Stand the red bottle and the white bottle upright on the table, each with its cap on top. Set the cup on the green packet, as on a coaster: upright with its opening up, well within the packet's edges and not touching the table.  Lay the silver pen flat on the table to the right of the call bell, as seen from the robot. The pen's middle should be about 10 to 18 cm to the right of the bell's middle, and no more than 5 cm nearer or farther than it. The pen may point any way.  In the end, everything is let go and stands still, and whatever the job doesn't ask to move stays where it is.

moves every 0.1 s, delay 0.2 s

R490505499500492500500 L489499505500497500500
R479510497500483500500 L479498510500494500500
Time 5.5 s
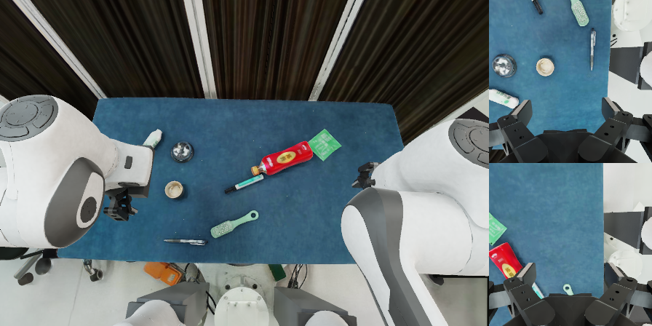C569 R567647280501600499494499400085e561561162 L441647288500600500498500400085e437561170

R459520495500467500500 L459496519500489500500
R443530492500456500500 L442496527500485500500
R429538489500446500500 L428497535499482501500
R422542487499440501500 L420498540498480501500
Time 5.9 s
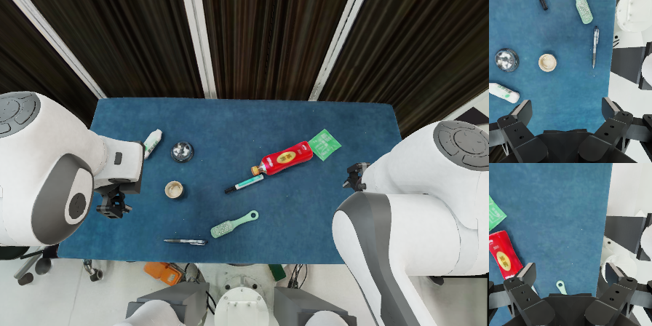C569 R561648280501600499512499401085e563561162 L435645290501600501504501400085e437561172

R419542487499437501500 L422500541497480502500
R419542488498436501500 L426500541497481502500
R419540489497436501500 L437501536496484502500
R418539489496436501500 L446501532497486502500
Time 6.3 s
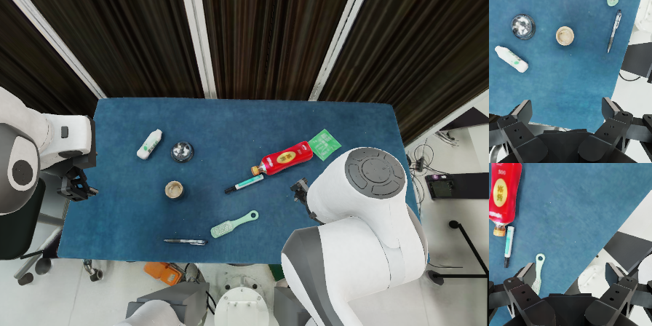C569 R539658277502600502567500426085e571560165 L414643299502600503523502403085e438557182

R418537490496436500500 L458502525497489502500
R418536491496436500500 L467502520498491502500
R417536492496437499500 L479502513498494502500
R415537493496437499500 L487502508498496502500
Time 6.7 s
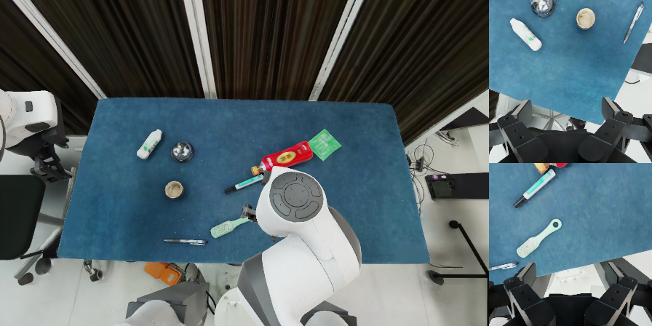C569 R516667273501600504599500484085e573556178 L399642307502600502535501406085e436554194

R415542493496437499500 L492502504498497502500
R415547494496437498500 L494502502499498502500
R418554494496438498500 L495502501
R420559494496440498500 L495502501
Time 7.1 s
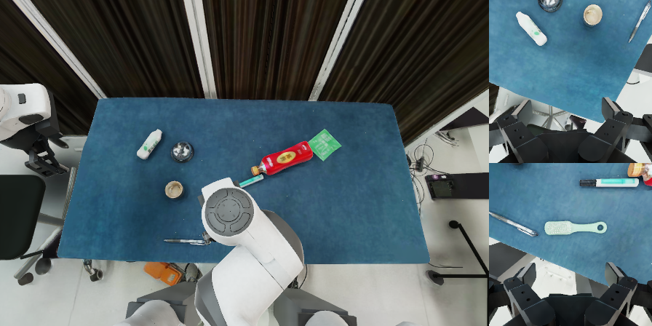C569 R496674270499600504592499540085e567553192 L396642309501600501538501407085e435553198

R425563495497444498500 L495503501
R430566496498447498500 L495502501
R441568498499455497500 L495502501
R450569500499462498500 L495502501
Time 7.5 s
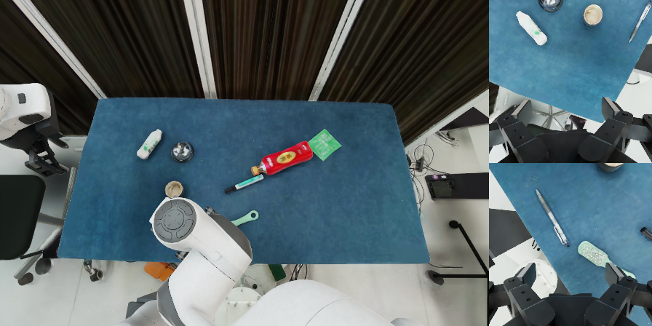C569 R471689266498600501545500589085e547556210 L396642309501600501538501408085e435553198

R465566501499474498500 L495502501
R477562503499484499500 L495502501
R487550503499491499500 L496502501
R492540503500494499500 L497502501
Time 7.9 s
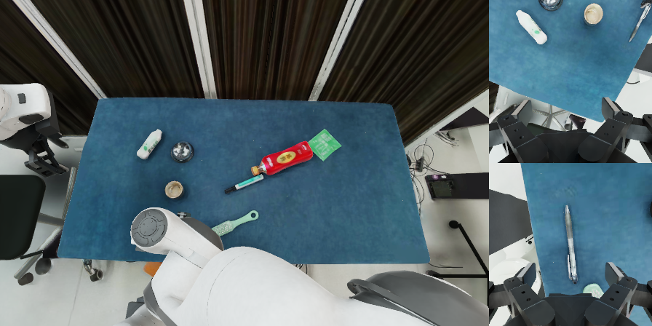C569 R458707265499600500512500599085e531564223 L396642309501600501539501408085e435553198

R495525504500496499500 L498502501
R497514504501497499500 L499501501
R497508504501497499500
R498505504501497499500
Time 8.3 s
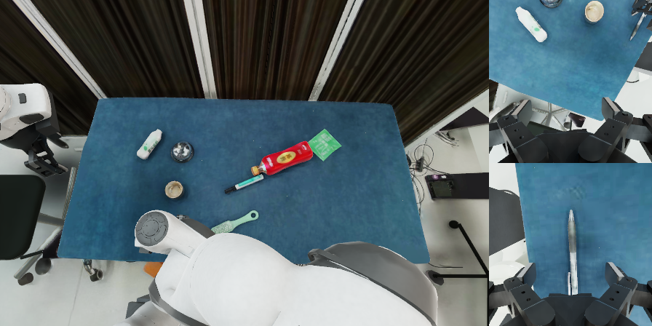C569 R456717265499600499508501600085e525569229 L395643309500600500539500408085e435553199

R498506503
R499506503
R499506502
R500507502
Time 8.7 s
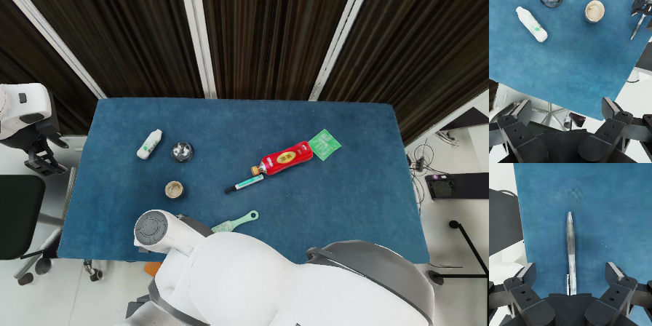C569 R456717265499600499507501600085e524570230 L395643310500600500539500408085e435553199

R500507502
R500507502
R500507502
R500507502
R499507502
R499506501
R498504501
R499502501
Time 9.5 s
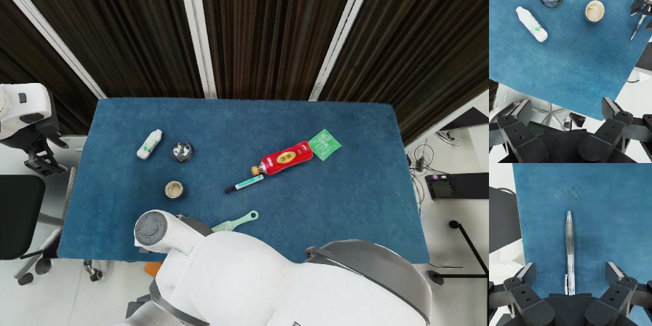C569 R456718266500600500506500600085e524570230 L395643310500600500539500408085e435553199

hold
hold
hold
R499501500500500500460
R499501500500500500460
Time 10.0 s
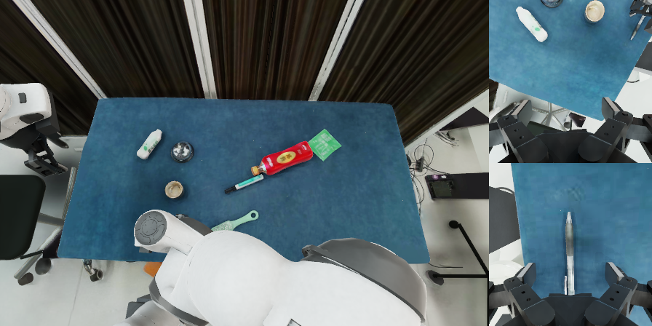C569 R456719266500600500505500600085e523571230 L395643310500600500539500408085e435553199

R499501500500500500460
R500501500500500500460
R500501500500500500460
R500501500500500500460
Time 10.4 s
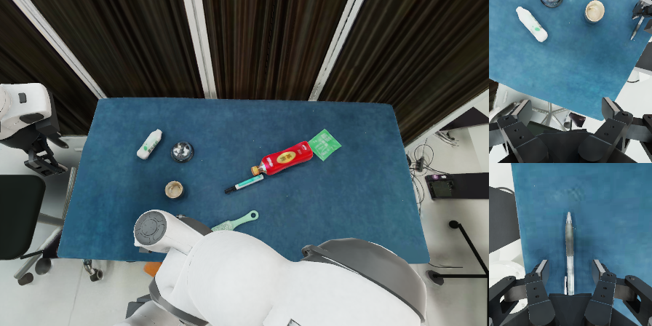C569 R456719266500600500505500600049e523571230 L395643310500600500539500408085e435553199

R499500500500500500466
R499500500500500500481
R500500500500500500492
R500501500500500500491
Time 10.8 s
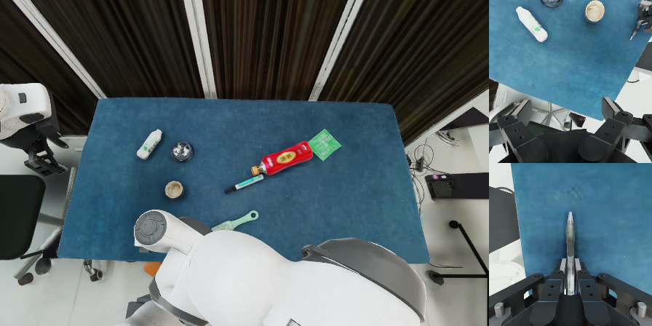C569 R456719266500600500505500600008e523571230 L395643310500600500539500408085e435553199

R500501500500500500491
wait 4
R500490500
R500480500
R500468500
R502456498
R504452496
R506452494
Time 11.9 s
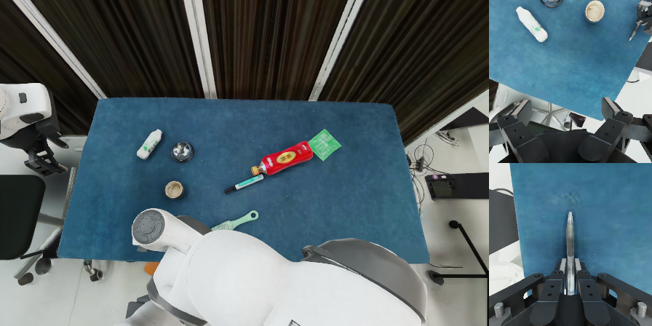C569 R454717267500600500505500600008e524570230 L395643310500600500539500408085e435553199

R508464493
R509476492
R510486491497502500492
R511491490497502500492
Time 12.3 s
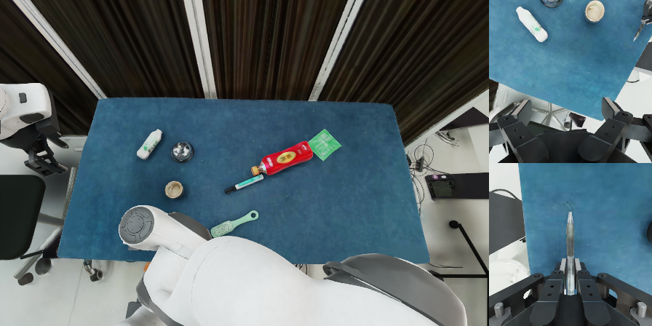C569 R453707268500600502504498600008e528566226 L395643310500600500539500408085e435553199

R511492490497502500492
R510492490497502500492
R510492490497502501492
R510492490497502501492
R510492490497502501492
R510491490497502501492
R509491490497502501492
R509491492
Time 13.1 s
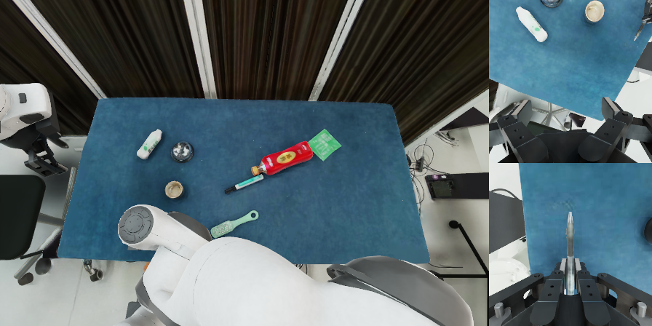C569 R453706268501600502504498600008e529566225 L395643309500600500539500408085e435553199

R508491493
R507491493
R507491493
R507491495
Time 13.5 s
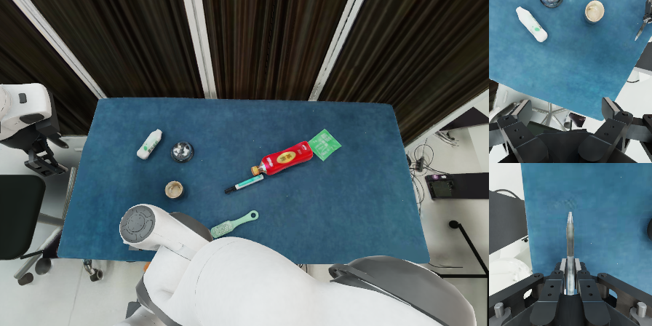C569 R454706268500600501504499600008e529565226 L395643309500600500539500408085e435553199

R506493496
R504496498
R502499499
hold
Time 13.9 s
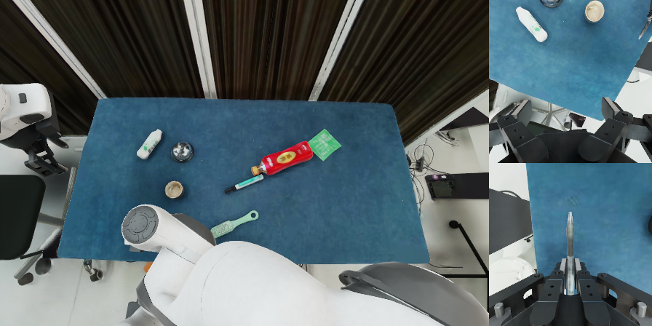C569 R455704266499600500505500600008e531564224 L395643309500600500539500408085e435553199

hold
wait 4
R499490502
R500480503
R506477523500506500492
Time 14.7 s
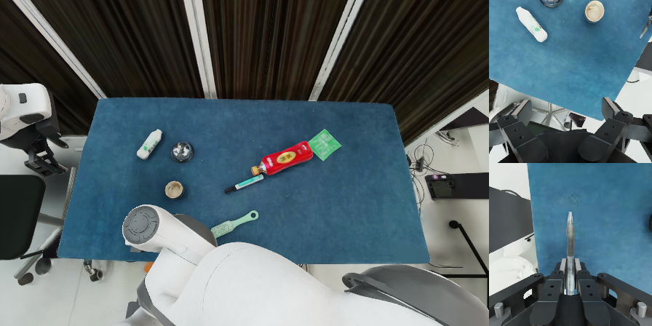C569 R456704266500600500506500600008e532563223 L395643309500600500539500408085e435553199

R512477543501511500492
R518483564501516500492
R523491576501519500492
R524499582500521499492
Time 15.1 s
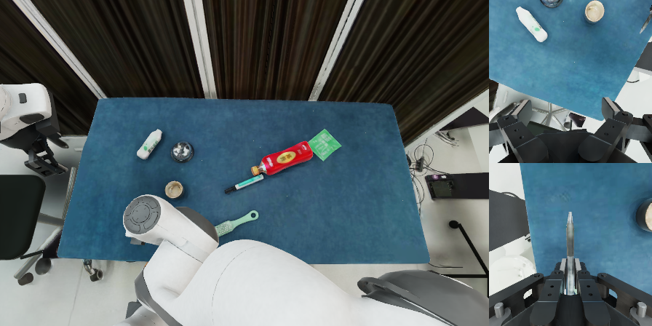C569 R458698271500600500511501599008e535562223 L395643309500600500539500408085e435553199

R522505584500522499492
R518510584499523499492
R515514585499524500492
R515517586499524499492
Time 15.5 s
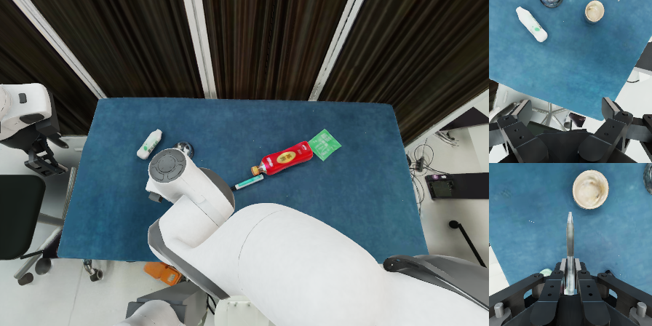C569 R468694294500600500530500595008e538563228 L395643309500600500539500408085e435553199

R515517588500524499492
R515519586500524499492
R514521585500524499492
R512530577500521499492
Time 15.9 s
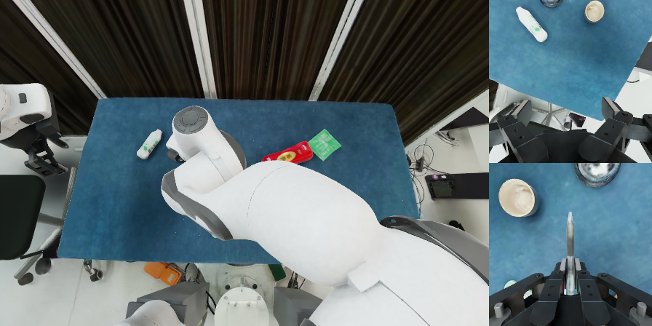C569 R476695317499600500551501586008e537569238 L395643309500600500539500408085e435553199

R510538570500519498492
R504547551500514498492
R499553534500510498492
R495548520500506498492
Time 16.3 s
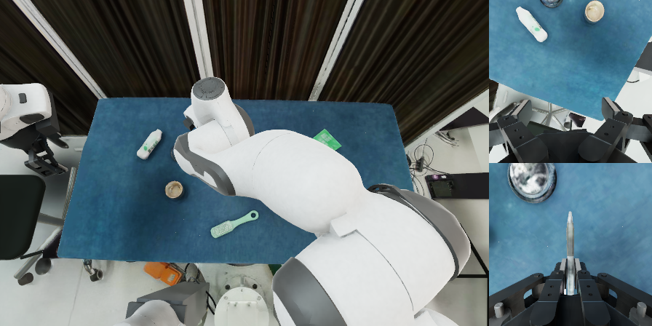C569 R482699336499600500565501576008e536576248 L395643309500600500539500408085e435553199

R493540514501504499492
R493526514503503499492
R493515513503503500492
R494509513503503500492
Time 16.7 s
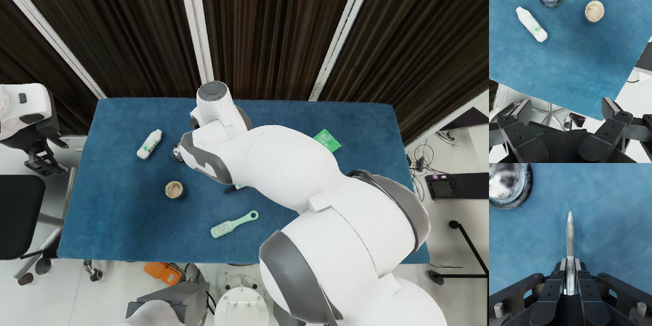C569 R484712341500600497569502572008e533585256 L395643309500600500539500408085e435553199

R494507512503503499492
R494507511503503499492
R495508510503503499492
R495508510503503499492
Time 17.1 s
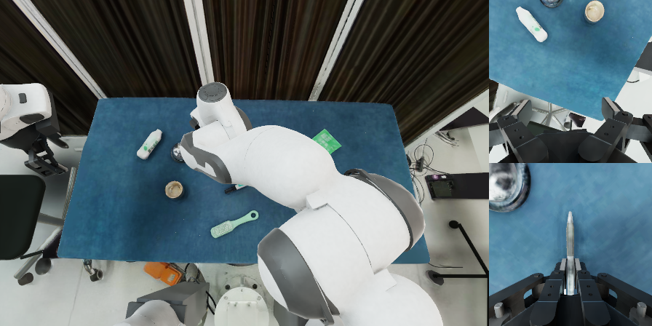C569 R483713342499600497569502572008e532586257 L395643309500600500539500408085e435553199

R495508510503503499492
R495508510503503499492
R495509510503502499492
R495509510503502499492
R496509509502502499492
R496508508
R497508508
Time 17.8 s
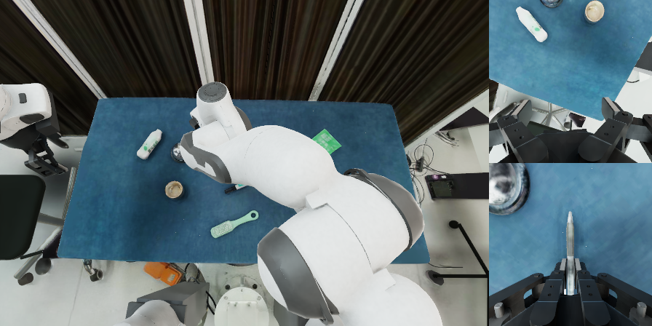C569 R483714342499600498570502571008e532587257 L395643309500600500539500408085e435553199

R497507508
R497507507
R497507507
R497507507
R497507507
R497507507
R497507507
R498506506
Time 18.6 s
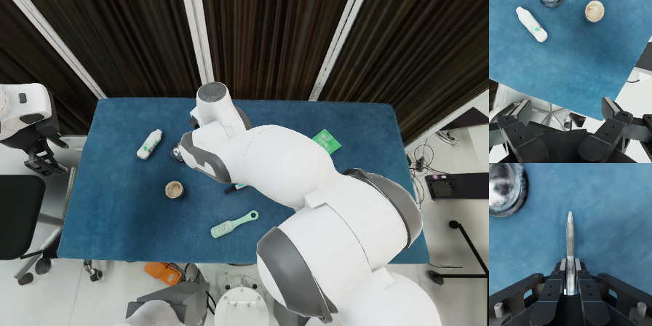C569 R482714343499600498571502571008e532587257 L395643309500600500539500408085e435553199

R500504504
R502501503
R503499503
R503498503
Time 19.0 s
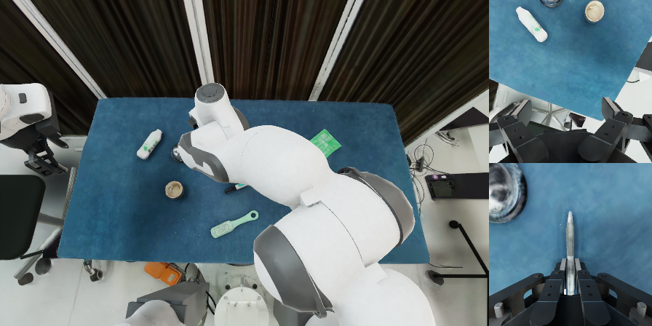C569 R481716344499600498571502570008e531589258 L395643309500600500539500408085e435553199

R503498502
R503499502
R503499502
R503499502
R503501502
R503504501502499498492
R503505502502499498492
R504506502503499498492
R504505502502499497492
R504504501502499497492
R505502501502499497492
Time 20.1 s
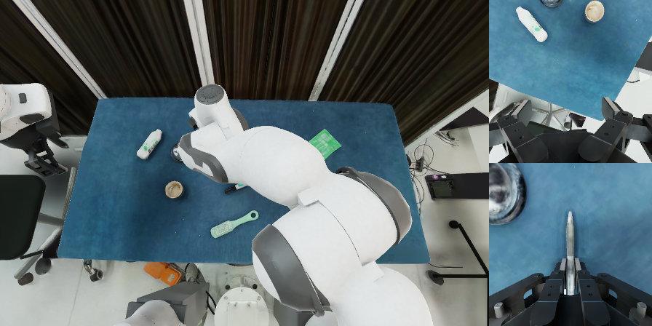C569 R481717344499600499571501570008e531590258 L395643309500600500539500408085e435553199

R504501502502499497492
R505500503502499498534
R505500503502499498534
R505500503502499498534
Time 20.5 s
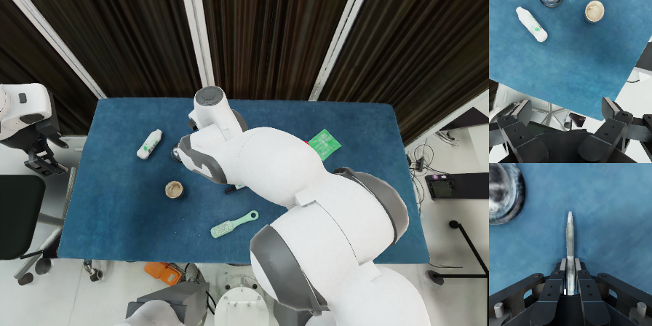C569 R481718344499600499571501570008e530590259 L395643309500600500539500408085e435553199

R505500503502499498523
R505500502502499498511
R505500502502499498500
R505500502502499498500
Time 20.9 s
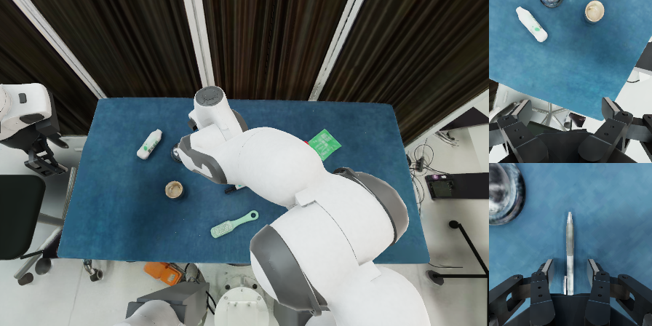C569 R481718344499600499571501570042e530590259 L395643309500600500539500408085e435553199

R505500502502499498500
R506500502502499497500
R505501501
R504501500
R503500499
R502488499
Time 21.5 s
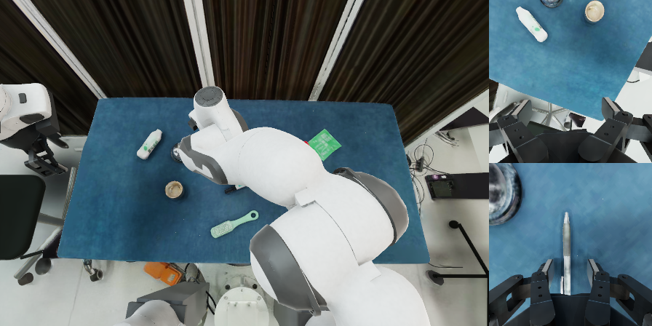C569 R481718344500600501571499570042e530590259 L395643309500600500539500408085e435553199

R502476499
R495460492500497499500
R489446483500495499500
R475444465499490499514
R464448449498485499514
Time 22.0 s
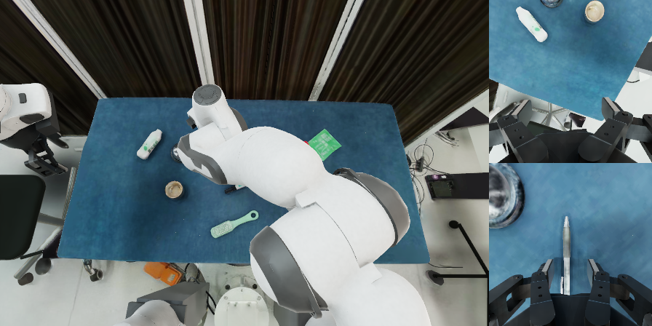C569 R480714345500600502570498571042e530589257 L395643309500600500539500408085e435553199

R456459434498481499523
R454468426498478498511
R456476424498476498520
R458480426498476498511
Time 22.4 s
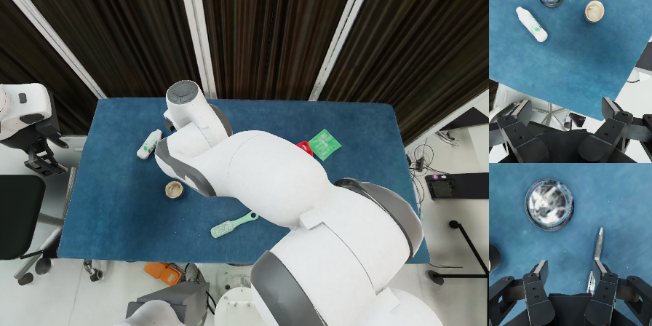C569 R465701335499600503561499579061e529582251 L395643309500600500539500408085e435553199

R464490433498477498518
R468499440498479498508
R483515457498484497509
R495527472499488497500
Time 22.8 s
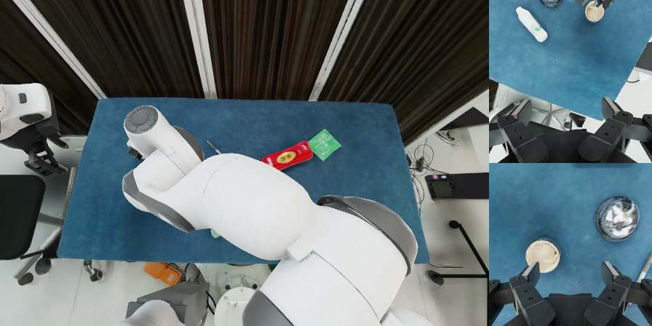C569 R448698315498600501544500590080e526578244 L395643309500600500539500408085e435553199

R504531487499492498500
R507531496500495499500
R507521499500496500500
R506511500500496500500
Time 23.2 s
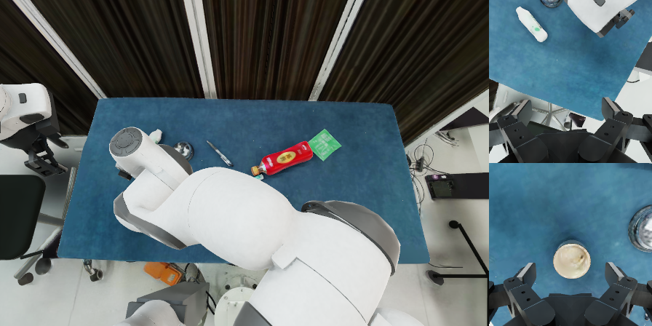C569 R443704306500600500535500594085e523580243 L395643309500600500539500408085e435553199

R506502500500497500500
R505497501500497500500
R505496501500497500500
R505496501500497500500
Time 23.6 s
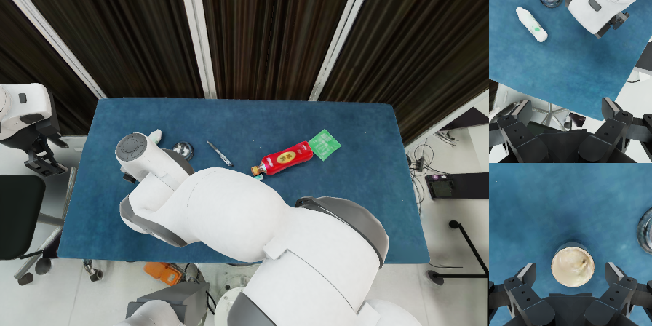C569 R443709306500600500535500594085e521582245 L395643309500600500539500408085e435553199

R505496501500497500500
R505496501500497500500
R504496500500497500500
R503496499
R502496497
R501496496
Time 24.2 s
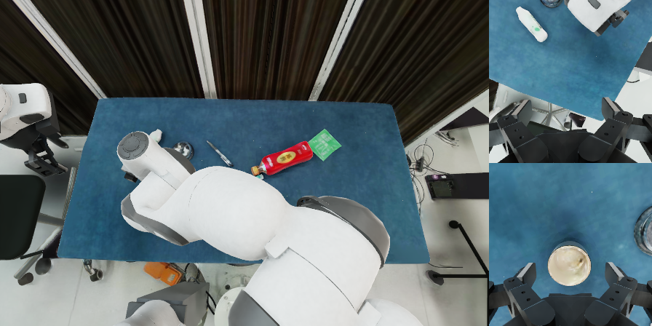C569 R444709307500600500533500594085e522582245 L395643309500600500539500408085e435553199

R501497496
R502497497
R503498497
R503498497
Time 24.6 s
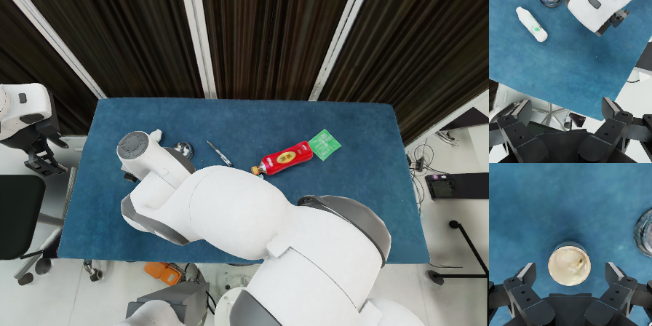C569 R444709307500600500532500595085e522582245 L395643309500600500539500408085e435553199

R503498497
R503498497
R503498497
R503498497
R503498497
R503498497
R502499498
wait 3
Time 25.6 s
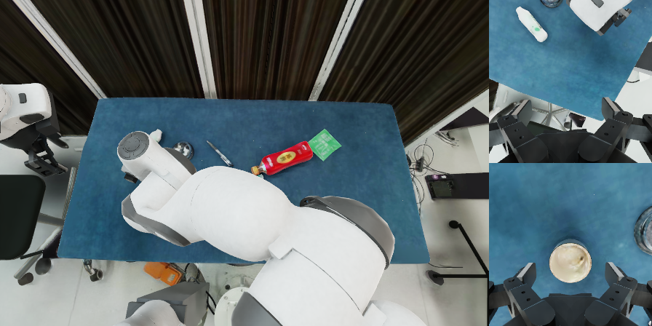C569 R445708306500600500532500595085e522581245 L395643309500600500539500408085e435553199

hold
R500512500
R499522501
R499528501
R497532503
R495527504501501501460
R494521506501501501460
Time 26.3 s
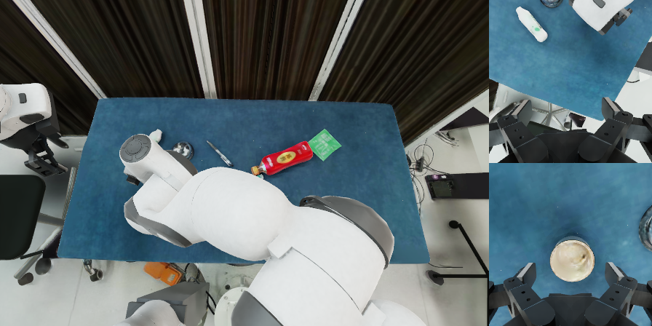C569 R446711305501600499531500595085e522582245 L395643309500600500539500408085e435553199

R494514506501501501460
R495509507501502500460
R495508507501502500460
R495508507501502500460
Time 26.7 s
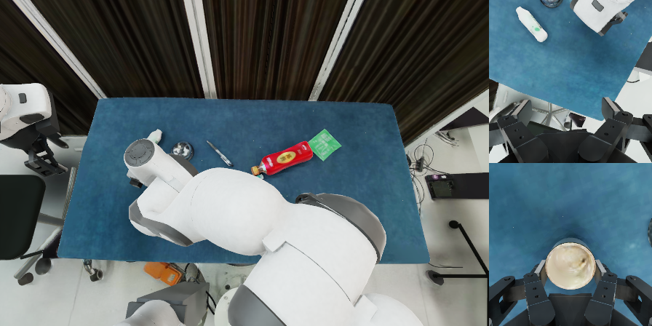C569 R446715305500600499531501595055e521584247 L395643309500600500539500408085e435553199

R495508507501502500460
R495508507
R495508507
R495508507
R495508506
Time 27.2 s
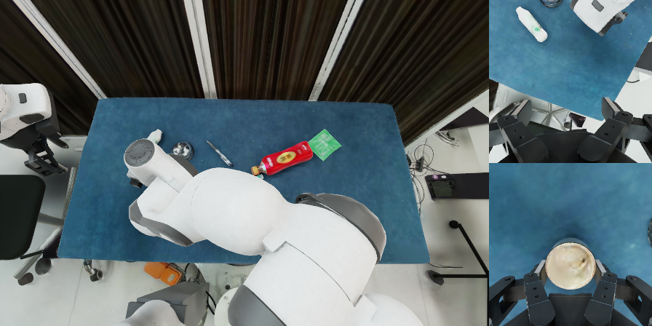C569 R446715305500600499531501595055e521584247 L395643309500600500539500408085e435553199

R495498505
R496488503
R497476501
R498463500
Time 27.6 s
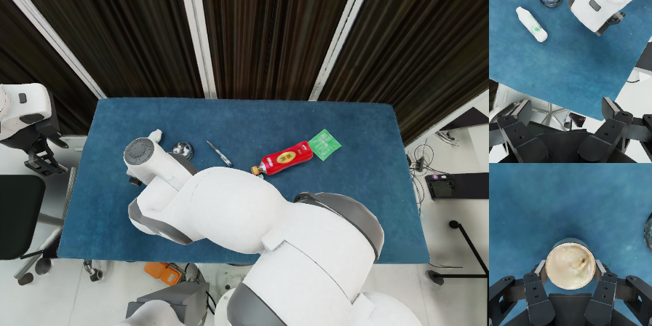C569 R445715306500600500532500595055e521584247 L395643309500600500539500408085e435553199

R500458498
R502456495
R504464492
R504475490
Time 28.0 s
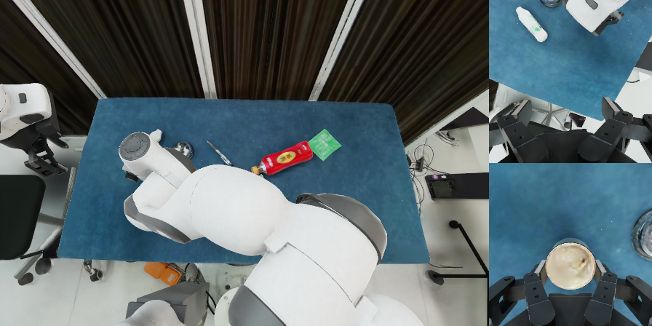C569 R444710309499600502533499595055e522583246 L395643309500600500539500408085e435553199

R505484489
R505489489
R505490489
R505490489
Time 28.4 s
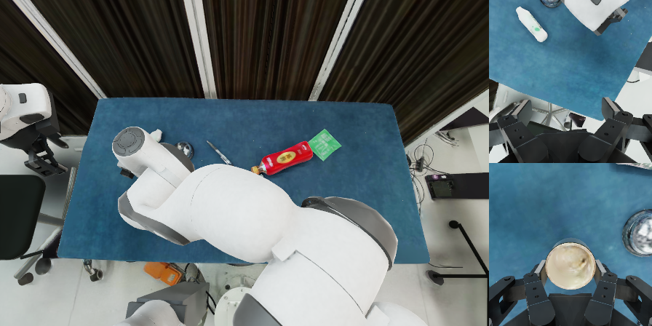C569 R443704309500600502532498595055e523581245 L395643309500600500539500408085e435553199

R505490489
R505490489
R505490490
R504490492
R504493494
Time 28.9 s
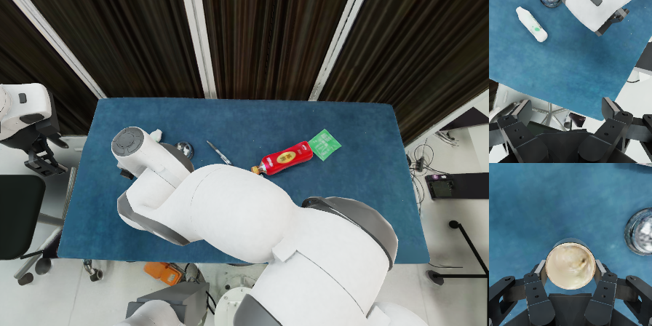C569 R444704308501600501532498595055e523580245 L395643309500600500539500408085e435553199

R503496495
R503499495
R503499495
R502499495
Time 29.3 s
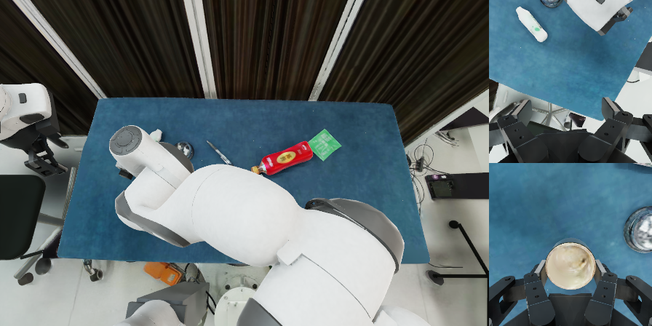C569 R444702308501600501532499595055e524579244 L395643309500600500539500408085e435553199

R502499496
R502499496
R502499496
R502499496
R501499496
R501498496
R501498496
R501498496
R501498496
R501498496
R502487497
R503476498
R520466504499505501490
R537461510499508501490
R557460516499512501490
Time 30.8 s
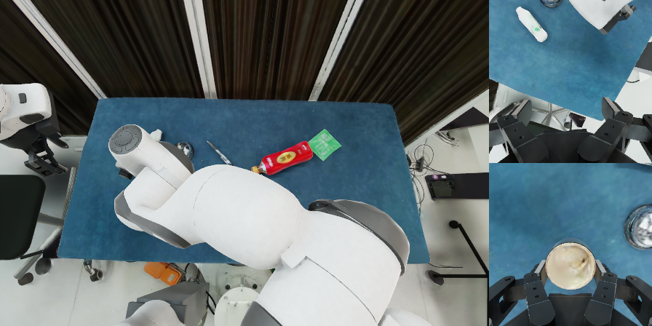C569 R445699307501600501533499594055e526577243 L395643309500600500539500408085e435553199

R569462519500515500490
R576466520500516500490
R578469520500517500490
R579474520500518500490
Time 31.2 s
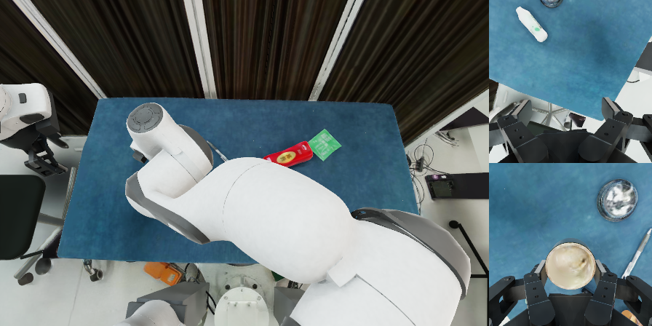C569 R457689312500600500543500590055e533571239 L395643309500600500539500408085e435553199

R579477521500518501490
R578482522500519501490
R578486522500519501490
R578491523500519501490
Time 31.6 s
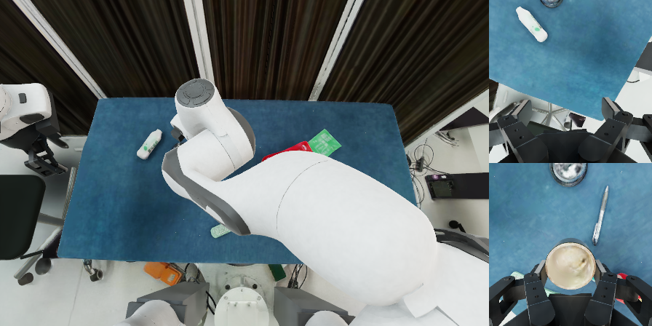C569 R484680321501600500561499579055e544563233 L395643309500600500539500408085e435553199

R577495523500519501490
R577498524500519501490
R576501525500519501490
R575504526500519501490
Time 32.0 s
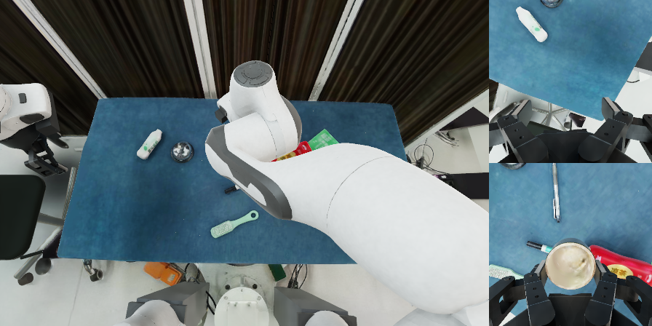C569 R506677327501600500574499567055e550561231 L395643309500600500539500408085e435553199

R575507527501519501490
R573513529501519501490
R572519531501519501490
R571527534501519501490
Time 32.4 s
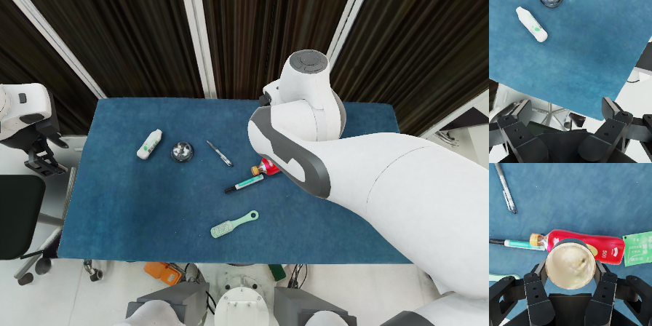C569 R532677334501600499586500551055e556560231 L395643309500600500539500408085e435553199

R570535537501519501490
R566541540501518500490
R563545543501517500490
R554551541502514499490
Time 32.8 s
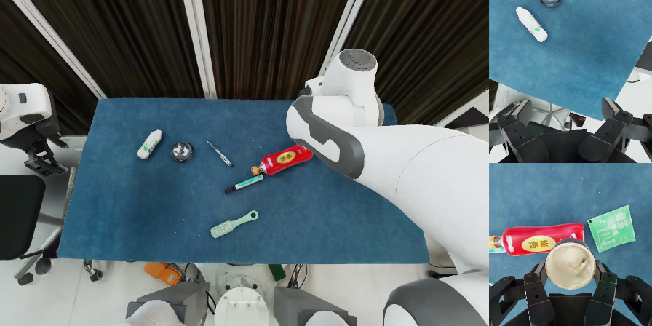C569 R555681338500600499594501533055e560561235 L395643309500600500539500408085e435553199

R546556539502512499490
R530557533502508499490
R517556528501505499490
R506547524
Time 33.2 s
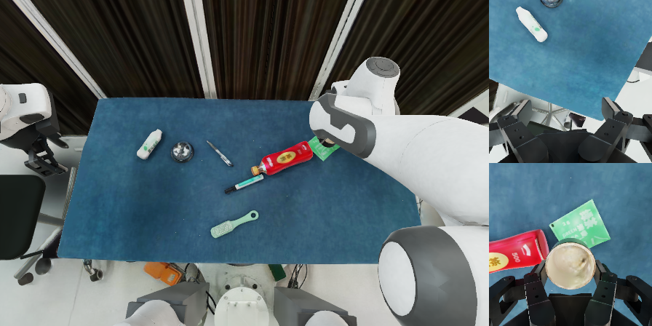C569 R575695345500600499599501516055e564568246 L395643309500600500539500408085e435553199

R501538521
R500524520
R499514519
R500508519
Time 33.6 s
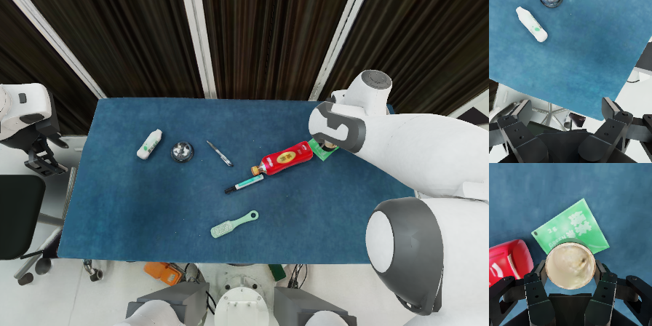C569 R578707347500600497599500513055e565574254 L395643309500600500539500408085e435553199

R500506518
R500506517
R500507516
R500507516
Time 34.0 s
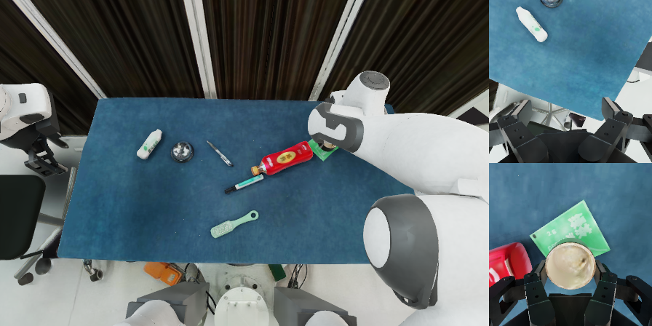C569 R578708347500600498599500513055e565575255 L395643309500600500539500408085e435553199

R500507516
R500507516
R500508515
R500508515
R500508514
R500508513
R500507512
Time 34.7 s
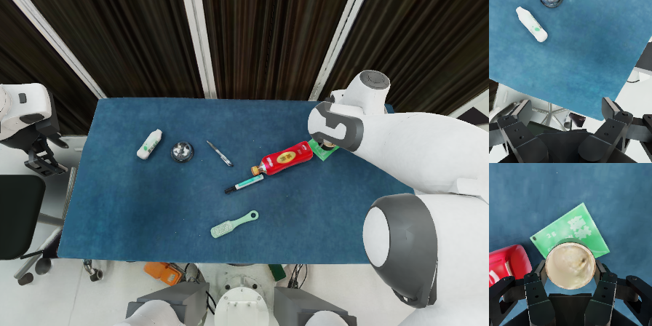C569 R578708348500600498599500513055e565576255 L395643309500600500539500408085e435553199

R499507510
R499505508
R499504507
R499504507
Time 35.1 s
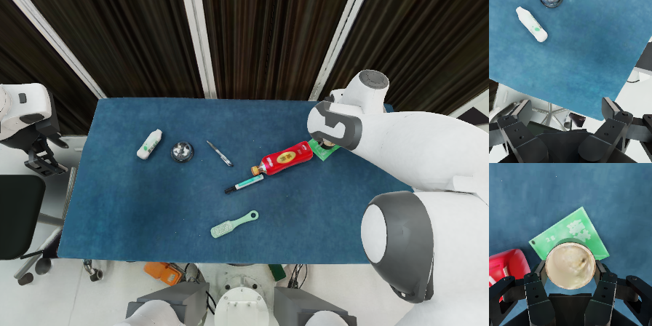C569 R578709350500600499599500513055e565577256 L395643309500600500539500408085e435553199

R499504507
R499504507
R499504506
R499504506
R499504506
R500503505
R500502505
R500502504
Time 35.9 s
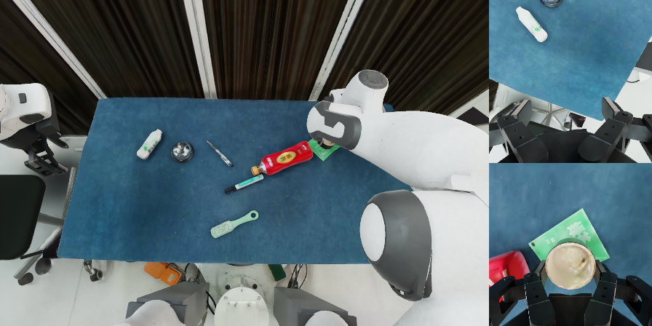C569 R578709350500600499599500513055e565577257 L395643309500600500539500408085e435553199

R499502504
R499502504
R499505504
R499508505
R499510505501500500490
R498511505
R499510505
R499508505
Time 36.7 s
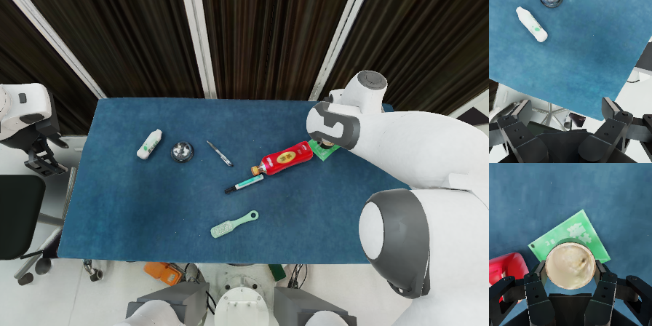C569 R578711351500600499599500513055e565578257 L395643309500600500539500408085e435553199

R499506505 L504508508499497501500
R499504505 L508516516498494503500
R499503505501499500530 L516530531496489506500
R500503504501499500530 L523542543494485509500
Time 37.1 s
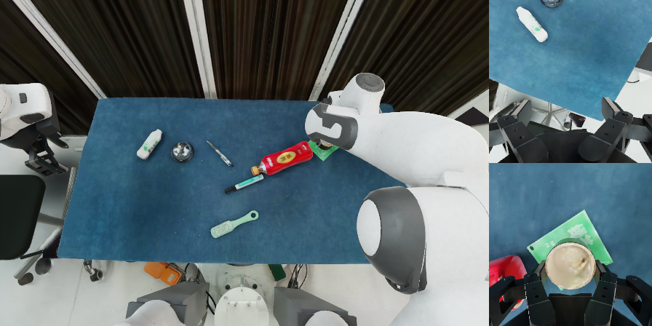C569 R578712351500600499599500513055e565579258 L395643310500600500540501408085e435553199

R500503504501499500530 L526552554492482512500
R500503504501499500524 L526557560490481514500
R500503503501499500511 L526559565489480514500
R500503503 L525559567489480514500
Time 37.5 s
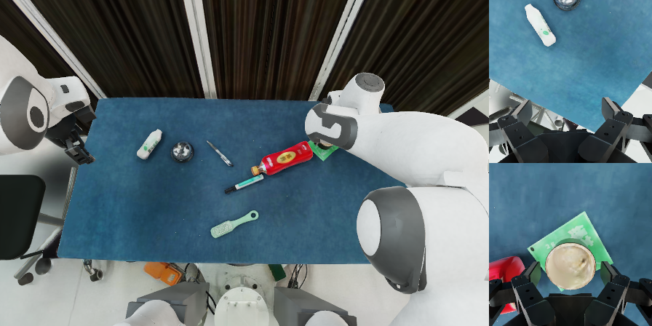C569 R577712351500600500599500513074e565579258 L402652318495600497553500415085e435553210

R500492502 L523558568488480514500
R500481502 L522556567487479514500
R500462501 L520555563487480514500
R500444499 L518554561487481513500
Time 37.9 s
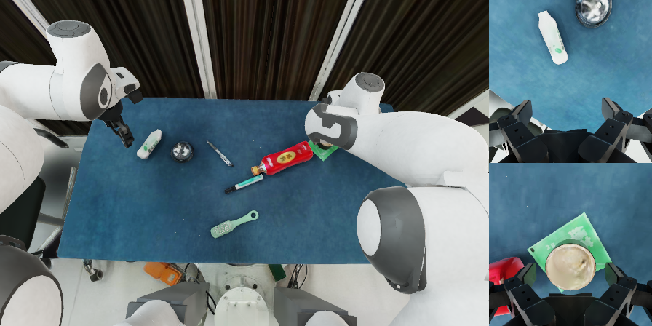C569 R577712352500600501599500513085e565578258 L414673337486598483572498431085e435561239

R500429495 L513556552488483512500
R501421492 L509557543489485511500
R503427490 L500552526492490509500
R504436489 L494546511494494507500
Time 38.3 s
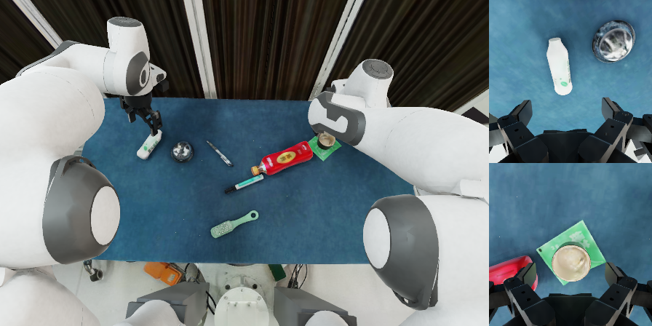C569 R577699354499600502599501513085e565574254 L422691352483593468584497447085e436577264

R506453489498500498500 L490531501497497505500
R507467489497500497500 L489518496498498504500
R509481490497500497500 L492504499500499504500
R509491491497499496500 L495497501501500504500
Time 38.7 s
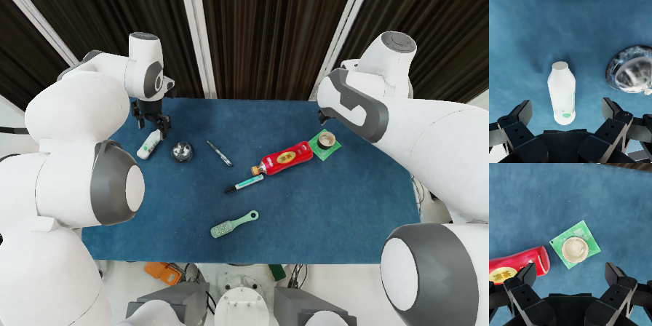C569 R575682354497600503599503513085e565568246 L422707355482591461588497452085e437591275

R510495492498499496500 L497494502501500503500
R510496492498499496500 L498494502501500503500
R510496492498499496500 L497494502501500503500
R510496492498499496500 L497494502501500503500
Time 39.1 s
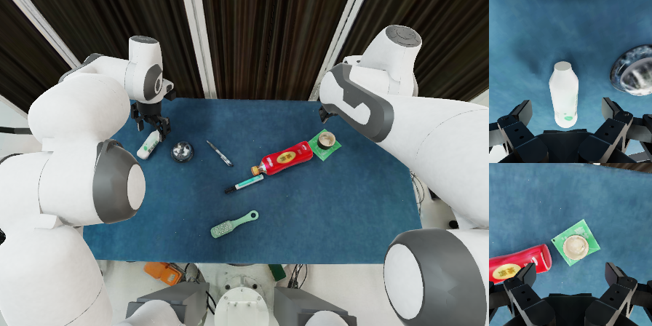C569 R575678354497600502599503513085e565567244 L421710354482590461588497453085e437592275

R510496492498499496500 L497494502501500503500
R508496492498500497500 L498494502501500503500
R504496494 L498494502501501503500
R501496495 L499495501
R500497496 L499495500
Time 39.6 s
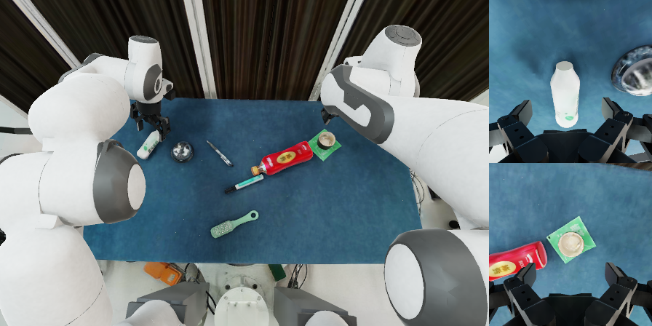C569 R577678353499600501599501513085e565567244 L421709355482590461589498454085e437592275

R500498497 L498496500
R500499497 L498496500
R500499497 L498496500
R500499497 L498496500
R500499497 L498496500
R500499497 L498496499
R500499497 L498497499
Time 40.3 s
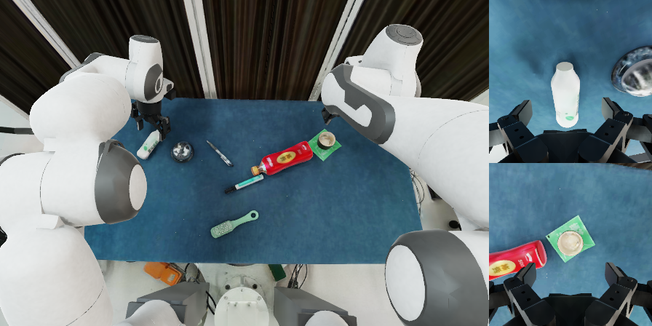C569 R578678353500600501599500513085e565566243 L421709355481590461588499453085e437592275

R499499497 L498498499
R499499498 L498499498
R499499498 L498499498
R499500498 L498499498
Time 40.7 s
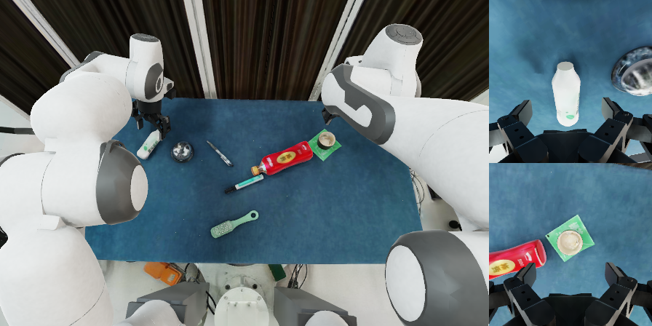C569 R578678352500600500599500513085e565566243 L421708355480590462588499453085e438591275

R499500498 L498499498
R499501498 L498499498
R499501498 L498499498
R499500498 L496507493
L494514489
L493522485499500501500
L493527484
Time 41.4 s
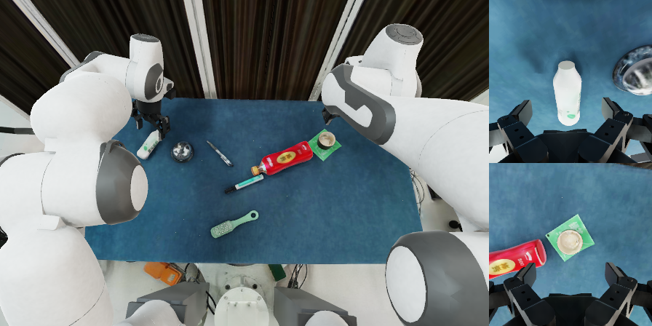C569 R578677352500600500599500513085e565566243 L420709355480590462588500453085e438591275

L494525486
L495522490
L497516495500500500460
L498511499500500500460
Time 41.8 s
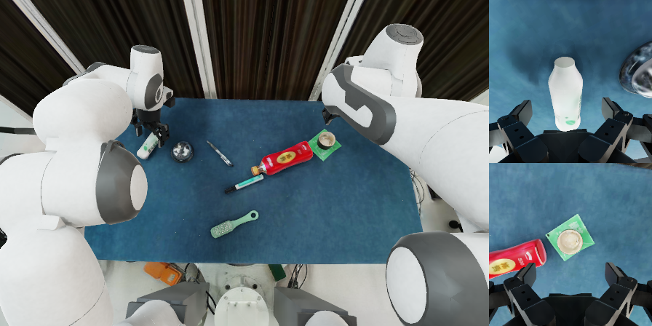C569 R578677352500600500599500513085e565566243 L419714351479590461588500453085e438591275

L498508501500500500460
L498507502500500500460
L498507502500500500460
L499507502500500500460
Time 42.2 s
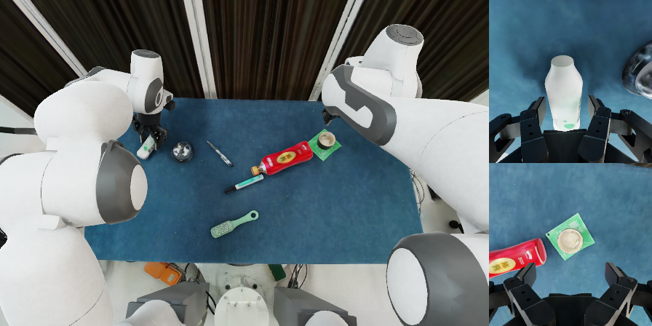C569 R578677352500600500599500513085e565566243 L418716349479590461588500453046e438591275

L499507502500500500463
L499507502500500500463
L499507502500500500463
L499507502
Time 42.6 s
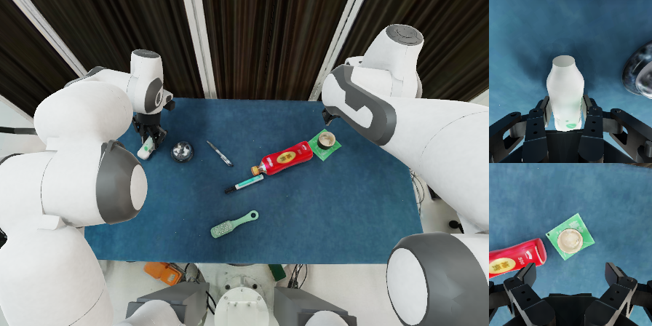C569 R578677352500600500599500513085e565566243 L418716349479590461588500453038e438591275

L499507502
L499507502
L499507502
L499494502
L499482502
L498465502504501498490
L498448501508502496490
L496448500518505489490
L495455495526508483490
L494467488531509478490
L496476480532509474490
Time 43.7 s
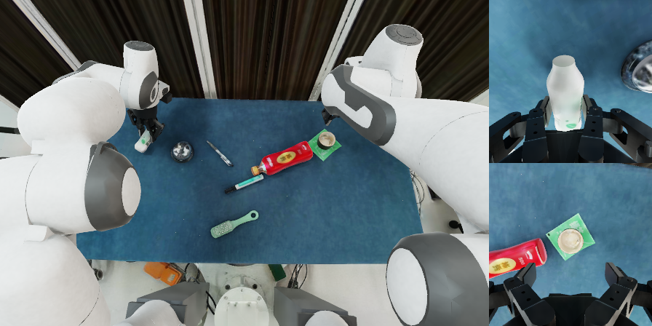C569 R577677352500600500599500513085e565566243 L417709354479593468588503452038e437587272

L497480478532510473490
L498481479532510474490
L498481483530509476490
L498482487528509479490
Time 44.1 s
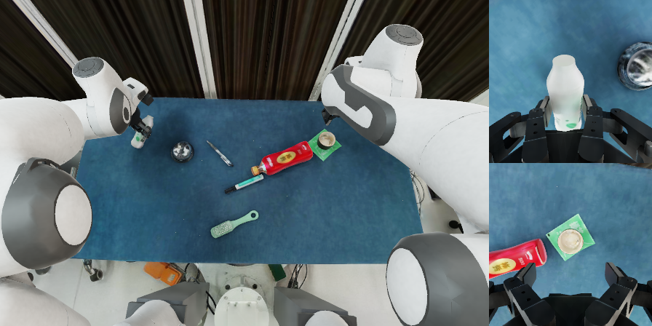C569 R577677352500600501599500513085e565566243 L415703355504600507582500443038e428573258

L498482491527508480490
L498482495527508479490
L497482498529509477490
L496484501530509474490
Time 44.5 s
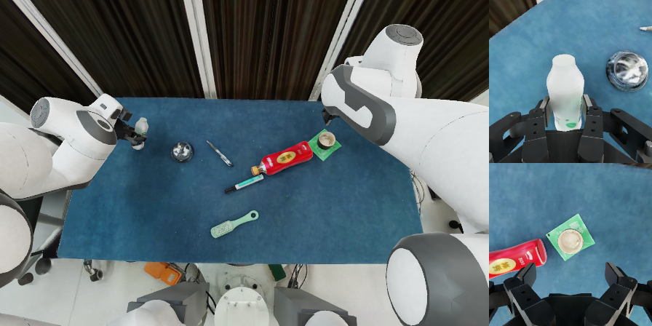C569 R577677352500600501599500513085e565566243 L413701352529590533577498436038e416569249

L496488503529510472490
L496490507528509472490
L497497512525507475490
L499503516523505479490
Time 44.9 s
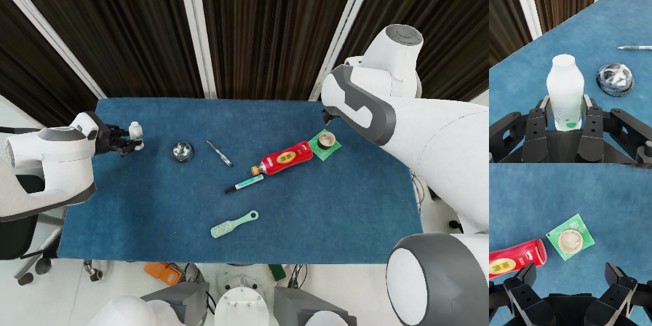C569 R577677352500600501599500513085e565566243 L412698348553569549570498428038e402572242

L502508518517502485490
L503509519512500490490
L503502517509499494490
L501493515507499496490
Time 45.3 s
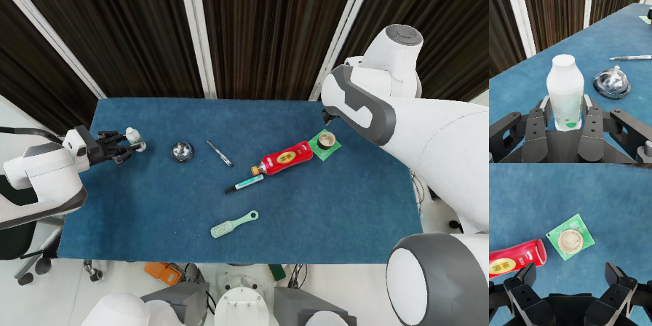C569 R577677352500600501599500513085e565566243 L410702347566551555565497424038e388580241

L499487513506499498490
L499485512506499499490
L499485511506499499490
L500485510506499499490
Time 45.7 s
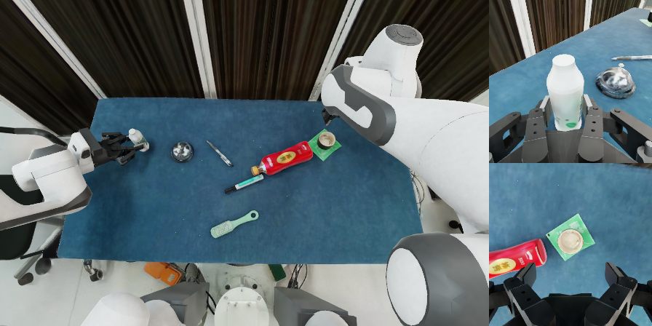C569 R577677352500600501599500513085e565566243 L411706349568547556565497424038e384586242

L501485510505499499490
L501485510505499498490
L501485510505499498490
L501485510505499498490
L501485510505499498490
L501485510505499498490
L501488508505499499490
L501491505503500500490
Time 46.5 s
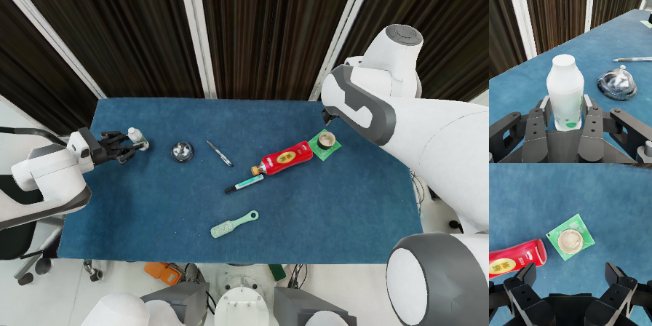C569 R577677352500600501599500513085e565566243 L411705350568546557565497424038e384586242

L501495501
L500497500
L500497499
L500497499
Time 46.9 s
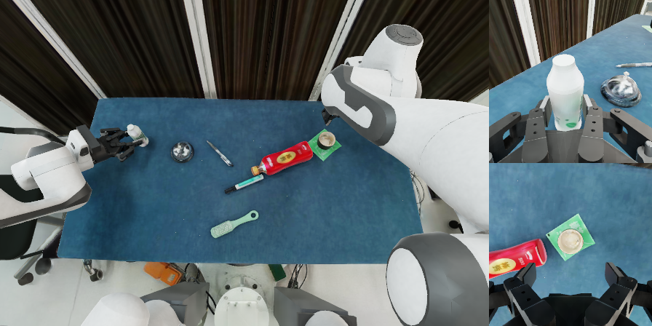C569 R577677352500600501599500513085e565566243 L411703352568543559566499425038e384586242

L500498499
L500498499
L500498498
L500498498
L501498498
L501498498
L501498498
L501502498
L501506498
L500510498
L500514498
L500516499
L500518500
R490503496502508500500 L500515501501499500540
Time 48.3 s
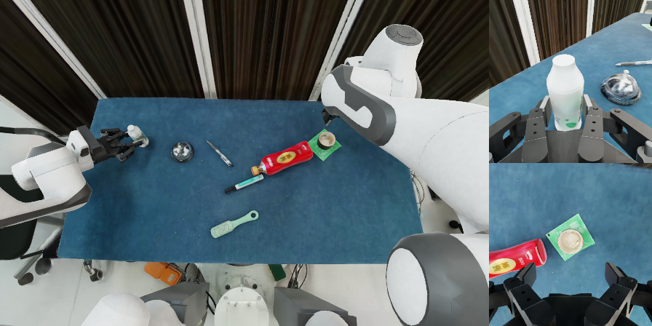C569 R577677352500600501599500513085e565566243 L411704351568544559565500424038e384586242

R479505492504516500500 L499511503501499500540
R460509483506529500500 L499508503500499501540
R446509474508537499500 L498507503500499501539
R438507467509542498500 L498506502500499501527
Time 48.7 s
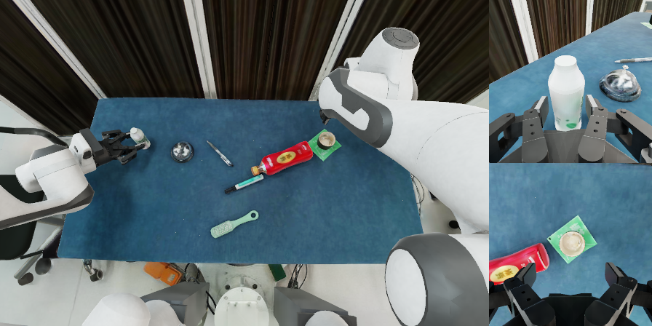C569 R576678352500600502600500506085e565566243 L412707351569543559565500424047e383588243

R437504463510544498500 L498507502500499501515
R444502463510542497500 L491501495
R465499471507530498500 L492501495
R469499474506530498500 L485496489
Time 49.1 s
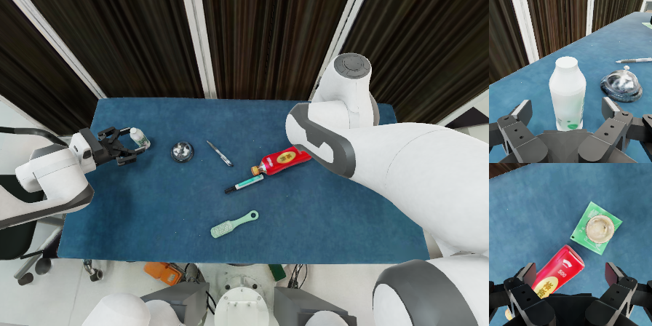C569 R558684347506599510594498465085e559563238 L411706351568543559565500424085e383588243

R471502477506533497500 L475484479
R466506477507538495500 L465474469
R461516477506539494500 L463461462
R461525476505538493500 L466453458497502501500
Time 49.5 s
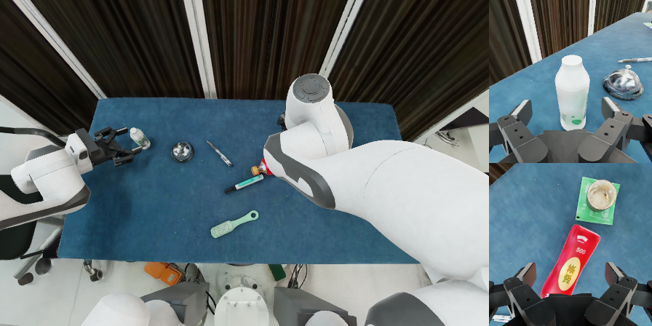C569 R543686339515598514572499431085e554561234 L408705350568542560566501425085e383586241

R479535485502529494500 L477452461496502502500
R496544495500519495500 L486455467495503502500
R510542505499511496500 L495467473494503502500
R516536512500506497500 L500477477494503502500
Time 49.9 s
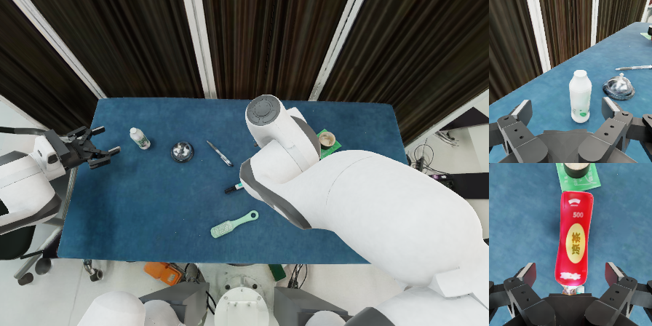C569 R531691332523596514546502411085e549562233 L397692345567539563567503426085e386578234

R513522514500503498500 L502490480494502501500
R508510514 L503499482495502501500
R504502512 L502505483495502500500
R503499511 L502507484495502500500
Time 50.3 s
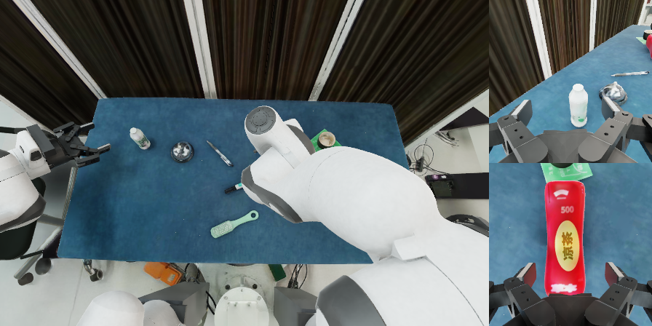C569 R533703330526596511539499408085e546566240 L395681342567541562567504425085e394571231

R503499510 L501506485495502500500
R503500509 L501506486496502500500
R503500508 L501506486496502500500
R504500508 L501506486496502500500
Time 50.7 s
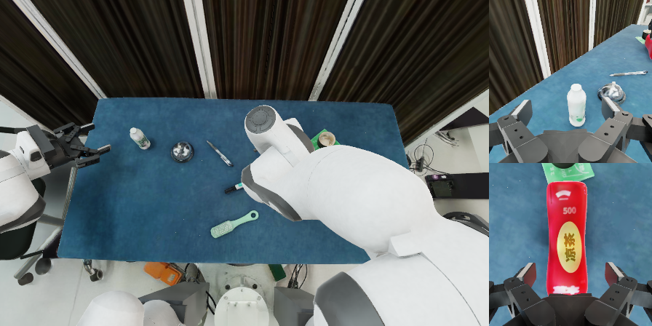C569 R533703331526596511539500408085e545567240 L395681341567542562566503425085e395570230

R504500508 L501506486496501500500
R504500508 L500506486496501500500
R504500508 L500504488496501500500
R504500508 L501503490496501500500
R503501508 L501502492497502500500
R503502506 L501502492497502500500
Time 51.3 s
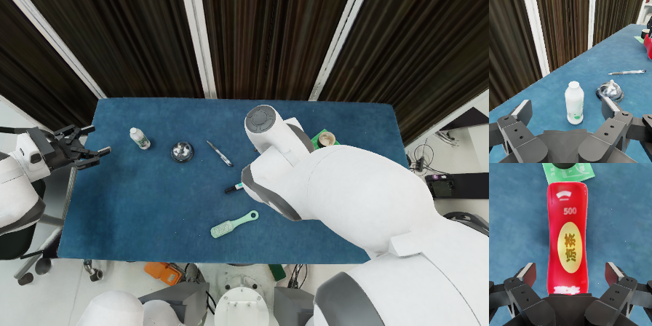C569 R533703331526596511539500408085e545567240 L395682340567542561567503425085e395570230

R502502503 L501502492497501500500
R501502501 L500502492497501500500
L500502493497501500500
L500502493497501500500
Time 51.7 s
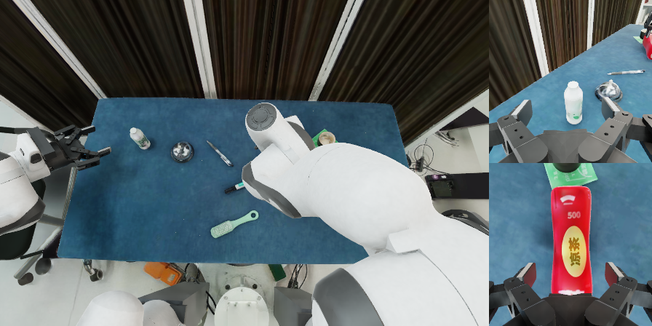C569 R534703333527596512538501408085e545567241 L395682340567542561566502425085e395570230

L500502493497501500500
L500502493497501500500
L500502493497501500500
L500501493
L500501495
L501500496
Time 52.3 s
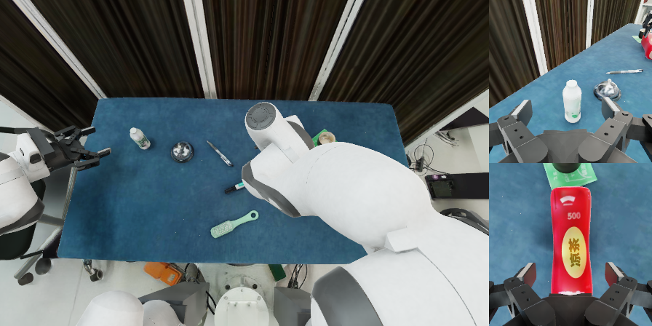C569 R534703333527596511538500407085e545567241 L395682339568543560566501425085e395570230

L502500498
L502500498
L502500498
R506508501 L502500498
R513516503 L502500498
R517527505500499500500
R519535508
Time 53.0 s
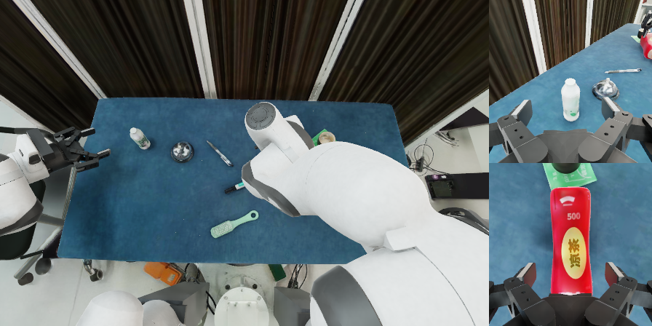C569 R535703333528595510538499407085e545568242 L395683338568543559566500425085e395570230

R516534509
R512531509502497501500
R507519509502497501460
R503509507502497501460
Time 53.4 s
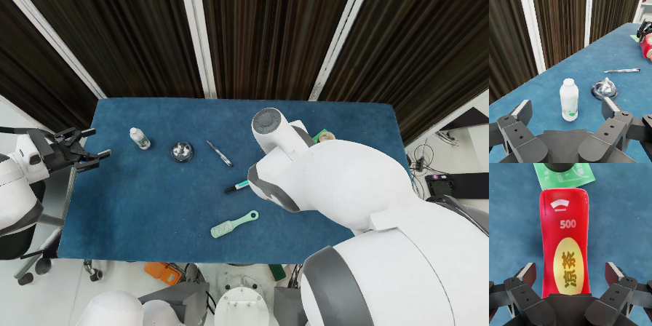C569 R539711333528595509537498407085e544571246 L395682338568544559565500424085e395569229

R501501506502498501460
R500498505502498501460
R501499502501498501460
R501499502501498501460
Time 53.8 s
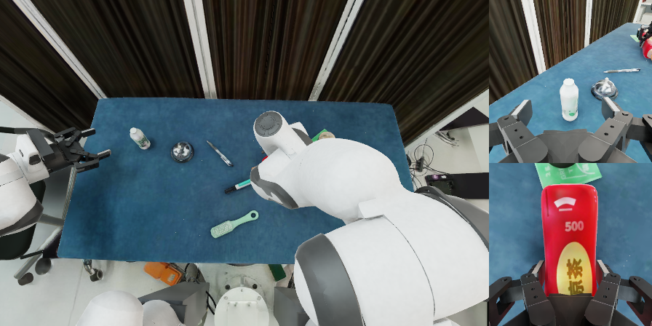C569 R540716335528595510538498407059e543574249 L395682337568544559565500424085e395569229

R501499502501498501460
R501499502
R501499502
R501499502
R501499502
R501487502
R501476502
R501457502
R501439502
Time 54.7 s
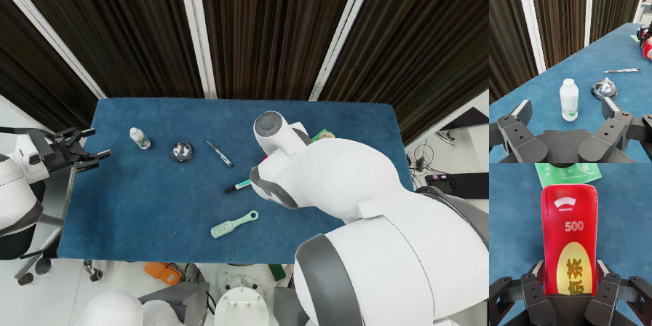C569 R540716335528595510538498407059e543574249 L395682337568544559565500424085e395569229

R501425501500500504490
R500418498499502508490
R498430494496507518490
R498446492493511526490
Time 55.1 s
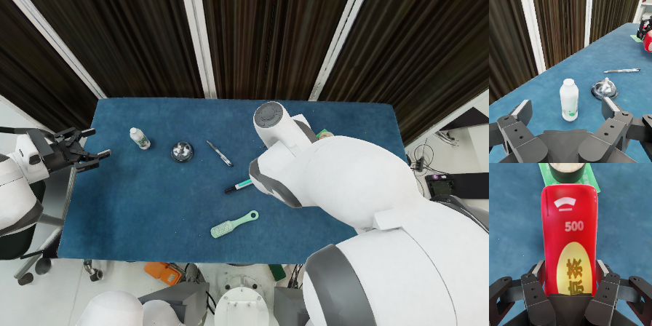C569 R541706337529595509538498408059e545570245 L395682337568544559565500424085e395569229

R500461493492514533490
R502471495493515536490
R501475497494516537490
R500475498496516538490
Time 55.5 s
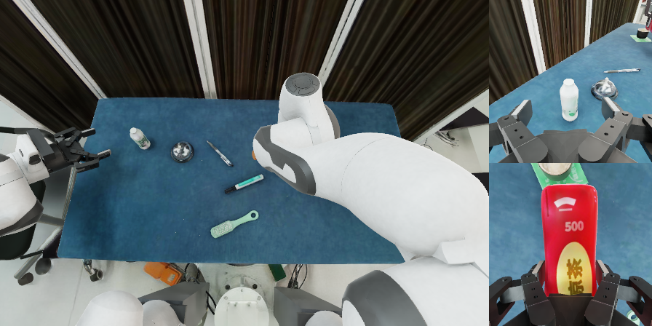C569 R540693335505600499527498404059e553564239 L395682337568544559565500424085e395569229

R497473499498517538490
R495471500499517538490
R496471501501517538490
R496471502503517538490
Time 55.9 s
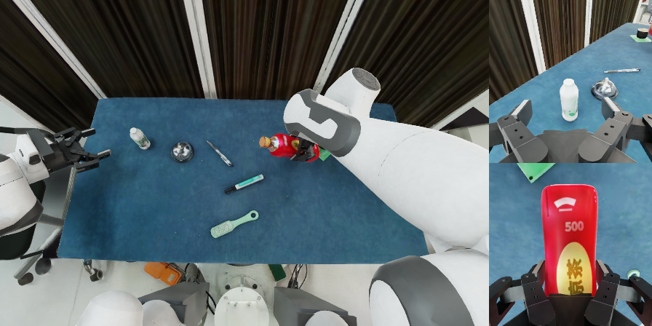C569 R541690334466594494510498400059e560564240 L395682337568544559565500424085e395569229

R497472503505517538490
R499475502506518538490
R499480500507518537490
R500483499508518536490
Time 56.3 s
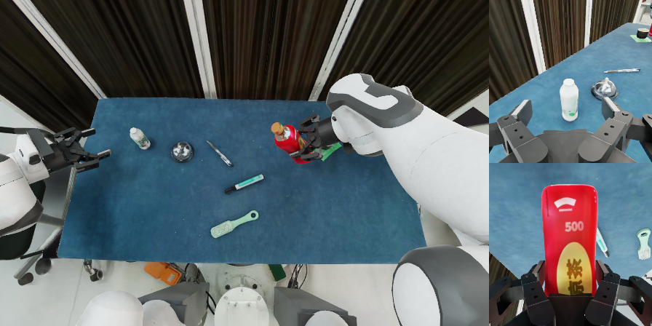C569 R540684335433574504493498400059e566564240 L395682337568544559565500424085e395569229

R500487499509516532490
R500490499509515530490
R500500500508513524490
R499509501507510519490
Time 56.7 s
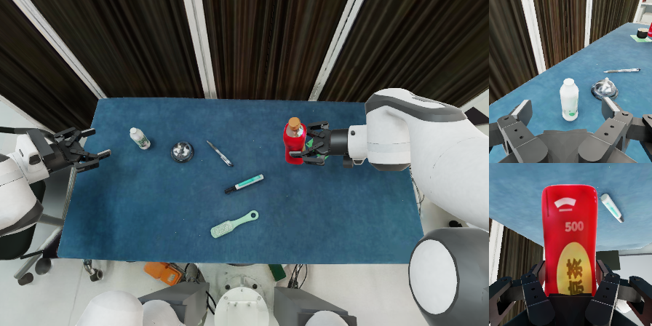C569 R540682335413545520477499403059e572567243 L395682337568544559566500424085e395569229

R499512501505507512490
R498511502504505507490
R499502503503504504490
R499492506503503503490
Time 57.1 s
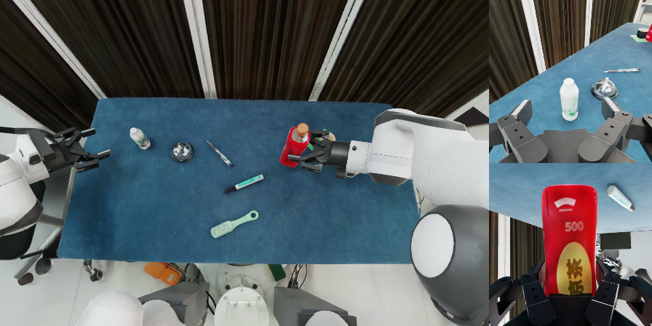C569 R540687334409530529469498405059e576571248 L395682337568544559566500424085e395569229

R500486507504503503490
R501485508504503503490
R501485506503503503490
R501486505503503503490
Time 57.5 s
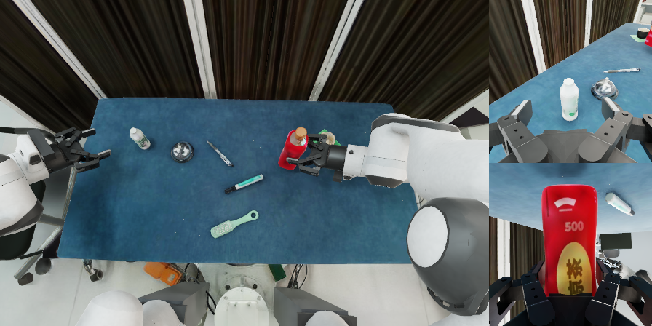C569 R539690333409529529469498405059e577573251 L395683337568544559566500424085e395570229

R501487505503503503490
R501487505503503503490
R501487505503503503490
R501487505503503503490
R501487505503503503490
R501488503503502503490
R501490501502502502490
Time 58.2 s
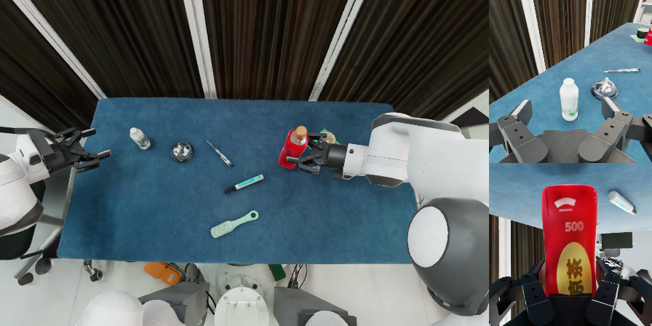C569 R539689335409528530468498405059e577573251 L395683337568544559566500424085e395570229

R501493500
R500495499
R499495498
R499495498
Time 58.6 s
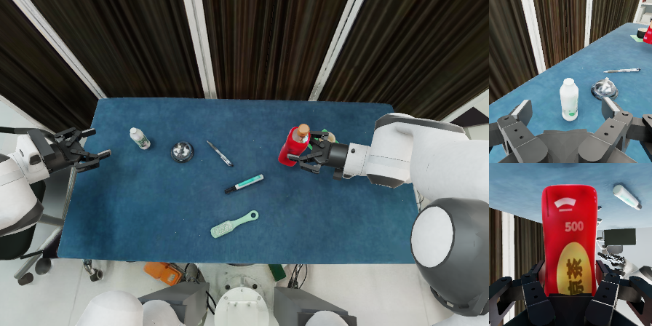C569 R540688336409526532467499406059e578573250 L395683337568544559566500424085e395570229

R499495498
R499495498
R499495498
R499495498
R500496497
R500496497
R500497497
R500498496
R500499496
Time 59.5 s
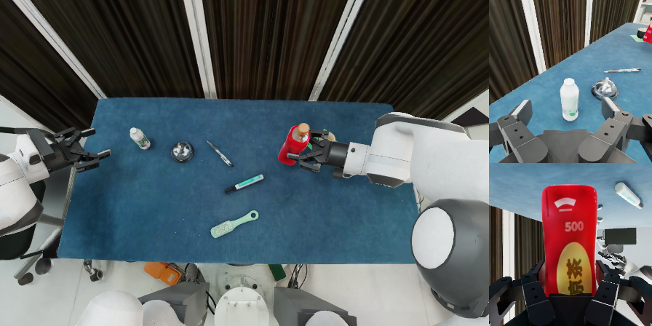C569 R540687336409525532467500406059e578573250 L395682338568544559566500424085e395570229

R500500496
R500500496
R500504496
R500509496
R500513496
R500517497
R500520498
R500523500
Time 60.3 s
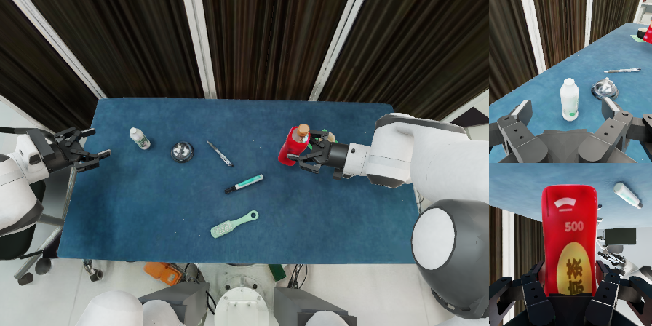C569 R540687335409525532467500406059e578573250 L395682338568544559566500424085e395570229

R501526501
R501528501
R501528502
R501528504
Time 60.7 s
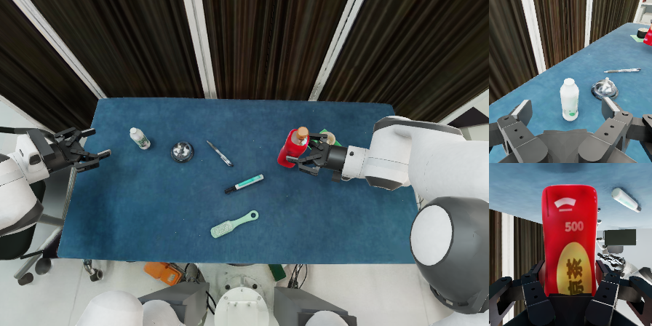C569 R539689334409525532467500406059e578574251 L395682338568544559566500424085e395570229

R501527505
R501526507
R501522507499499499526
R501518507499499499526
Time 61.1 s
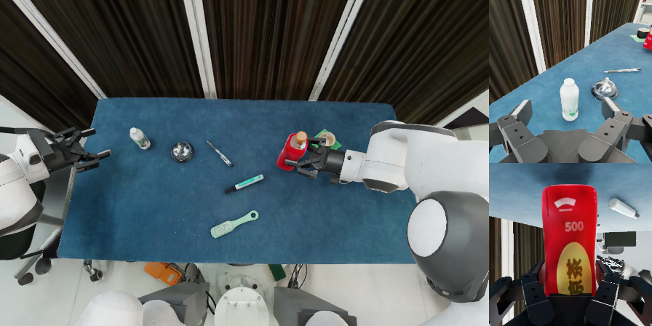C569 R539694333409525533466500406059e579576253 L395683338568544559566500424085e395570229

R501515507499500499526
R501514506499500499521
R502516504499500498507
R502518501
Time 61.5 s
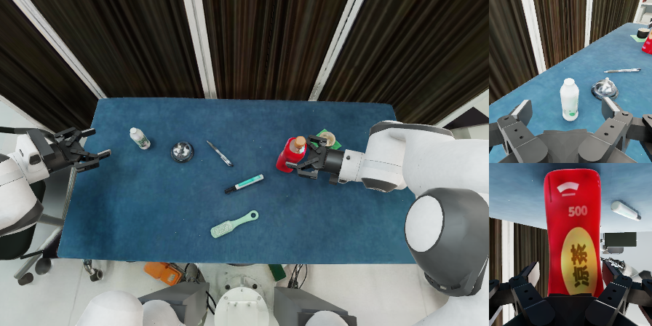C569 R539695334409524533466500406077e579577254 L395682338568544559566500424085e395570229

R502518501
R502518501
R502518501
R502518500
R502518500
R502518500
R510515497
R519511494
R533504489
R543498484
R550488478499497499500
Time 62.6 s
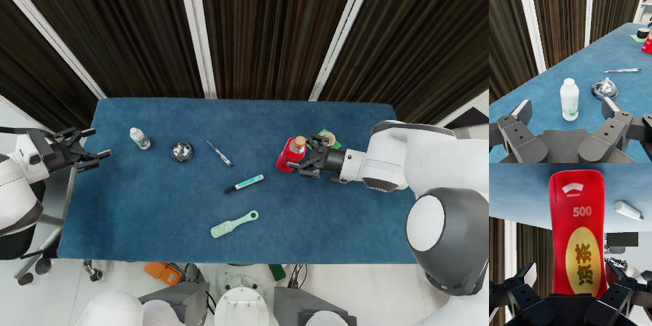C569 R540695335409524534465500406084e580577254 L395682338568544559566500424085e395570229

R554479476499497499500
R548468477498497498500
R540461478497497498500
R527459481496496498500
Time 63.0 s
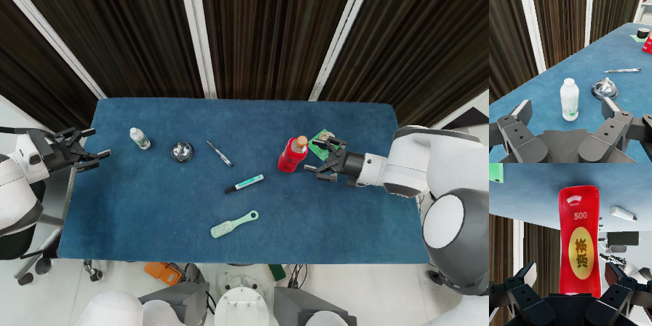C569 R554693332409524535464501407084e584577252 L395682338568544559566500424085e395570229

R517460482496496498500
R509469482496496498500
R505477482495497498500
R501488482495497498500
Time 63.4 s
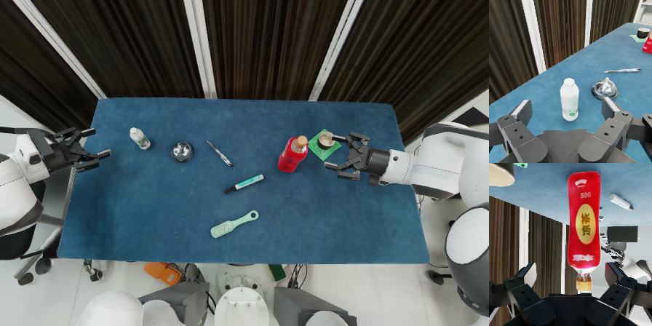C569 R566680330409523536464503407084e586571245 L395682338568544559566500424085e395570229

R500496482495497499500
R499501483495497499500
R499503483495497499500
R500503484495497499500
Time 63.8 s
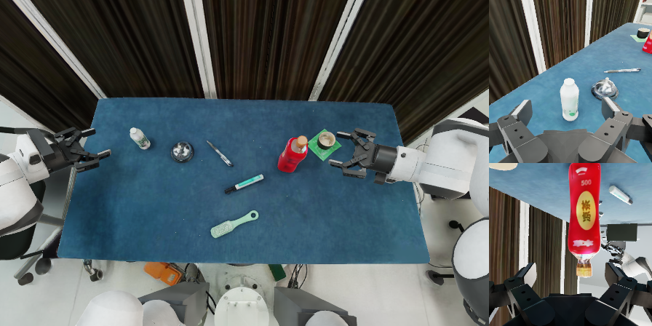C569 R567675330410524535464503407084e585568241 L395682338568544559566500424085e395570229

R500502485495497498500
R500502485495497498500
R500502486496497498500
R500501486496497498500
R500501486496497498500
R500501486496497498500
R500501486496497498500
R500501486496497498500
R500500488496498499500
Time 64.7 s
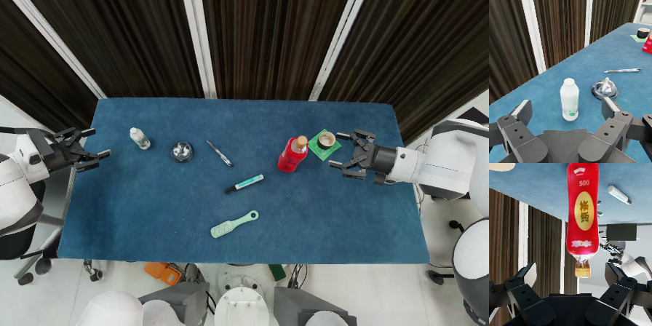C569 R567676329409524535465503406084e585568241 L395682338568544559566500424085e395570229

R500499492497499500500
R499499495
R498500497
R498501498
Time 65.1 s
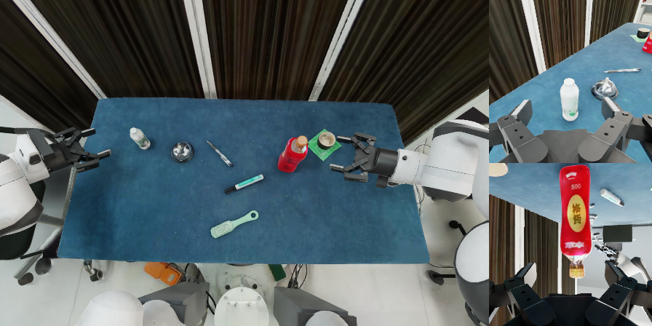C569 R567676326409525533466501406084e584568240 L395682338568544559566500424085e395570229

R498501499
hold
hold
hold
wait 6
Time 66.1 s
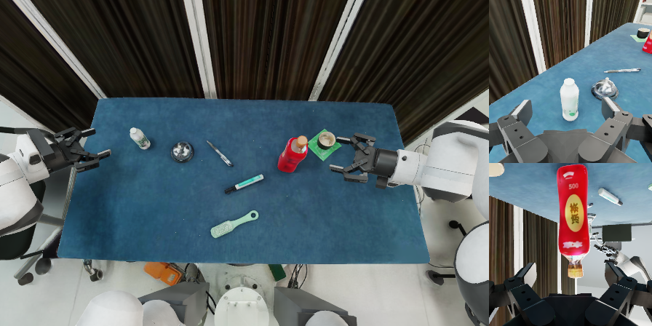C569 R567676326409525532467500406084e584567240 L395682338568544559566500424085e395570229

hold
hold
hold
hold
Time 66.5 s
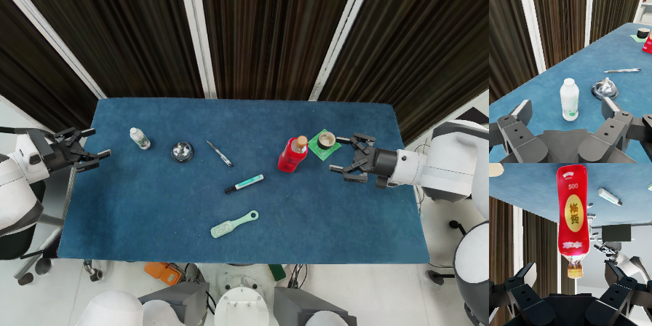C569 R567676326409526532467500406084e584567240 L395682338568544559566500424085e395570229

hold
hold
hold
hold
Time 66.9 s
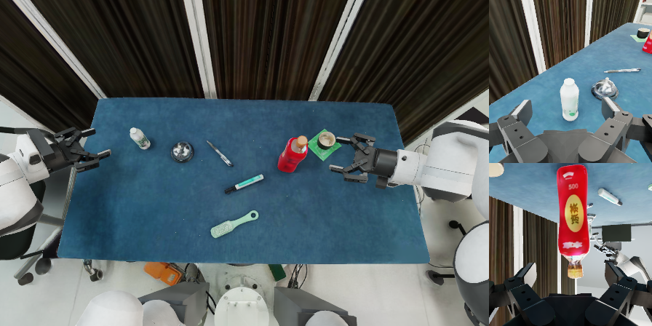C569 R567676326409526532467500406084e584567240 L395682338568544559566500424085e395570229

done
